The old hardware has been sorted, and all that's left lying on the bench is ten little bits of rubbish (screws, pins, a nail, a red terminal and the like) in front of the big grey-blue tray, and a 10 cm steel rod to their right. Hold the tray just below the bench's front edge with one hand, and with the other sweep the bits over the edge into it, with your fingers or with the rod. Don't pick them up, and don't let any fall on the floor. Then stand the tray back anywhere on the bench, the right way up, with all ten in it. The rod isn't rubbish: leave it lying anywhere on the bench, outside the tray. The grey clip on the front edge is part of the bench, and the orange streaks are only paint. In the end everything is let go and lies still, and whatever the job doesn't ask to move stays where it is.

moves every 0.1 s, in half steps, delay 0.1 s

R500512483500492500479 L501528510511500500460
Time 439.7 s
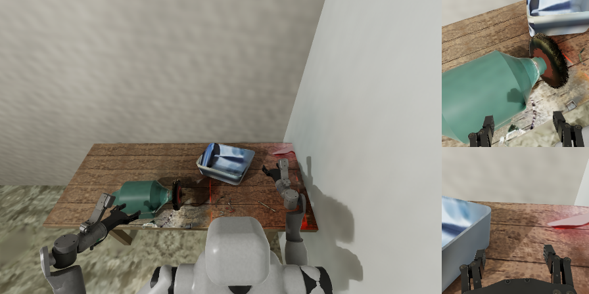C548 R565727420486527595599501515072e577752289 L401696344532556576592501460073e398700230

R502522465500486500479 L500556519522498503460
R505540443497480499486 L515552543531496493470
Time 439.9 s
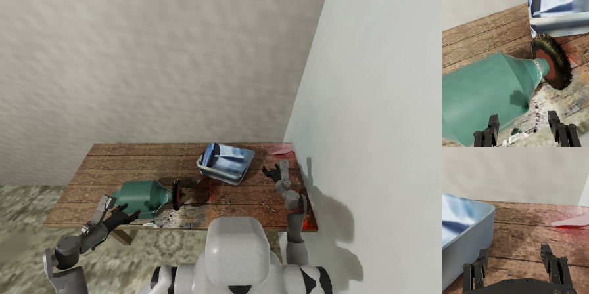C548 R565728417482526595598501519060e579752286 L400699346531552579592504461052e401703229

R501550430496476499500 L530534568539494484489e539580503
R498560422492476501500 L547506590539492478500
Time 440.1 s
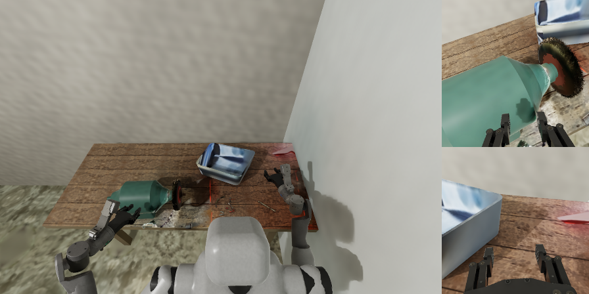C548 R564731411474527593596502527052e583752280 L401704351530541586593507464033e405711228

R493562420489476500500 L554490598535490473500
R489562421489478498500 L562474608532492472500
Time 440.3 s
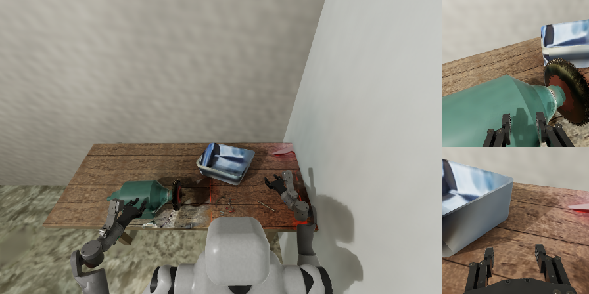C548 R563737404465529589593503536052e587751272 L405704361529527592595504469032e407719231

R487562422488480496500 L565470613528492471500
R486560424489482493500 L568470614520494472500
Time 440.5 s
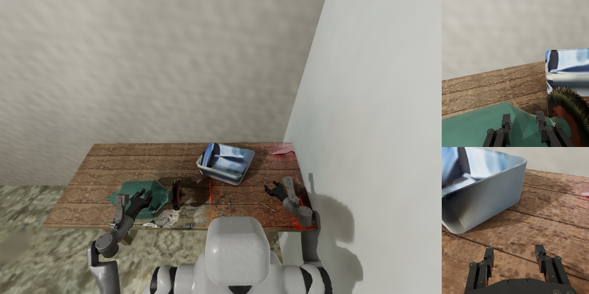C548 R562743396458533585590504543052e591749264 L410701372527514595596497474032e406725237

R485558429490484491500 L568472614513498472500
R487550439490488491500 L562482616502502476500
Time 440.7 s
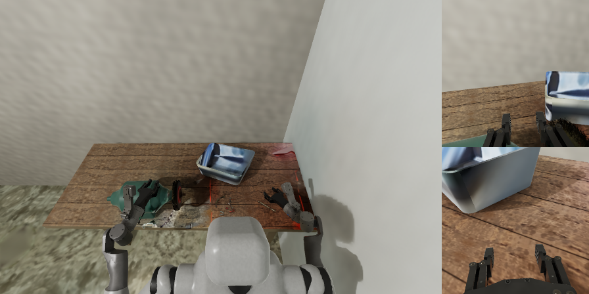C548 R560749388454536581587503549052e593746258 L416698384525505597596489476032e402728247

R488542449493490492500 L559494619491504475500
R490532459495492493500 L557508618481510481500
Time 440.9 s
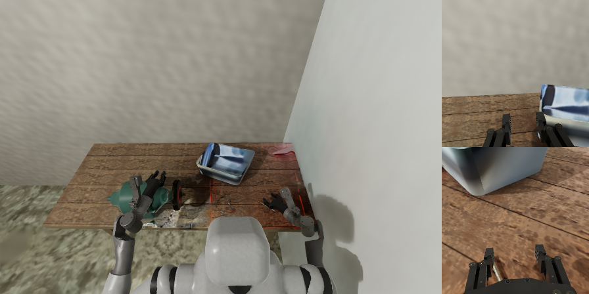C548 R559754383452540578585502552052e595744253 L422697395526503597595479476032e395727259

R492528467495494493500 L554520617472514487500
R495514480 L538522595474514492500
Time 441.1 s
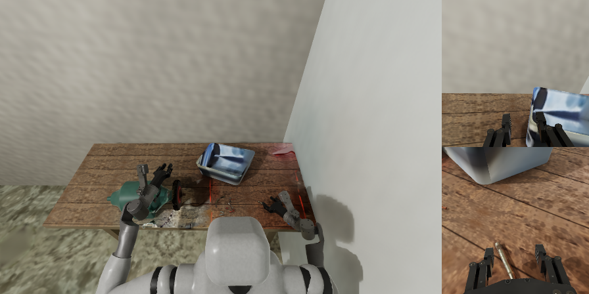C548 R558757379451543576584501554052e596743250 L429699407531510595592470473032e389721272

R497504492 L525518570480512498500
L525520557481512500500
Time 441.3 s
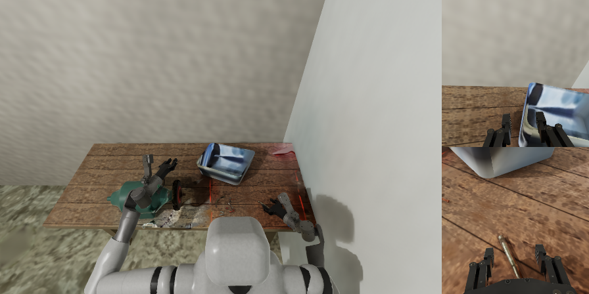C548 R558758378451544575584500555052e596742249 L432702416536517592589465472032e385713282

L528520554481514500500
L541528568475518502500
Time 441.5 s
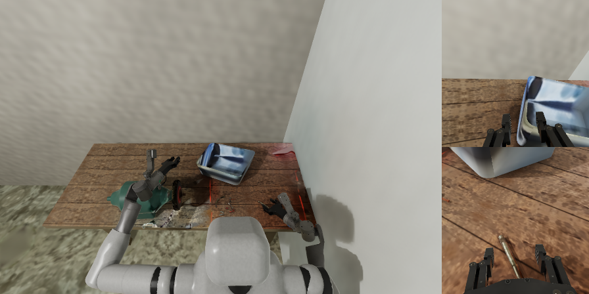C548 R558758377451544575584500555052e596742249 L435705421540525588588463471032e385712290

L553540583469522507500
L566542591469524513500
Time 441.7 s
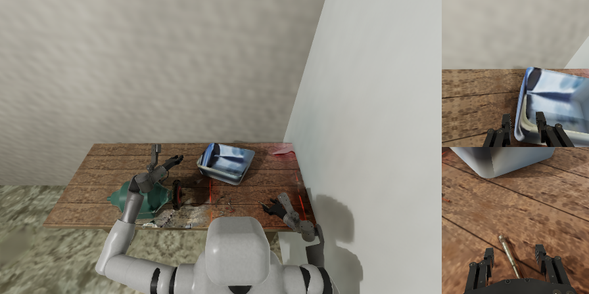C548 R558758377451544575584500555052e596742249 L439711428545535582587462469032e390713302

L568544590470524517500
L575550586471522521500
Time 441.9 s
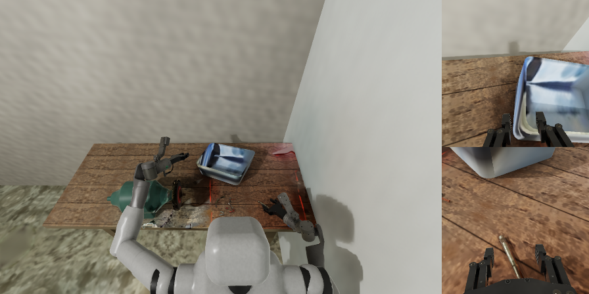C548 R558758377451544575584500555052e596742249 L446717437549547573586463465032e397712316

L574554584473520525500e592410620
L570550573478516527500e595406600
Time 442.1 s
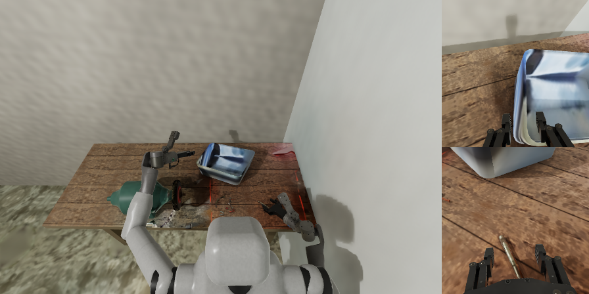C548 R558758377451544575584500555052e596742249 L453723445551558563586466462032e406706329

L553544566483510529500
L545532550488506521500
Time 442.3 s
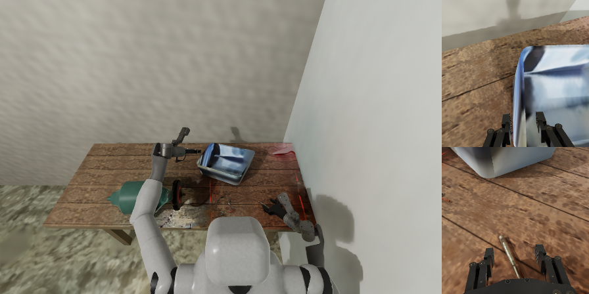C548 R558758377451544575584500555052e596742249 L460729452548568556587472459032e416697339

L534524537491504518500
L514512521495502510500
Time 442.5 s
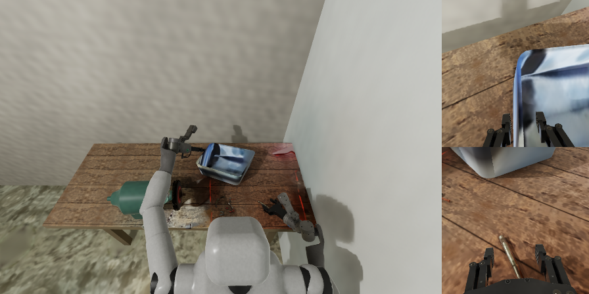C548 R558758377451544575584500555052e596742249 L465732456545573552587476458032e426691345

L503500508
L492498503
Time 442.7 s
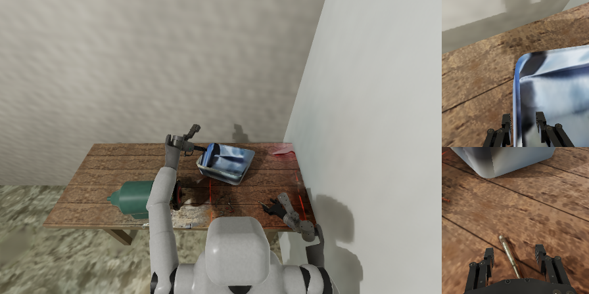C548 R558758377451544575584500555052e596742249 L467733458543575550588478457032e432688347

hold
hold
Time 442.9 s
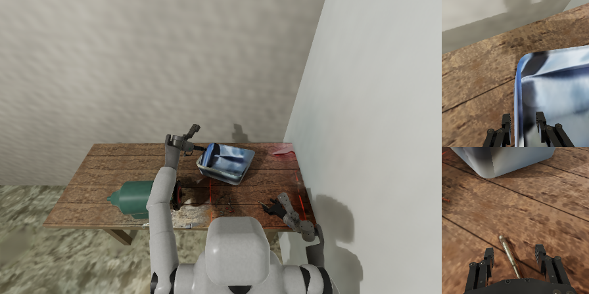C548 R558758377451544575584500555052e596742249 L466733458543575550588478458032e432688347

R498506501 L497512503
R497514503500496500500 L499524503497500503500
R499522503 L505538502
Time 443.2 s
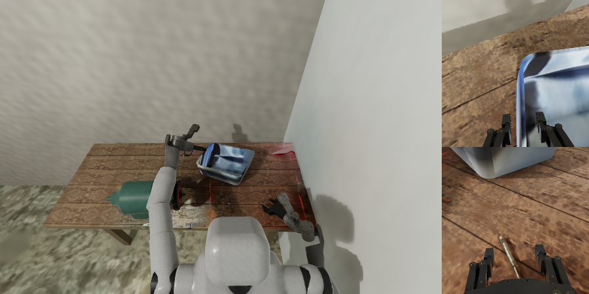C548 R557758377450543575583500556052e596742249 L466734458543575550588478458032e433688347

R501524504 L510540503496500501500
R499522503 L508542504
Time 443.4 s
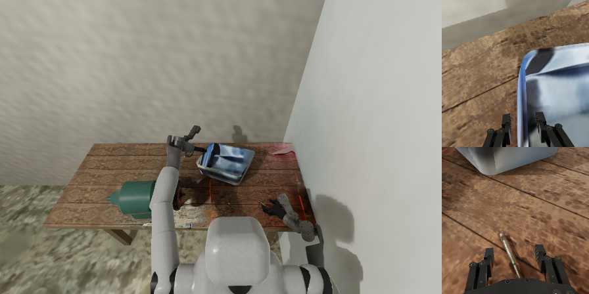C548 R557760378449544574582500557052e597742249 L467738459542576549588479458032e436688348

R499522503498498501500 L507542502
R501520502 L506534500
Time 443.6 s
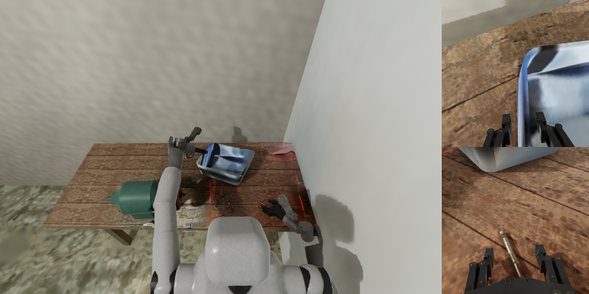C548 R557762378449544574582500557052e597742249 L467742459542576549588478458032e439688348

R501516502 L506530500
R501514502 L507524502e529502504
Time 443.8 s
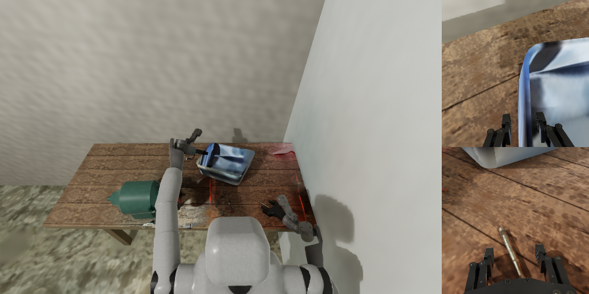C548 R557764378448544573582500557052e597742249 L468744459542577549588478458032e440689349

R501516502 L508522499e531500504
R501512502 L504514499
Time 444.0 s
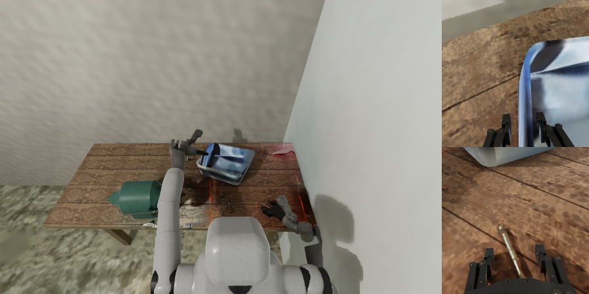C548 R557765378448544574582500558052e597742249 L468746460542577549588478458032e442690349

R502510499 L502510499e515498501
R502510499 L501508497e515498501
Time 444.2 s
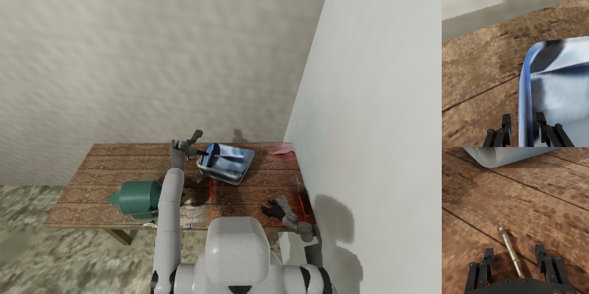C548 R557765378448543574582500558052e596742249 L469747460542576549588478458032e443690349

R502510499 L501510496
R502510499 L502508495e509500501
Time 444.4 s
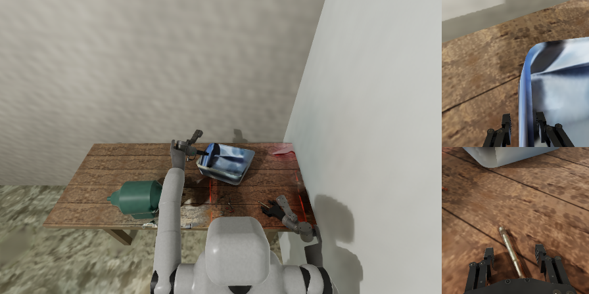C548 R557765378448543574582500558052e596742249 L469747460542576549588479458032e443690349

R502510499 L502508495e511500502
R502510499 L502508495e515498501
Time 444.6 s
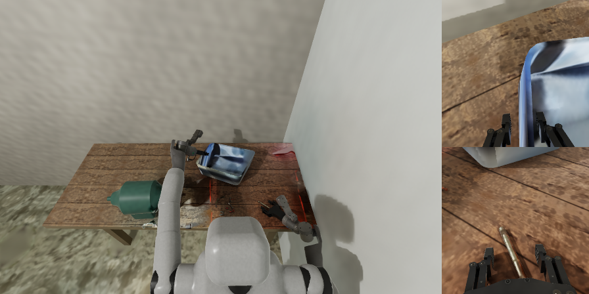C548 R557765378448543574582500558052e596742249 L469747460542576549588479458032e443690349

R504510499 L503508497e518498502
R504510499 L501508497e518498502
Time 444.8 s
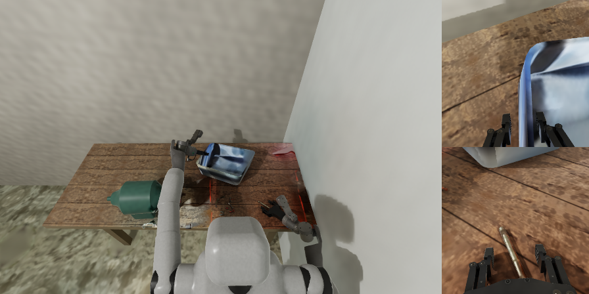C548 R557765378448543574582500558052e596742249 L469747460542576549588478458032e442690349

R502510499 L501508497e515498501
R502510499 L501508497
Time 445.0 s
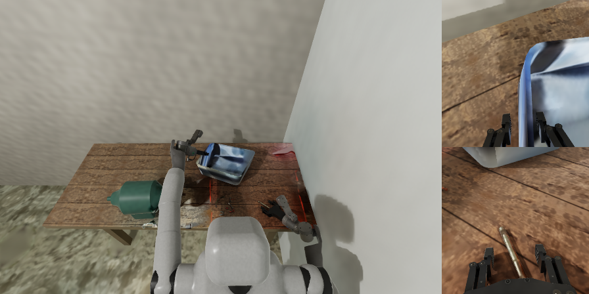C548 R557765378448543574582500558052e596742249 L469747460542576549588478458032e443690349

R502510499 L501508497
R504510499 L501508497
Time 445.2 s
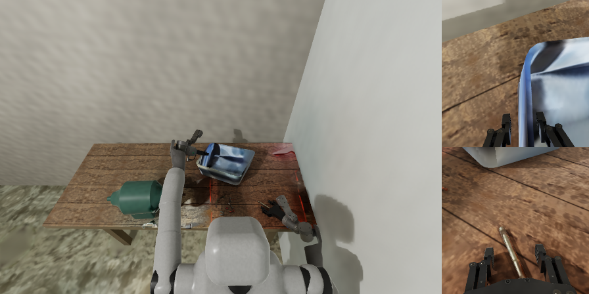C548 R557765378448543574582500558052e596742249 L469747460542576549588478458032e444689349

R504510499 L501508497
R502506499498502501460 L501508497498502501469
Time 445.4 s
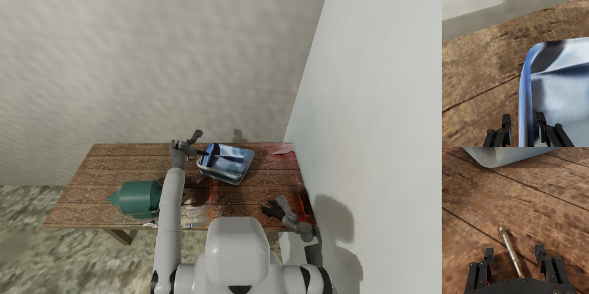C548 R557765378448543574582500558052e596742249 L469747460542576549588478458032e444689349

R502502499498502501460 L501508497498502501469
R504504501497502499460 L501508497499500503481
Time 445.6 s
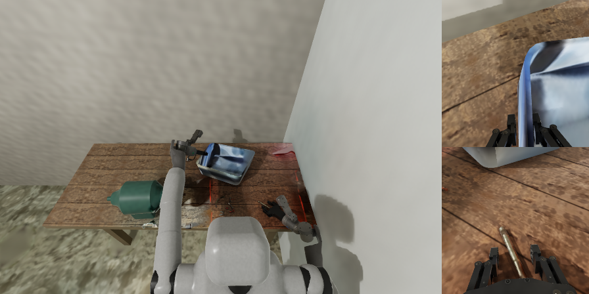C548 R557765378448543574582500558031e596742249 L469747460543576549588478458014e445689349

R504502501499502498479 L497506497499500503493
R503502501500500500490 L497506497498500501493
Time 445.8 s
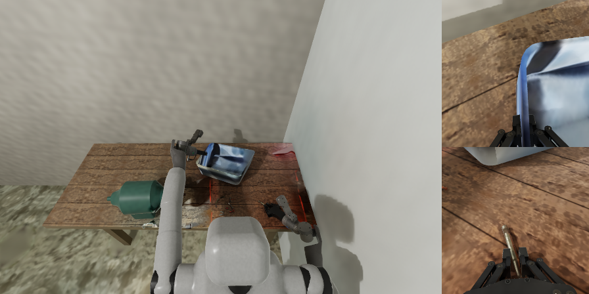C548 R557765378448544574582500557011e596742249 L469746460543576549588478457008e445689349

R503502501500500500491 L499506496498500501494
R503502501500500500491 L469474492501496496494
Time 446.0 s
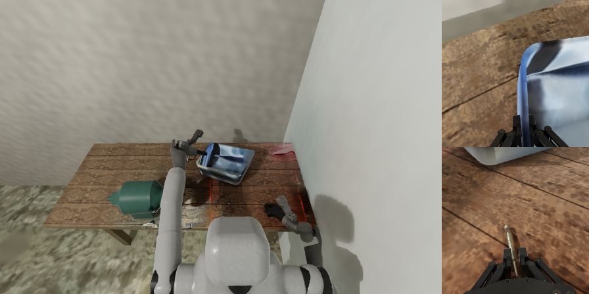C548 R557765378448544574582500558010e596742249 L469747460542576549588479457008e444689349

L443444488504492492494
L411410476514488485494
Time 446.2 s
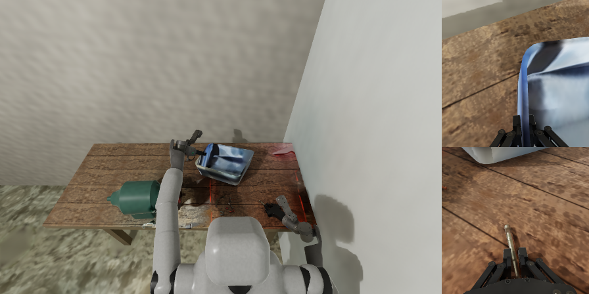C548 R557765378448544574582500558010e596742249 L465745459541577549589478460007e436691347

L413390465518488479494
L403388454520486478494
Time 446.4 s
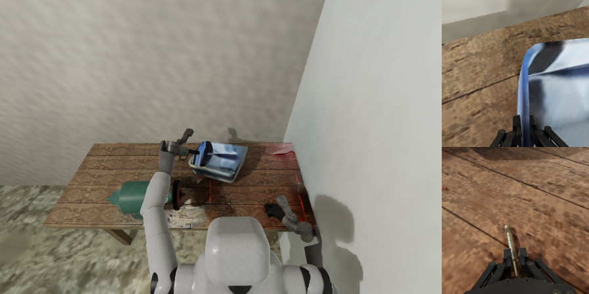C548 R557765378448544574582500558010e596742249 L455737456542573554590475464008e421694342

L400394451520482480494
L398396447519480483494
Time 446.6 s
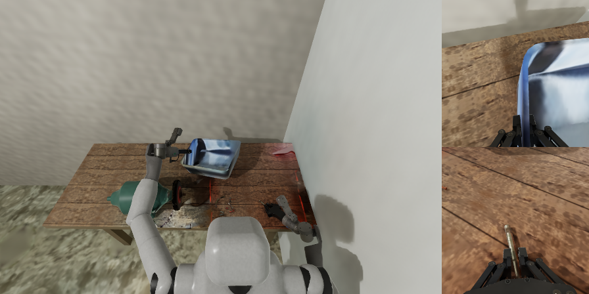C548 R557765378448544574582500558010e596742249 L444728451543566561590471468008e409697334

L397400443520480484494
L398400439520480484494
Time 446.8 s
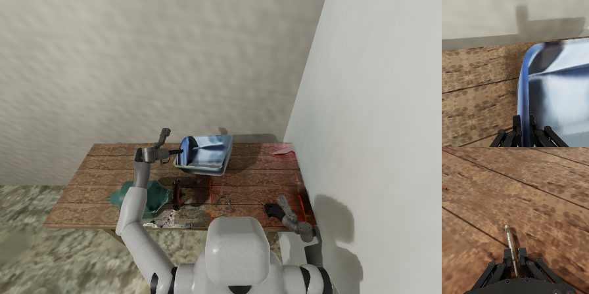C548 R557765378448544574582500558010e596742249 L433719445542561568591467473008e400700326

L395402437519478487494
L396402433518474491494
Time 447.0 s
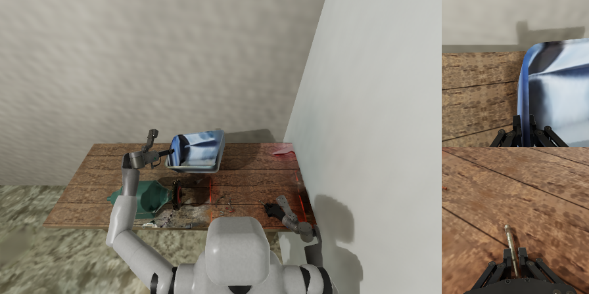C548 R557765378448544574582500558010e596742249 L422711439539555574591464479008e393701317

L397404431516474492494
L397408426513474495494
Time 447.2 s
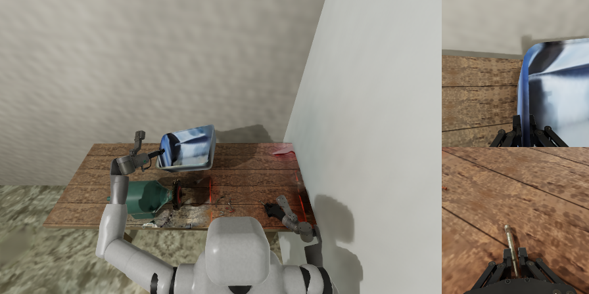C548 R557765378448543574582500558010e596742249 L411703432533550580591462486008e387700307

L394412423512472498494e457442392
L395418419511472500494e464424381
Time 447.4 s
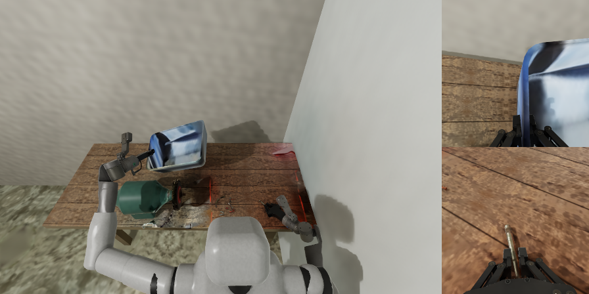C548 R557765378448543574582500558010e596742249 L401695425526547584592460493008e383695297

L393424415510472503494
L392432411506472504494
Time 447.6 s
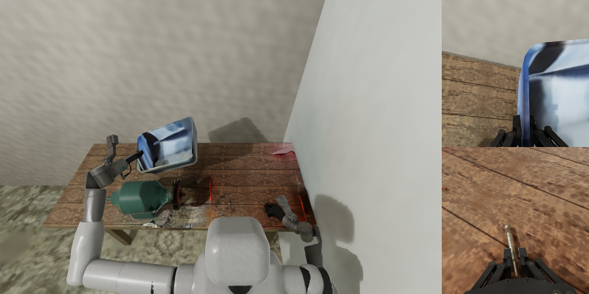C548 R557765378448543574582500558010e596742249 L390687416518544588592460501008e380687285

L391440409504474505494
R492480503501498502492 L388450410503474503493e525408398
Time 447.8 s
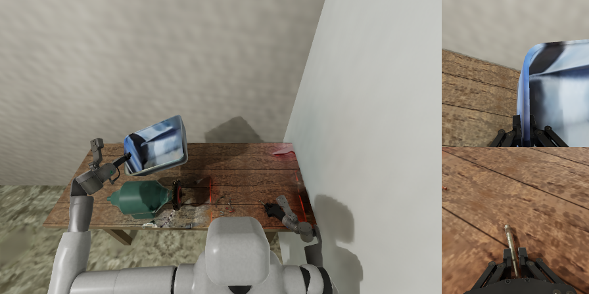C548 R557765378448543574582500558009e596742249 L379682407509543590592461510008e380677273

R487458507504494505492 L385452409503474503493e529438413
R452454521512482509492 L383460410501476504493
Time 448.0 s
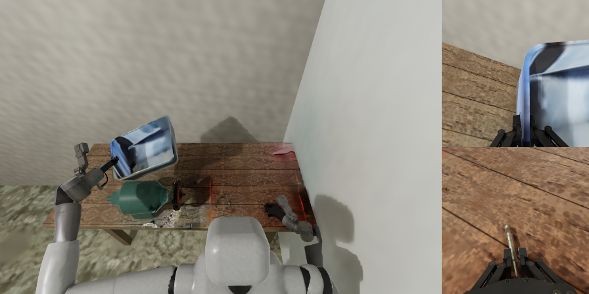C548 R557764378447544573581501558009e597742250 L367678398500543590591462518008e382669264

R423464534517472511492 L382464408503478503493
R405480538515468512492 L379466409503480503493
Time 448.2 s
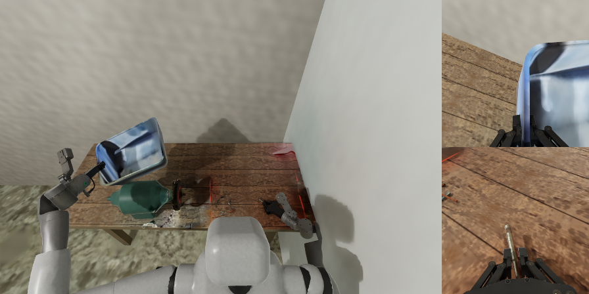C548 R552760381441539571577501564009e598743254 L355676389493544589590464525008e384665257

R402488541512470511492 L376472408503482503493e509512465
R402492541509470507492 L378480407501482504493e504522475
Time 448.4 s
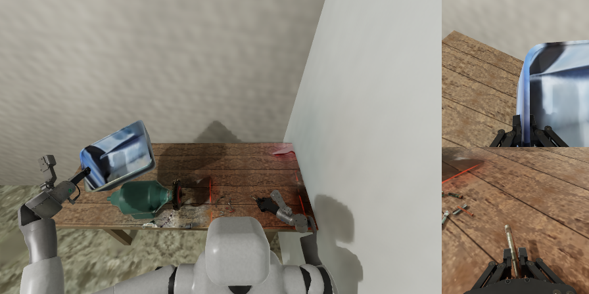C548 R542759384432533565569501572009e598745262 L343674380486545588589466531008e386664253

R402492541506470504492 L383482410503484501493
R403488543502470499492 L384490407501486502493
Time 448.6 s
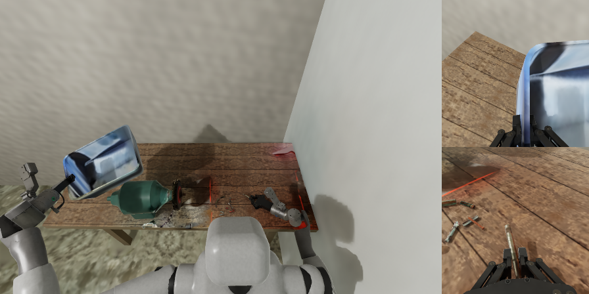C548 R533760388425531559562501579009e597747271 L331674370480546587587468537008e386666251

R400484542498470494492 L380498402499486504493
R405486538496470489492 L386512400498488505493
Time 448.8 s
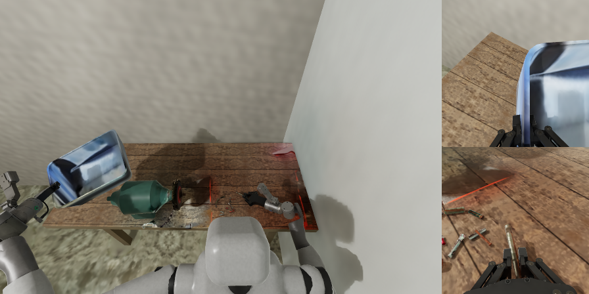C548 R524760392420532550553501585009e595747281 L319675361476546585586469541008e387666250

R410490534495472485492 L391520401495490504493
R426500526497478486492 L397532396489492506493
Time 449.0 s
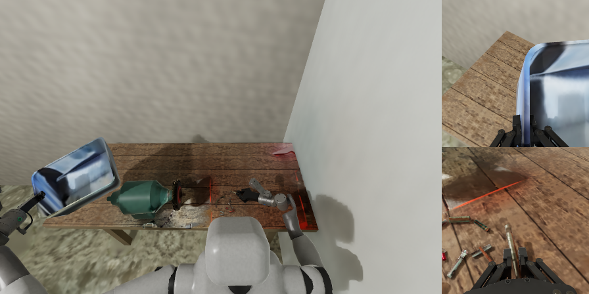C548 R515760396417537541545501590009e593746292 L308677351473548583585472544008e387665250

R438508518499482490492 L404542396488494508493e492500524
R454516508498486494492 L420560395484500510493e487510524
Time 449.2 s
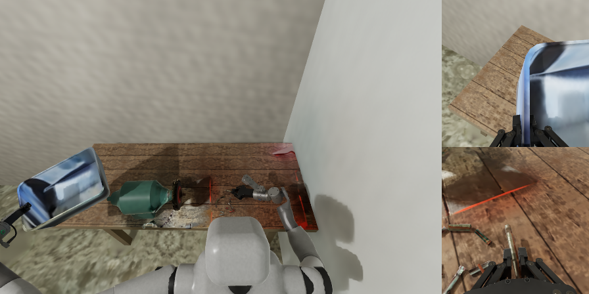C548 R508761398416542535538500592009e591744301 L297682340469552580585477547008e387663252

R465516502501490497492 L433570396482504509493
R480508498502494499492 L454588400477508508493
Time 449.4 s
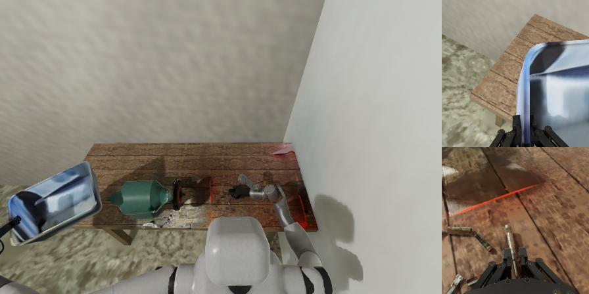C548 R505763399416544531535501594009e589744304 L290689330469556577586483547008e385665255

R490498497 L470604403473510507493
R494492500 L501616419472518506493
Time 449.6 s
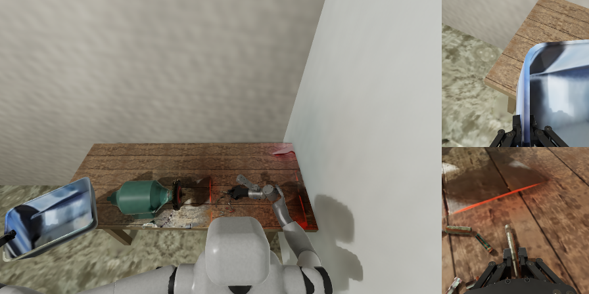C548 R504765399416544530534500594009e589743305 L286699319470562572589490545008e384666258

R493494498 L523622433471522502493
R492494496 L553624458471528497493
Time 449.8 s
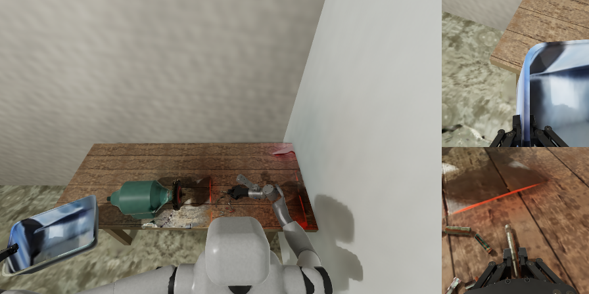C548 R504765399416544530534500594009e589743305 L286712311473570567592497540008e384668257

R494494496 L572624476473532495493
R495494498 L590616498473534490493
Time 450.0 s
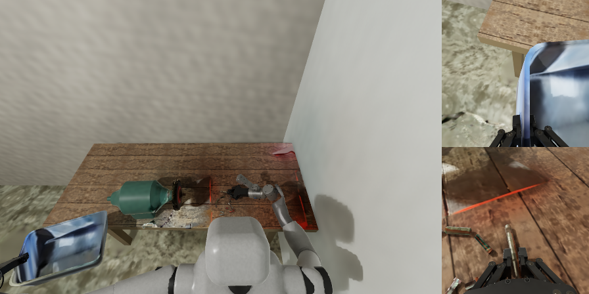C548 R503765399415544530533500594009e589743305 L292725307481577561595500530008e384669255

R497496499 L601612509475536490493
L610602518479536488493
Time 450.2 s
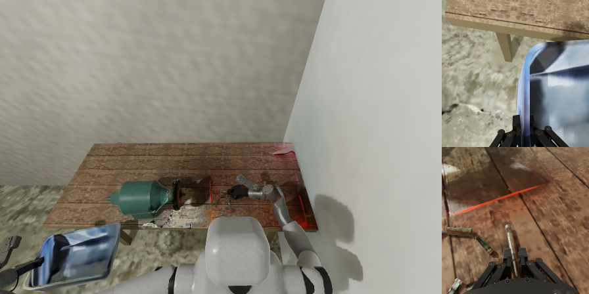C548 R503764399415544530533500594009e589743305 L301737307490584554598500518008e385669252

L616598521479534488493
L619588526481532490493
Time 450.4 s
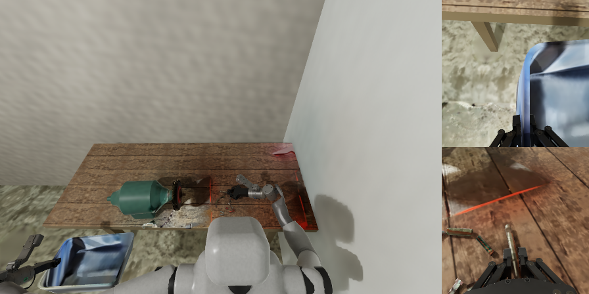C548 R503764399415544530533500594009e589743305 L312748308500588547600497506008e386668251

L625584528483530489493
L629578529487528488493e503478509
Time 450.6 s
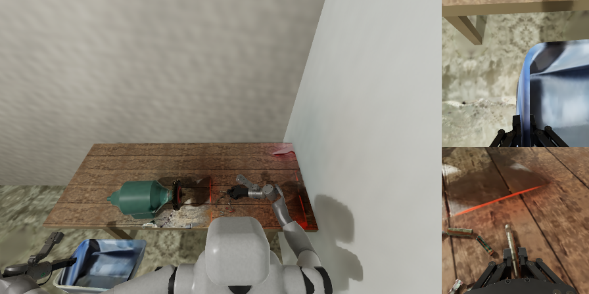C548 R503764399415544530533500594009e589743305 L324757310508591541600494495008e386667251

L633574527489526487493e501478515
L636570524491524486493
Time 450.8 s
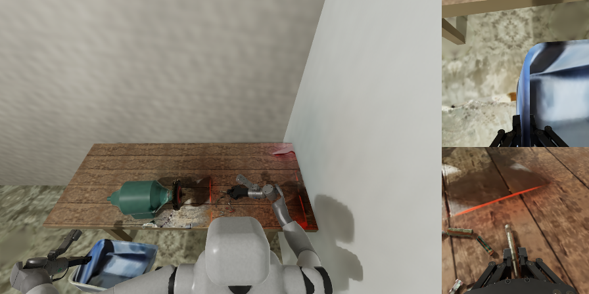C548 R503764399415544530533500594009e589743305 L336765313515592535599490486008e386665252

L639566527493522487493
L644560529497518486493
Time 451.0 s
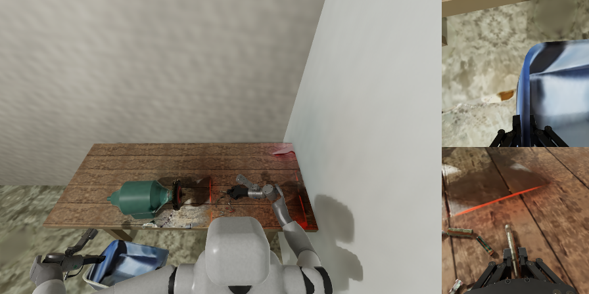C548 R503764399415544530533500594009e589743305 L349772316521593531597486479008e386664253

L648554528499514485493
L649546532502510487493e497490520
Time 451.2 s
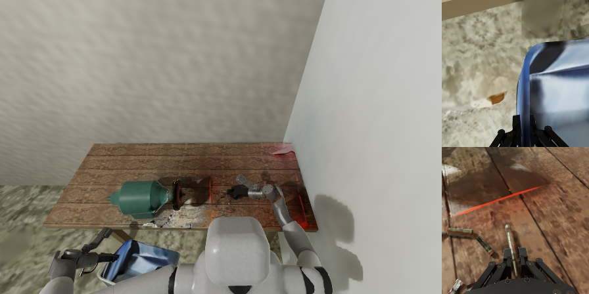C548 R503764399415544530533500594009e589743305 L363778318526592528595482473008e386664253

L651540538504508488493e493492528
L654534532504508488493
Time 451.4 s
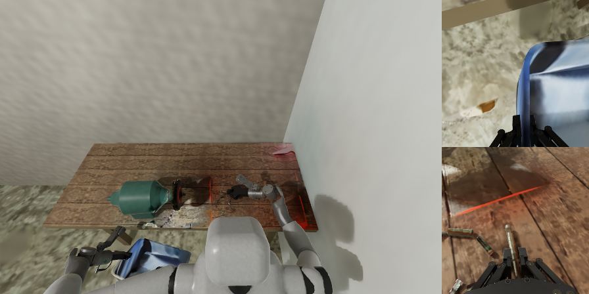C548 R503764399415544530533500594009e589743305 L377783322530591528593479471008e385664255

L655528536506504487493
L656522540509500488493
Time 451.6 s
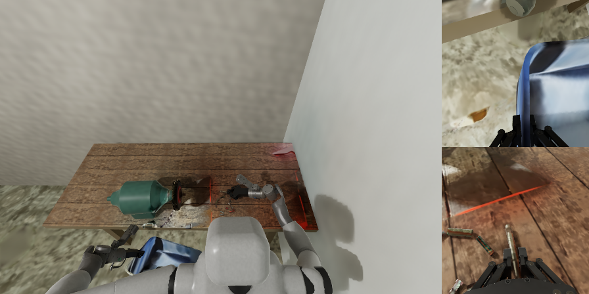C548 R503764399415544530533500594009e589743305 L391787325533590529592477469008e385665257

L657518542511500490493e487516534
L658512546513498489493e484522546
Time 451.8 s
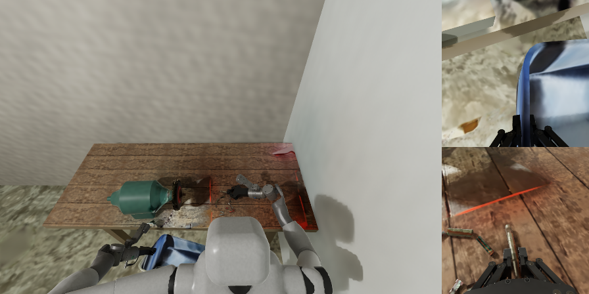C548 R503764399415544530533500594009e589743305 L405790329534588532592476469008e383667260

L657512542512496492493
L655506543512494492493
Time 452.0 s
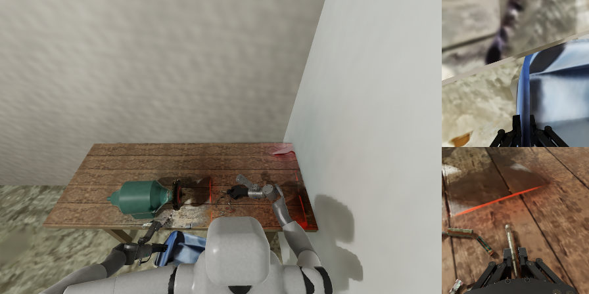C548 R503764399415544530533500594009e589743305 L420792334535586537592475469008e382670264

L656502544514494491493
L633496540513496493493
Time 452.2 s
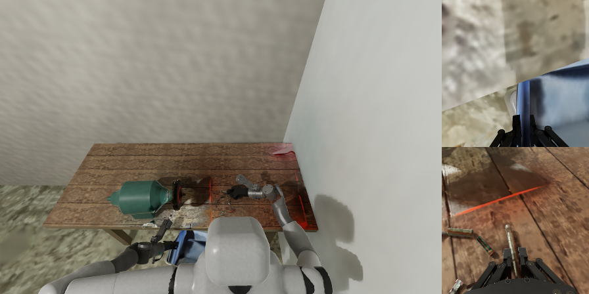C548 R503764399415544530533500594009e589743305 L433793338535584541593476471008e380675270

L609492531511496494493
L579492525509496495493
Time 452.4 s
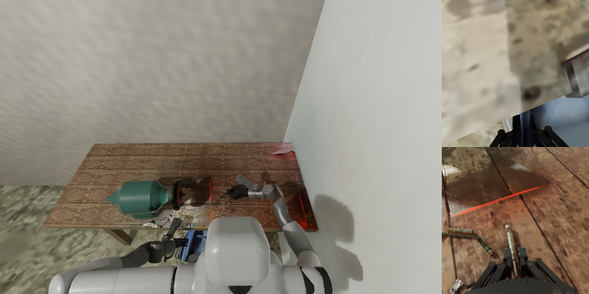C548 R503764399415544530533500594009e589743305 L445794342535582545593476472008e379682275

L565492522506498494493
L538492512
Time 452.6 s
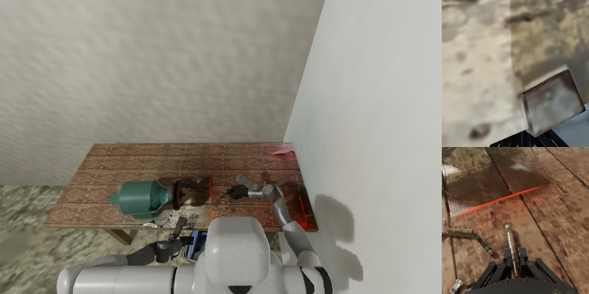C548 R503764399415544530533500594009e589743305 L451794344535581548593476472008e379686279

L521490505
L508490504
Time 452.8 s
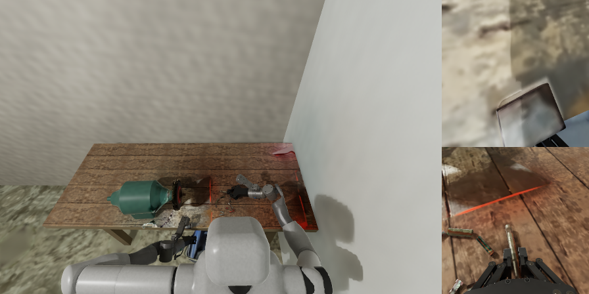C548 R503764399415544530533500594009e589743305 L454794345535580548593476472008e379688281

L508490504
L510490503
L510490505
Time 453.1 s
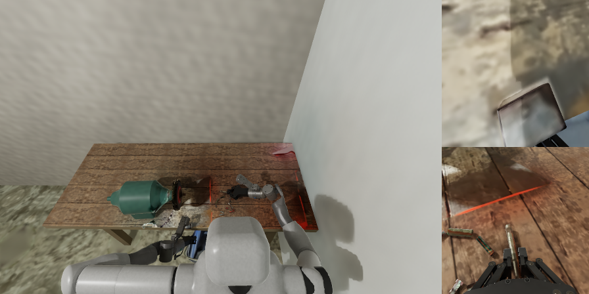C548 R503764399415544530533500594009e589743305 L454794345535580548593476472008e379688281

L506494504
L503496503
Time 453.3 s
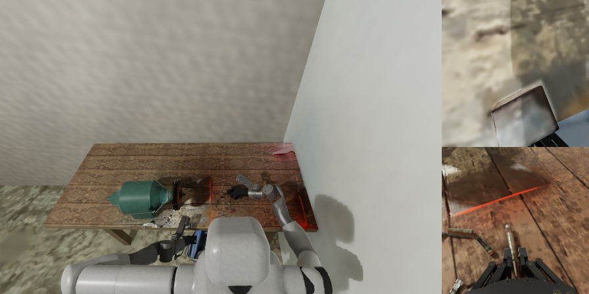C548 R503764399415544530533500594009e589743305 L455793345536580548593475472008e379688281

hold
hold
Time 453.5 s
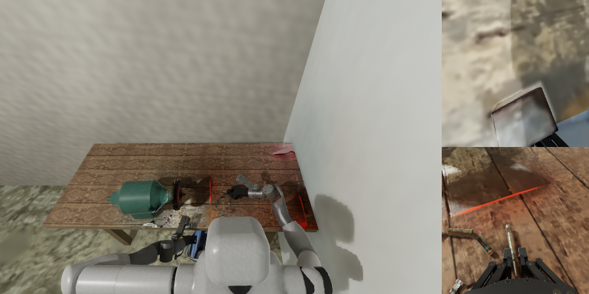C548 R503764399415544530533500594009e589743305 L455793345536580549593475472008e379688281

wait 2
R502512499
R504524499
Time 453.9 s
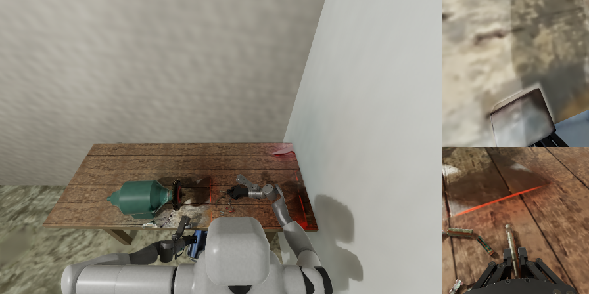C548 R503764399415544530533500595009e589743305 L455793345536580549593475472008e379688281

R502524487
R499514473
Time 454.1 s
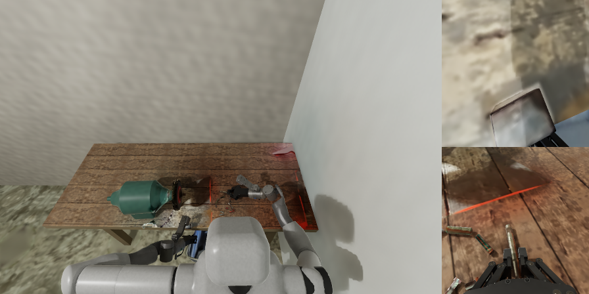C548 R503765399415543530532499595009e589744305 L455793345536580549593475472008e379688281

R495512451
R495514438
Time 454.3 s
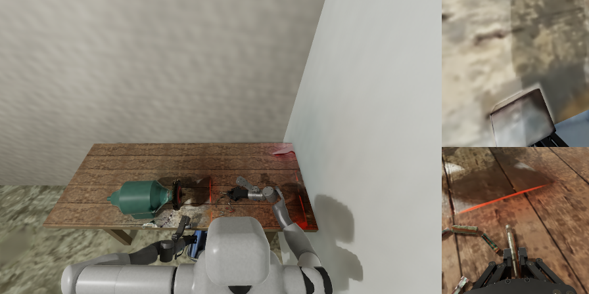C548 R502765396415543530533499595009e589744302 L455793345536580549593475472008e379688281

R493514432
R493512432
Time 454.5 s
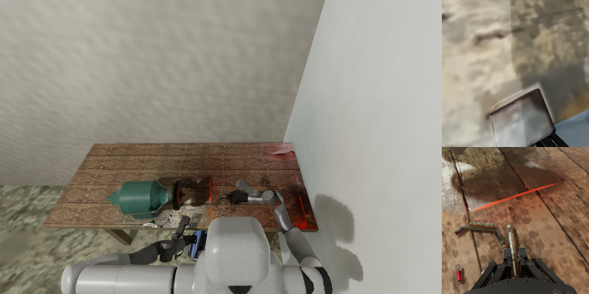C548 R501765390415543530533499595009e591746298 L455793345536580549593475472008e379688281

R494512430
R495512432
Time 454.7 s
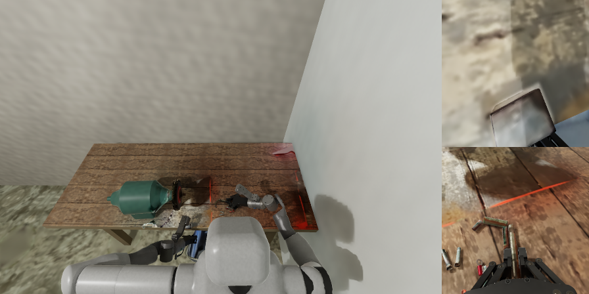C548 R500765383415543530533499595009e592747292 L455793345536580549593475472008e379688281

R495512432
R495514432
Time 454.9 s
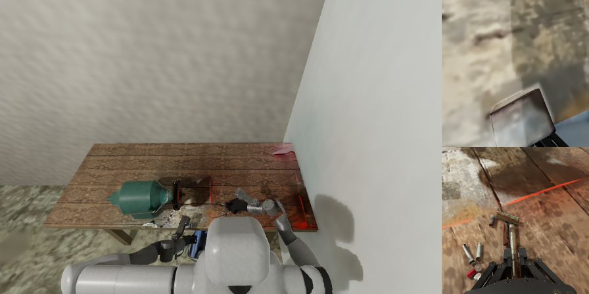C548 R500765377415543530533499595008e593747287 L455793345536580549593475472008e379688281

R495514432
R493512432
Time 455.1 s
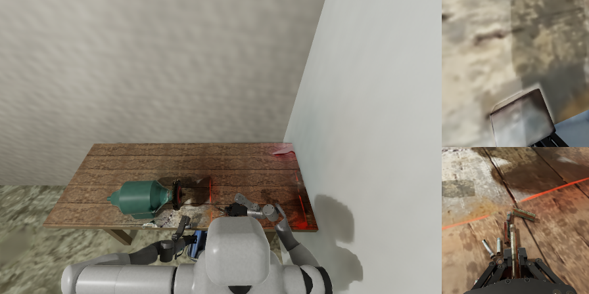C548 R499765371415543530533499595009e595748282 L455793345536580549593475472008e379688281

R492512431
R494512430
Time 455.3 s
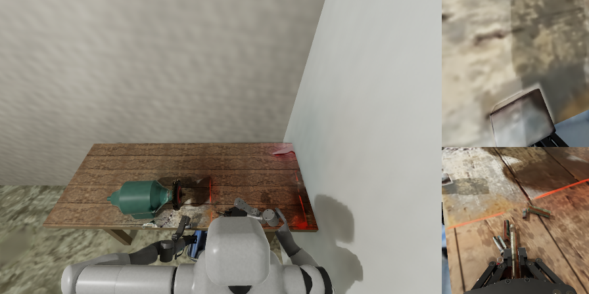C548 R498765365415543530533499594009e596747277 L455793345536580549593475472008e379688281

R494512428
R492510429
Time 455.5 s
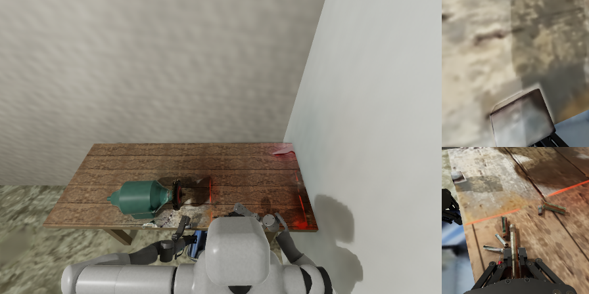C548 R497765358415543530533499594009e597747271 L455793345536580549593475472008e379688281

R492510429
R492508429
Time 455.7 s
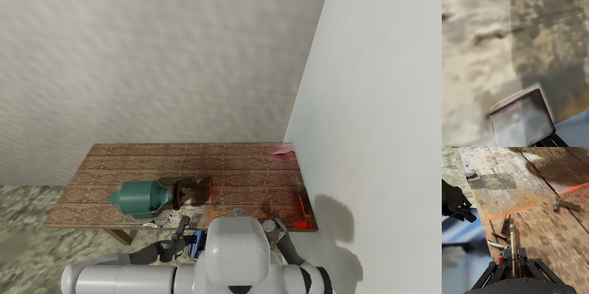C548 R496765352415543530533499594009e598746266 L455793345536580549593475472008e379688281

R493508439
R493508445
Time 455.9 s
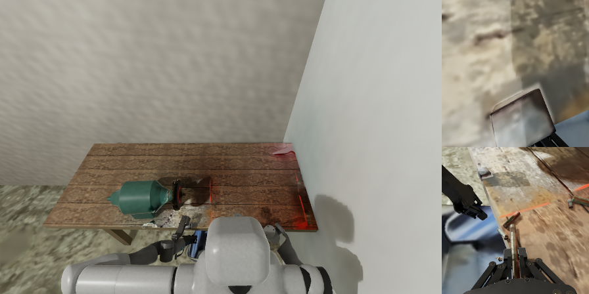C548 R495765345415543530533499594009e599744261 L455793345536580549593475472008e379688281

R498494469
R500476487
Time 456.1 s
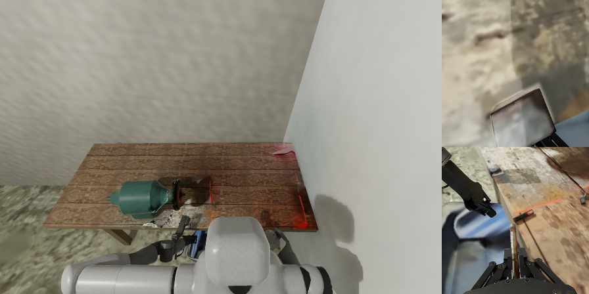C548 R495765341415543530533500595008e600743258 L455793345536580549593475472008e379688281

R502470499
R501470502
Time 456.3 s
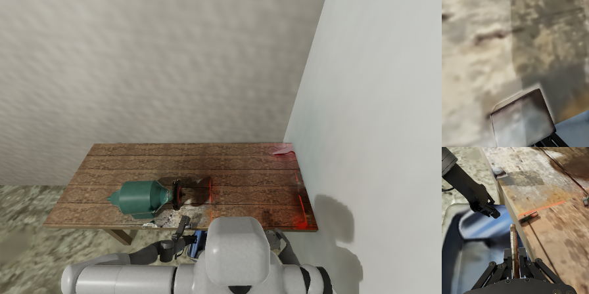C548 R495763340415544529533500595008e600743258 L455793345536580549593475472008e379688281

R501482502
R501494502
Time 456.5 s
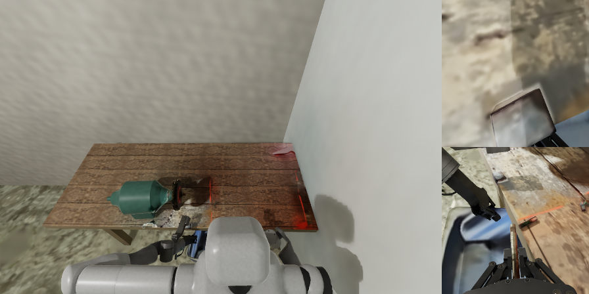C548 R495760340415544529533500595008e600743258 L455793345536580549593475472008e379688281

hold
hold
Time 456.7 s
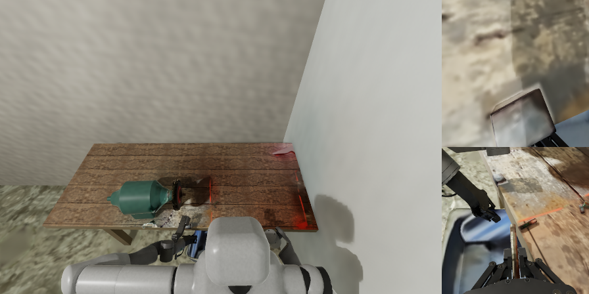C548 R495760340415544529532500595008e600743259 L455793345536580549593475472008e379688281

R500494523
R495486544500498500493
R491486575500496500493
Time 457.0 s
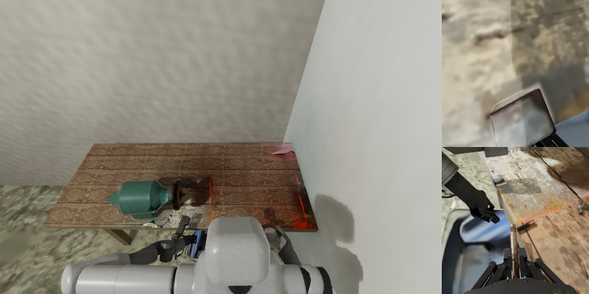C548 R494759342415544529532500595008e600744261 L455793345536580549593475472008e379688281

R487490596500496500493
R485494607502496499493
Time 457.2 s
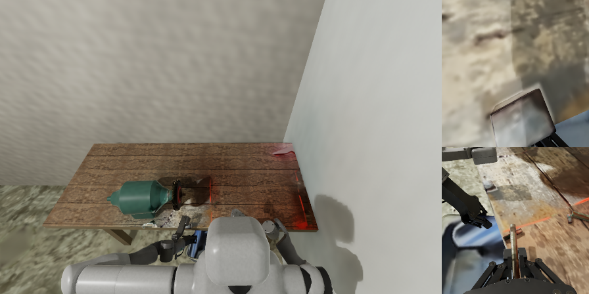C548 R493758350414544527530501595008e597746270 L455793345536580549593475472008e379688281

R485496607502494499493
R485498607
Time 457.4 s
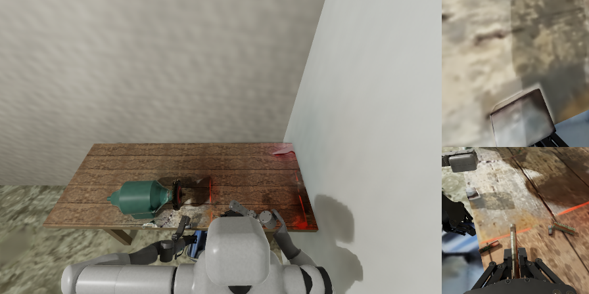C548 R492757360414544525528501596008e594748280 L455793345536580549593475472008e379688281

R484498610502496499493
R484504603500494500493
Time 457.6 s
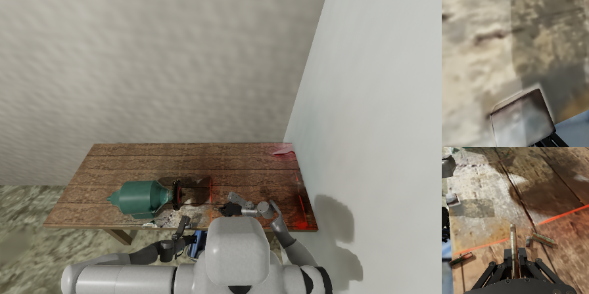C548 R490757371413544524527500596008e591748290 L455793345536580549593475472008e379688281

R486508603500494500493
R488524585
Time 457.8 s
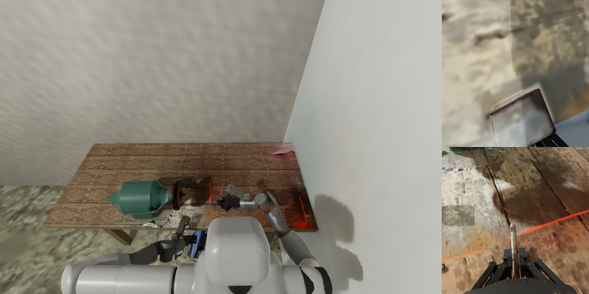C548 R489758381413543522524500597008e587746300 L455793345536580549593475472008e379688281

R490536567
R494548538499498498493
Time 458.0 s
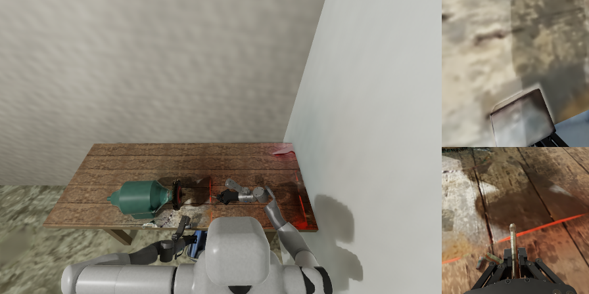C548 R487760389412543521524500597008e584745306 L455793345536580549593475472008e379688281

R498546520
R498530494
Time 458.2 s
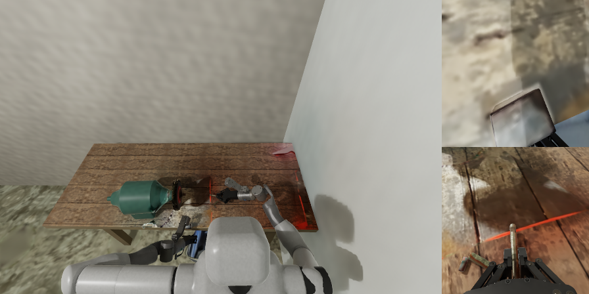C548 R487764392412543521523500597009e583744308 L455793345536580549593475472008e379688281

R494514477
R491512452
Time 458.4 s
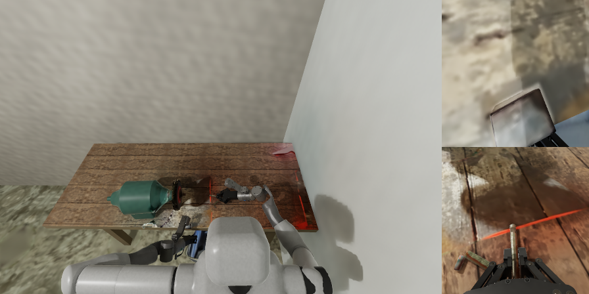C548 R486765392412543521523499597009e582744308 L455793345536580549593475472008e379688281

R489512438
R488514430
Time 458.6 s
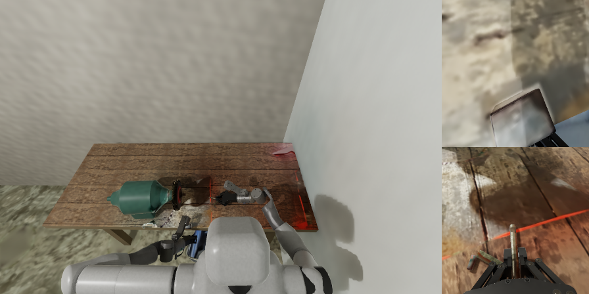C548 R485765387412543521523499597009e583746304 L455793345536580549593475472008e379688281

R488514430
R488514430
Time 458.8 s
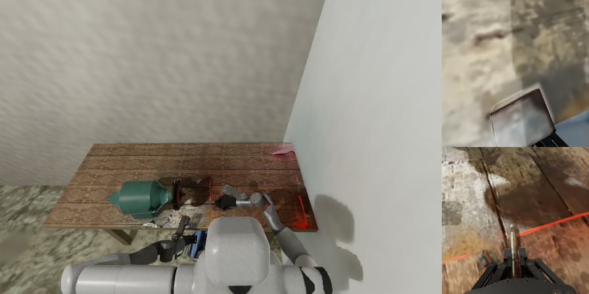C548 R484765381412543521523499597009e585747300 L455793345536580549593475472008e379688281

R489512432
R486512431
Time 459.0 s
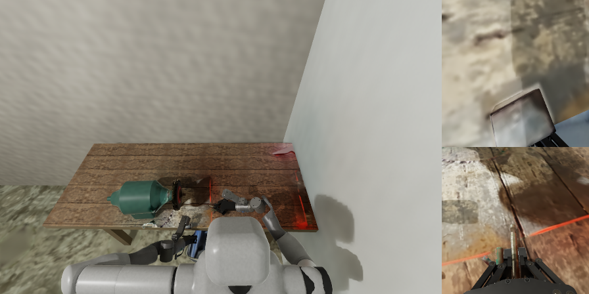C548 R483765375412543521523499597009e586748295 L455793345536580549593475472008e379688281

R486512431
R487514428
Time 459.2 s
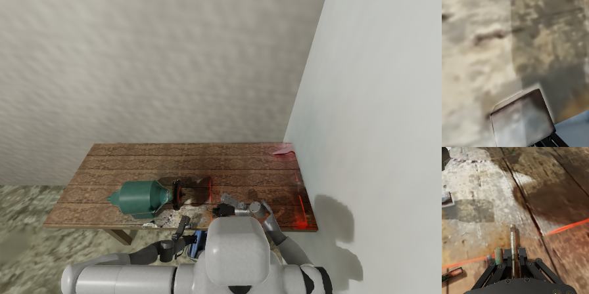C548 R481765369412543521523499597009e586749291 L455793345536580549593475472008e379688281

R488512430
R488512430
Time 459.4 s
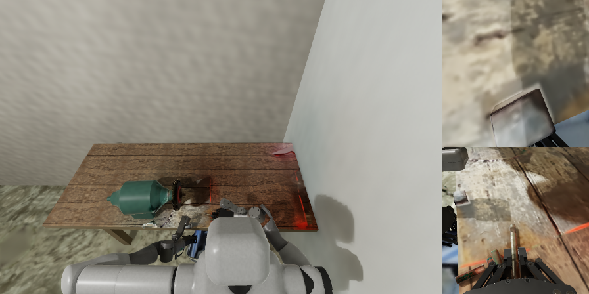C548 R480765363412543521523499597009e587750286 L455793345536580549593475472008e379688281

R487512428
R487510428
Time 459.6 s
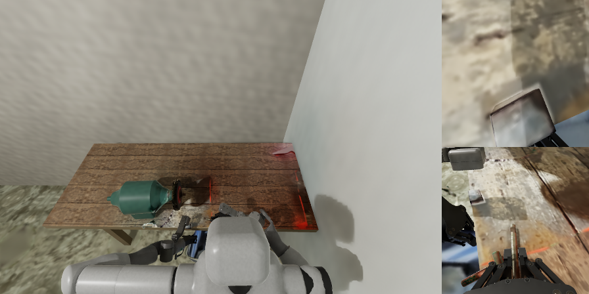C548 R479765356412543521523499597009e588750282 L455793345536580549593475472008e379688281

R485508429
R488508436
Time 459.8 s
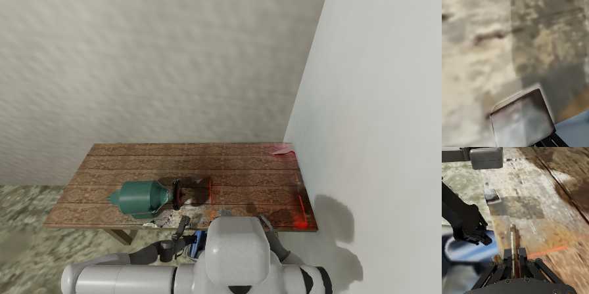C548 R477765350412543521523499597009e589750278 L455793345536580549593475472008e379688281

R491508444
R495494468
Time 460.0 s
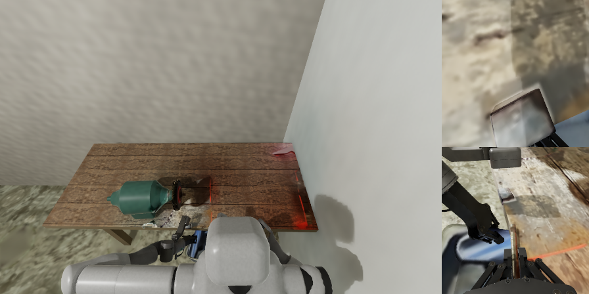C548 R476765344412543521523499597009e590750274 L455793345536580549593475472008e379688281

R498478488
R500468500
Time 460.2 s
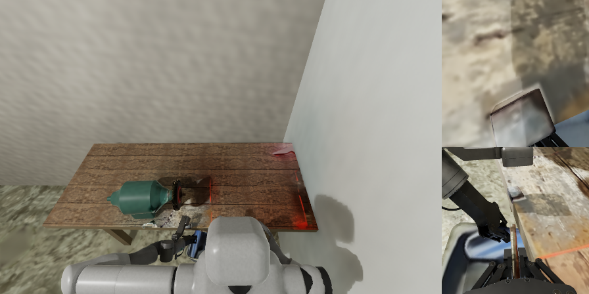C548 R476765341412544520523500597009e590750272 L455793345536580549593475472008e379688281

R501468502
R501480502
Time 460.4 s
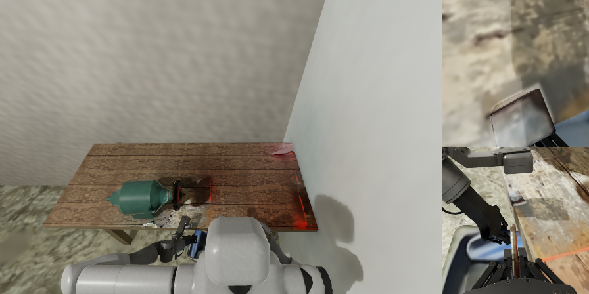C548 R476762341412544520522500597009e590750273 L455793345536580549593475472008e379688281

R499492503
hold
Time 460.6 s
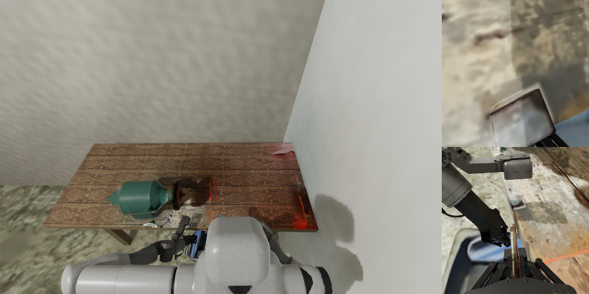C548 R476760341412544520522500597009e590750274 L455793345536580549593475472008e379688281

hold
hold
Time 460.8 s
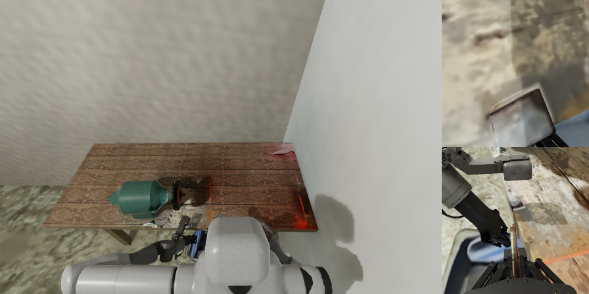C548 R476760341412544520523500597009e590750274 L455793345536580549593475472008e379688280

hold
R510500516500504500492 L462502484498502501493
R518498534500506500493 L423504468496504499493
R530500555500510500493 L381508453492502503493
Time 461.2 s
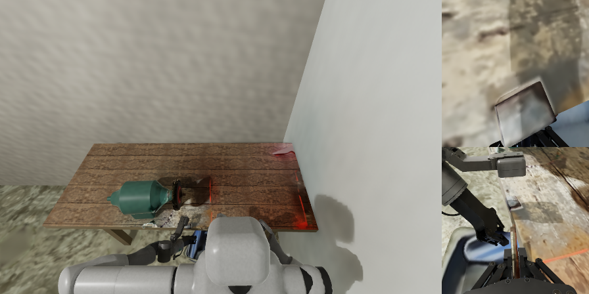C548 R477759343413543521524500597009e590750274 L452792344539579548592473470009e379684278

R537500569500512500493 L371508446492500503493
R542502576499514498492 L367504443494498500493
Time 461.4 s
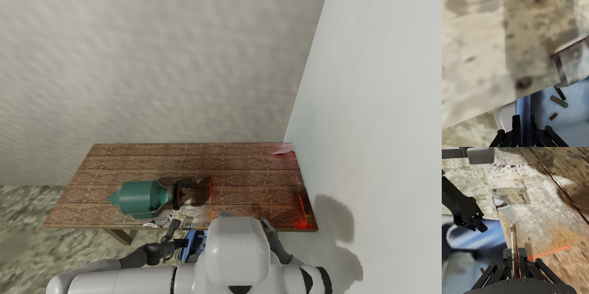C548 R480759349413543524527500596009e590750275 L441792339540580546591472469009e380677271

R541504581502516499493 L366500446494496500493e517430475
R539506573500514500493 L365496444496492499493e518434490
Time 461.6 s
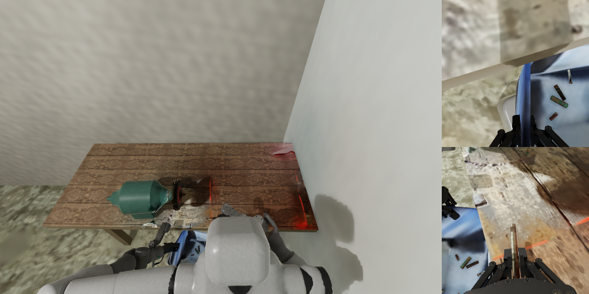C548 R484759356415544529532500595009e590750277 L429792334541580545591470470009e381671267

R537510568500512500493 L367492443497490499493
R531512557500510500493 L368488439497488499493
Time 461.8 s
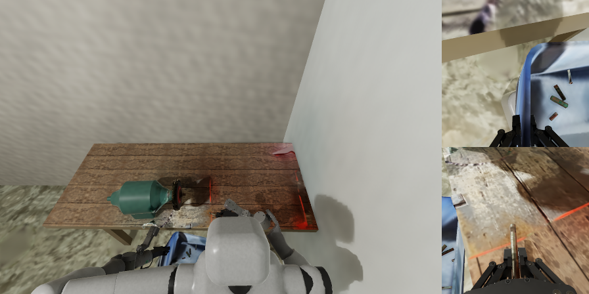C548 R488760363416544532536500593009e589750279 L417790329541579545591469472009e383665266

R526514548500510500493 L369486441497484499493
R516514534500506500493 L369480441501480496493
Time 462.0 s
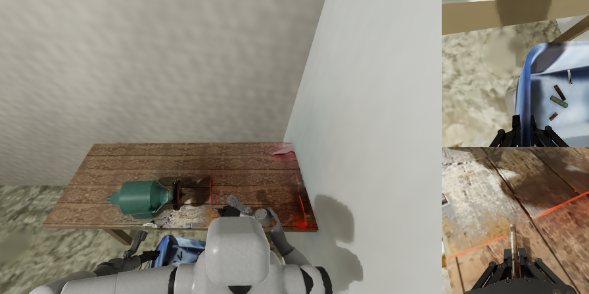C548 R491761369417544535539500592009e589750281 L405789324541578547591467476009e384661264

R513514525500504500493 L369474442502478495493e505482513
R508516516 L369470442503474497493e502486518
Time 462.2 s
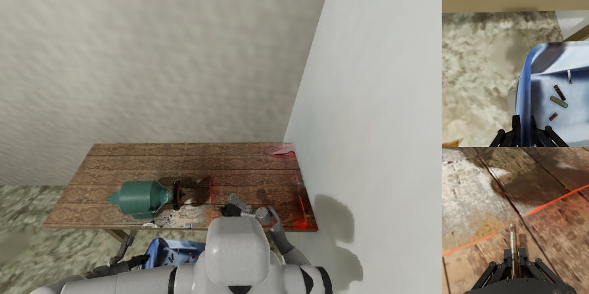C548 R492763372418544537541500591009e589750281 L393786319540576552592464482009e385659264

R506516511500502500493 L372470437503472497493
R504510505 L375464436504470494493
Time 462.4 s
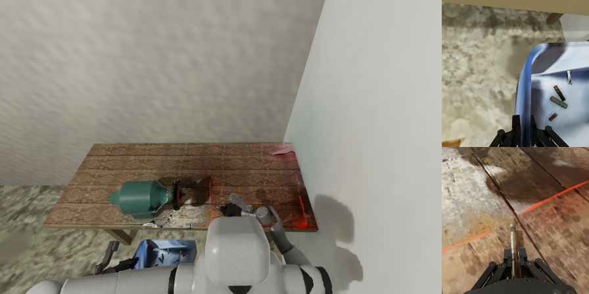C548 R493764373418544537541500591009e589750282 L380782315537573557592462489009e385658265

R503504501 L376460442506466494492
L376456449507464495492e494514502
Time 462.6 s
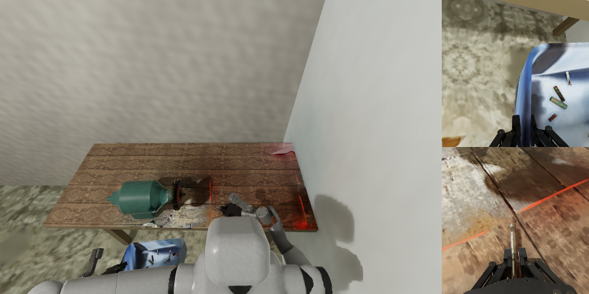C548 R493765373418544537542500591009e589750282 L368777309532570563591459499009e385659264

L378456448507462495492e494516502
L379458445505462496492
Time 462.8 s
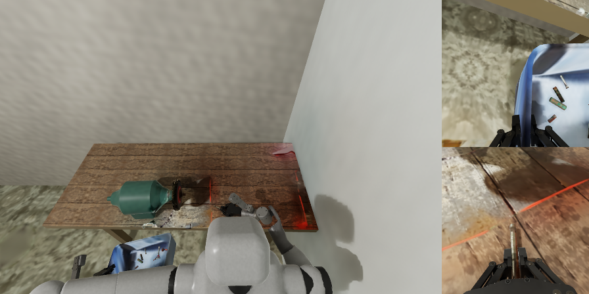C548 R493765373418544537542500591009e589750282 L356772306525566570589456509009e384661264

L378456450505462496492
L374454462505462496492
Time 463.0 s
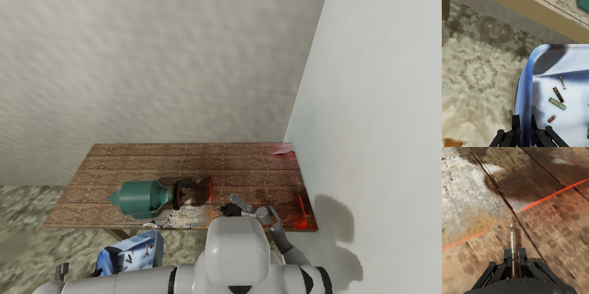C548 R493765373418544537542501591009e589750282 L345768301516564575586454520009e384663263

L373454466503464497492e498528471
L374454479501464497492e500524470
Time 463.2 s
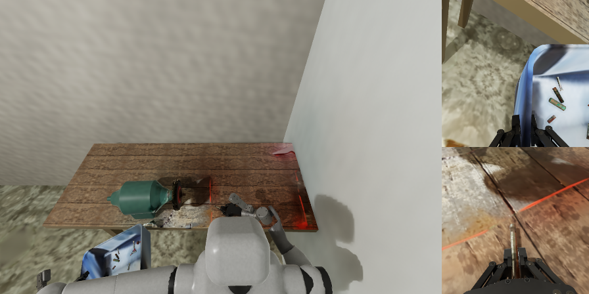C548 R493765373418544537542501591009e589750281 L332764297508563577582452531010e383666262

L370448491502460499492
L371446512499460503492
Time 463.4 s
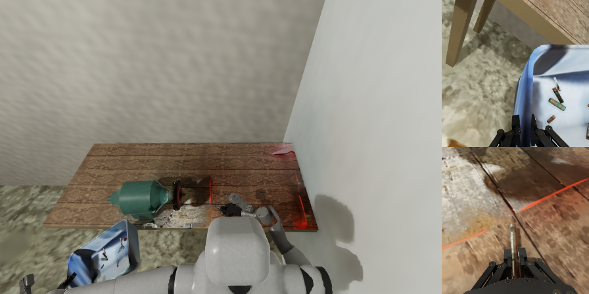C548 R493765373418544538542501591009e589750281 L320759296498562578576450541010e383668259

L375446525494460502492
L383442548494460502492e501498496
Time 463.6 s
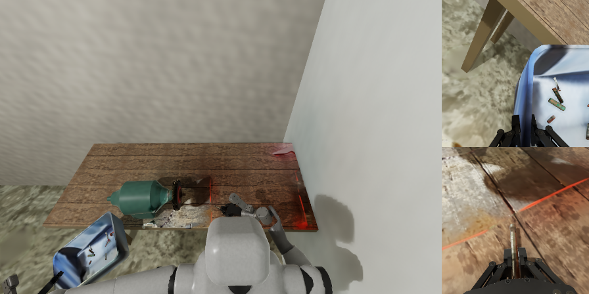C548 R493765374418544538542501591009e589750281 L307755297487564576569451553010e383669260

L392440560495460504492e502496493
L405428585500462506492
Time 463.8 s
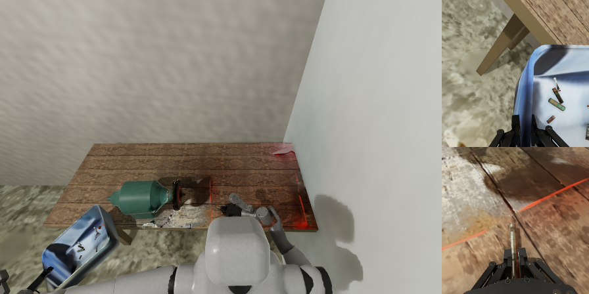C548 R493765374418544538542501591009e589750281 L296751302476567570561454565010e382669260

L415432596498464505490
L442444612495470504490
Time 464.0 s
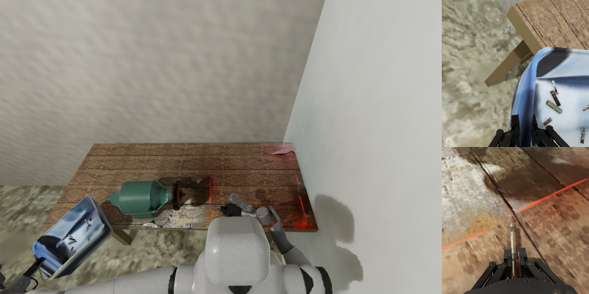C548 R493765374418544538542501591009e589750281 L287746310465568565552456573011e382668261

L461454622493474505490e492516520
L485468632492478503490e491526518
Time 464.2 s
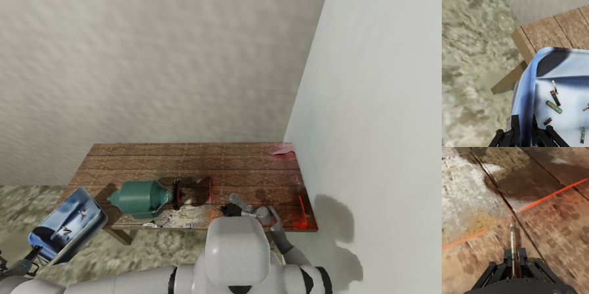C548 R493765374418544538542501591009e589750281 L281742321457570557544461581011e382669264

L503474641495480504490
L518492634491480503490
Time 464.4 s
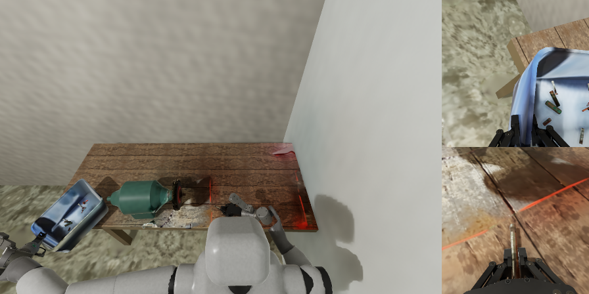C548 R493765374418544538542501591009e589750281 L280741333452572550537465586012e381672267

L520506622486478503490
L519516595487482500490
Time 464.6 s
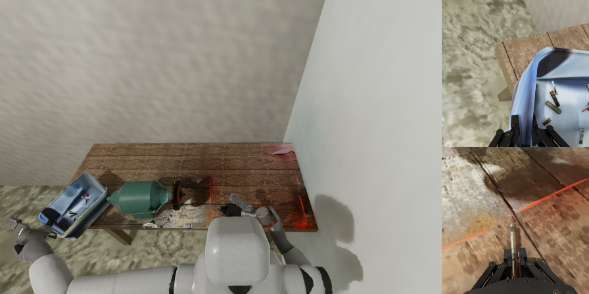C548 R493765374418544538542500591009e589750281 L282741346447574542531471591011e380677272

L517516577491482499490
L507516542491484499491
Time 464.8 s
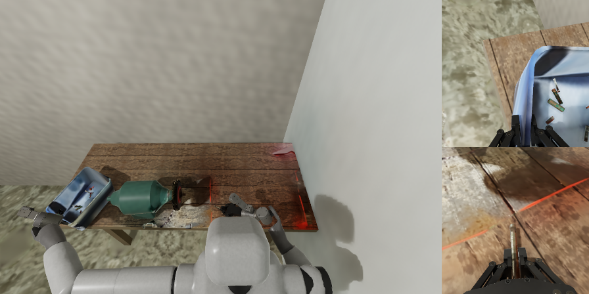C548 R493765374418544538542500591009e589750281 L284743356444576535525476594010e379683279

L505514532497490497492
L499508509497494499493
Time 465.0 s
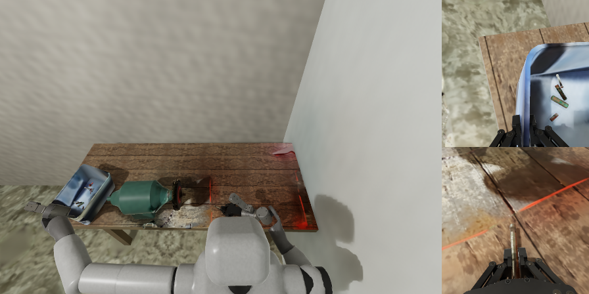C548 R493765374418544538542500591009e589750281 L285745360443577530521478595008e379688285

L497502497
L494498489
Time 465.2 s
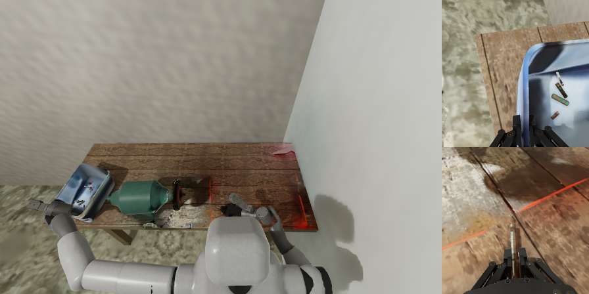C548 R493765374418544538542500591009e589750281 L286746362443577529520478596008e380690287

L494500489
L494500489
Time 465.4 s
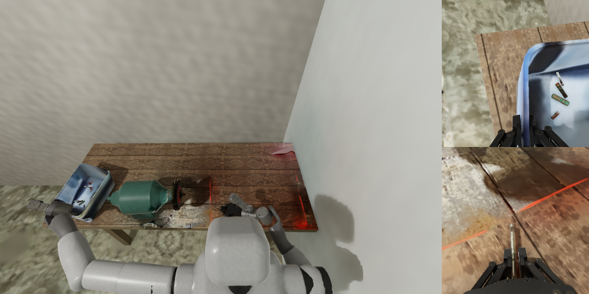C548 R493765374418544538542500591009e589750281 L286746362443577529520478596008e380690288

L494500489
L494500489
L495500493
L496500495
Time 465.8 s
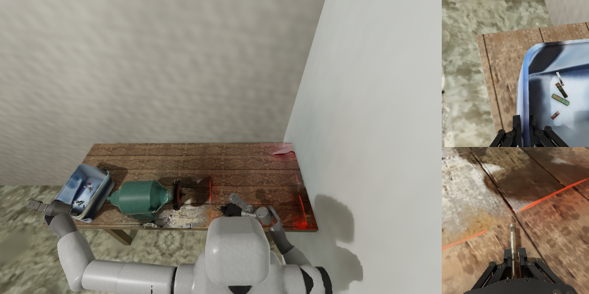C548 R493765374418544538542500591009e589750281 L285746361443577529519479596008e380690287

hold
hold
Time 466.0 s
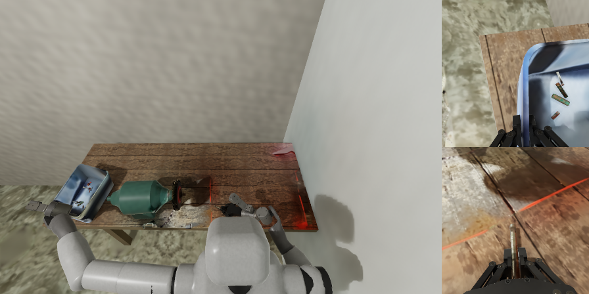C548 R493765374418544538542500591009e589750281 L285746361443577528519479596008e380690287

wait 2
R500500500500500500525 L501500502502500499526
R500500500500500500525 L503500501502500499526
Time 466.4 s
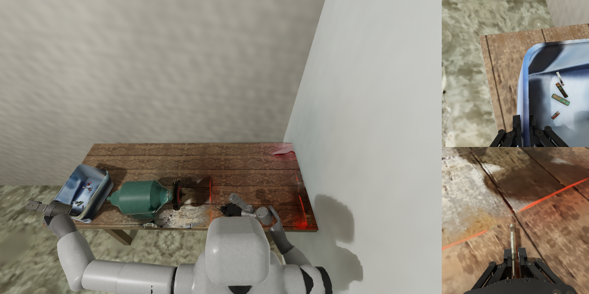C548 R493765374418544538542500591010e589750281 L285746361443577528519479596010e380690287

R500500500500500500520 L502502499500500500521
R500502500500500500505 L502504499498502501505
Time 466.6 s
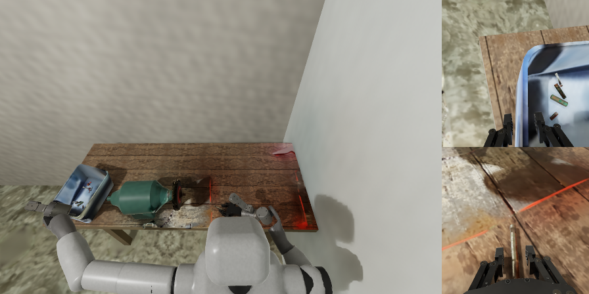C548 R493765374418543538542500591030e589750281 L285745361443577529519478596030e380690287

R500502500
R500502500
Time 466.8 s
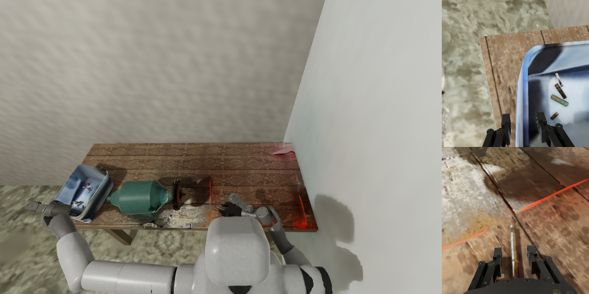C548 R493765374418543538542500591032e589750281 L285745361443577529519478596033e380690287

hold
hold
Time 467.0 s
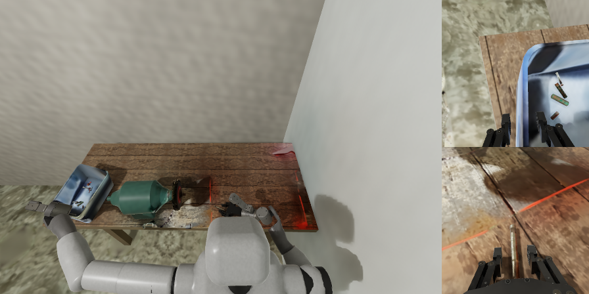C548 R493765374418543538542500591032e589750281 L285746361443577529519478596033e380690287

hold
R501484502 L503482497
R501468502 L506464492
R503444503502502499500 L507440485502500499500
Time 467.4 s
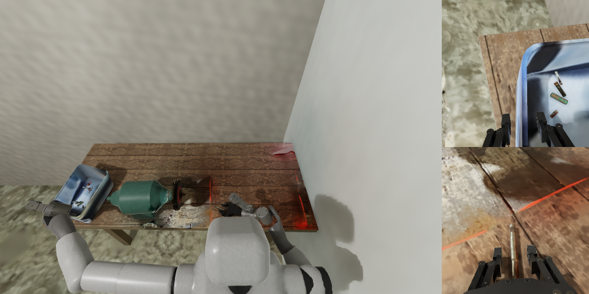C548 R493764374419544538542501591032e589750282 L285744360443577529519479596033e379689286

R508430504 L509426484504500499500
R515424507503504501500 L509422484507500495500
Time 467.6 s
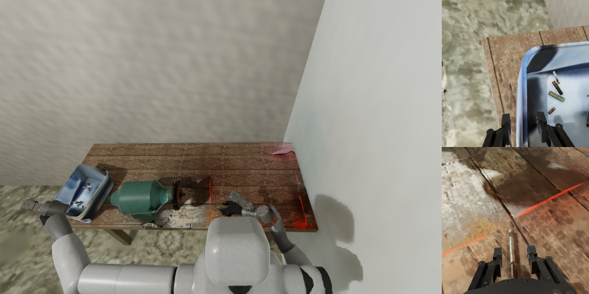C548 R494759374419545538543501590032e589750283 L286738358443577529519478596033e379686283

R520428510503506501500 L511426488511500494500
R520436510503508501500 L507436489513500493500
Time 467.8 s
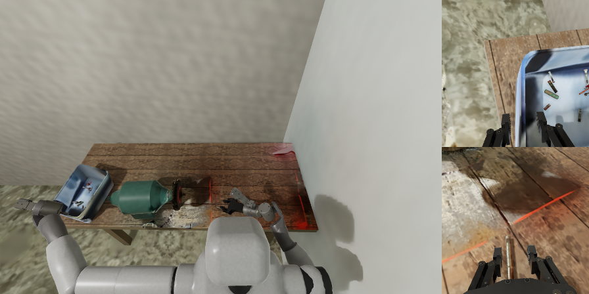C548 R496752375420545540545501589032e589750285 L288731357445578531519476595033e379684280

R522444509503508501500 L507444489512502492500
R513466506 L504468494509502495500
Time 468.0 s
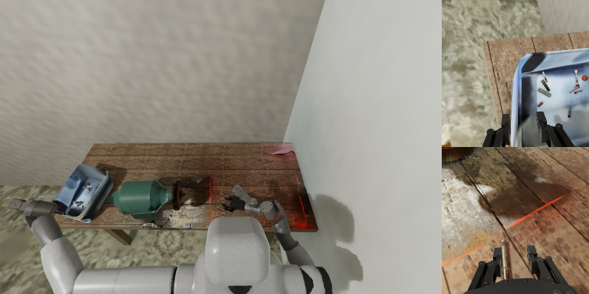C548 R498747376421545543548501588032e590749286 L289725356448578534519472594033e379683278

R503482503 L497486497
R500494500
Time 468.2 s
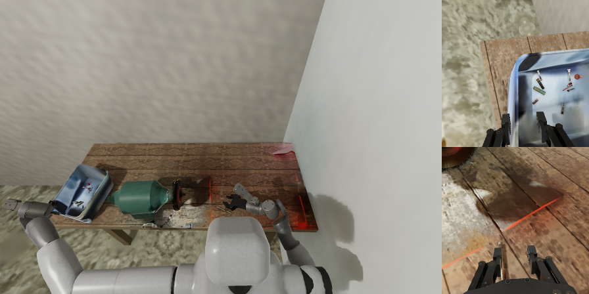C548 R499745376422544544549500587032e590749286 L289722355449578537519469593033e379682277

R500494500
R497494499
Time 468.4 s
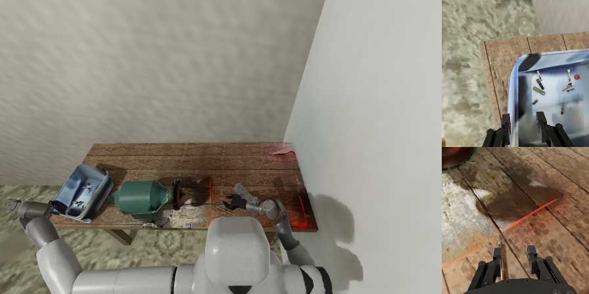C548 R500745376422544544549500587032e590749286 L289722355449578537519469593033e379682277

R497494499
R497494499
hold
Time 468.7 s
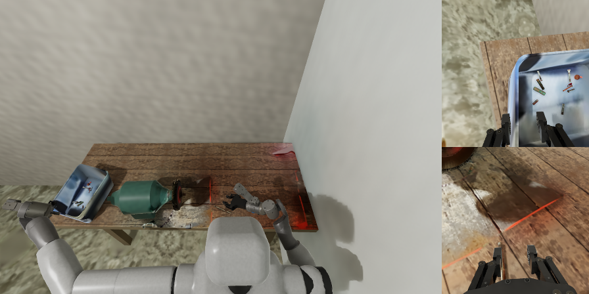C548 R499744376422544544549500587032e590749286 L289722355449578537519469593033e379682277

hold
hold
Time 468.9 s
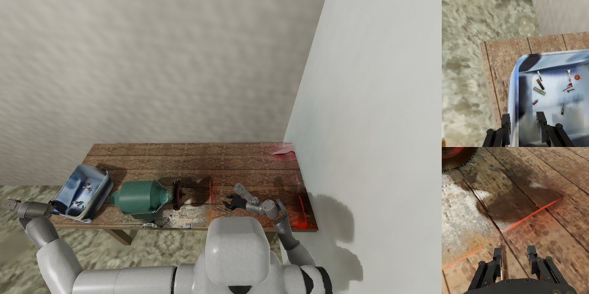C548 R499744376422544544549500587032e590749286 L289722355449578537519469593033e379682277

hold
hold
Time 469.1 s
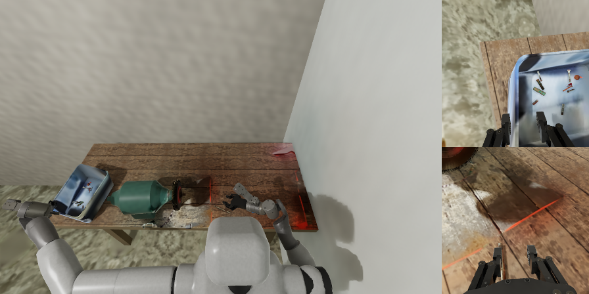C548 R499744376422544544549500587032e590749286 L289722355449578537519469593033e379682277

hold
hold
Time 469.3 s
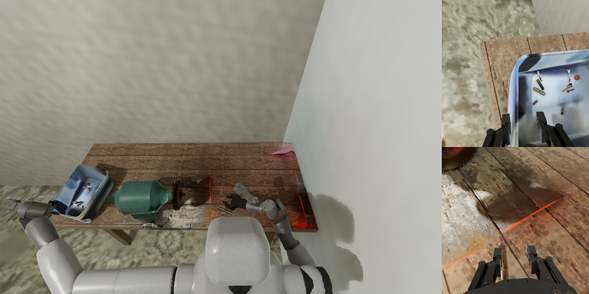C548 R499744376422544544549500587032e590749286 L289722355449578537519468593033e379682277

hold
hold
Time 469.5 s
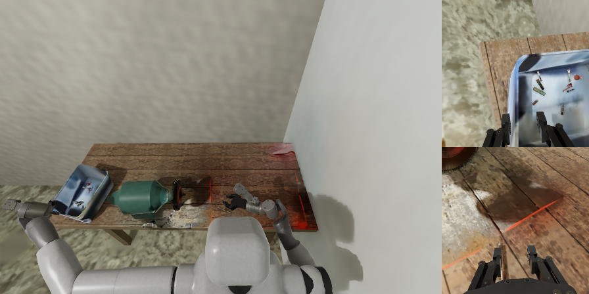C548 R499744376422544544549500587032e590749286 L289722355449578537519468593033e379682277

hold
hold
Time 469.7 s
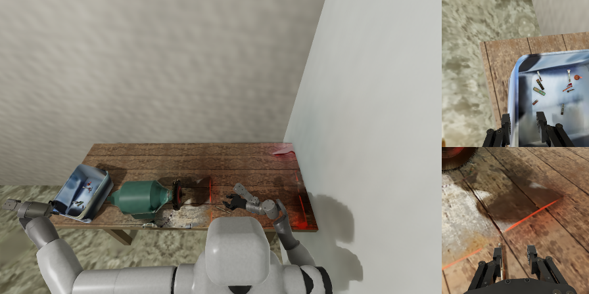C548 R499744376422544544549500587032e590749286 L289722355449578537519468593033e379682277

hold
hold
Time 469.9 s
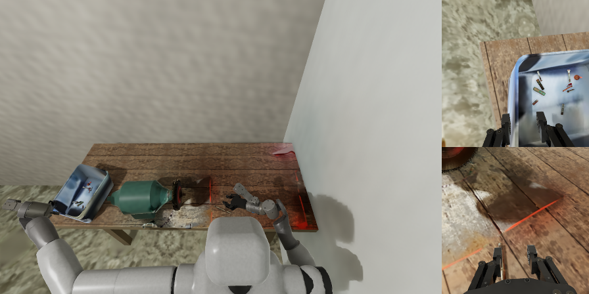C548 R499744376422544544549500587032e590749286 L289722355449578537519468593033e379682277

done
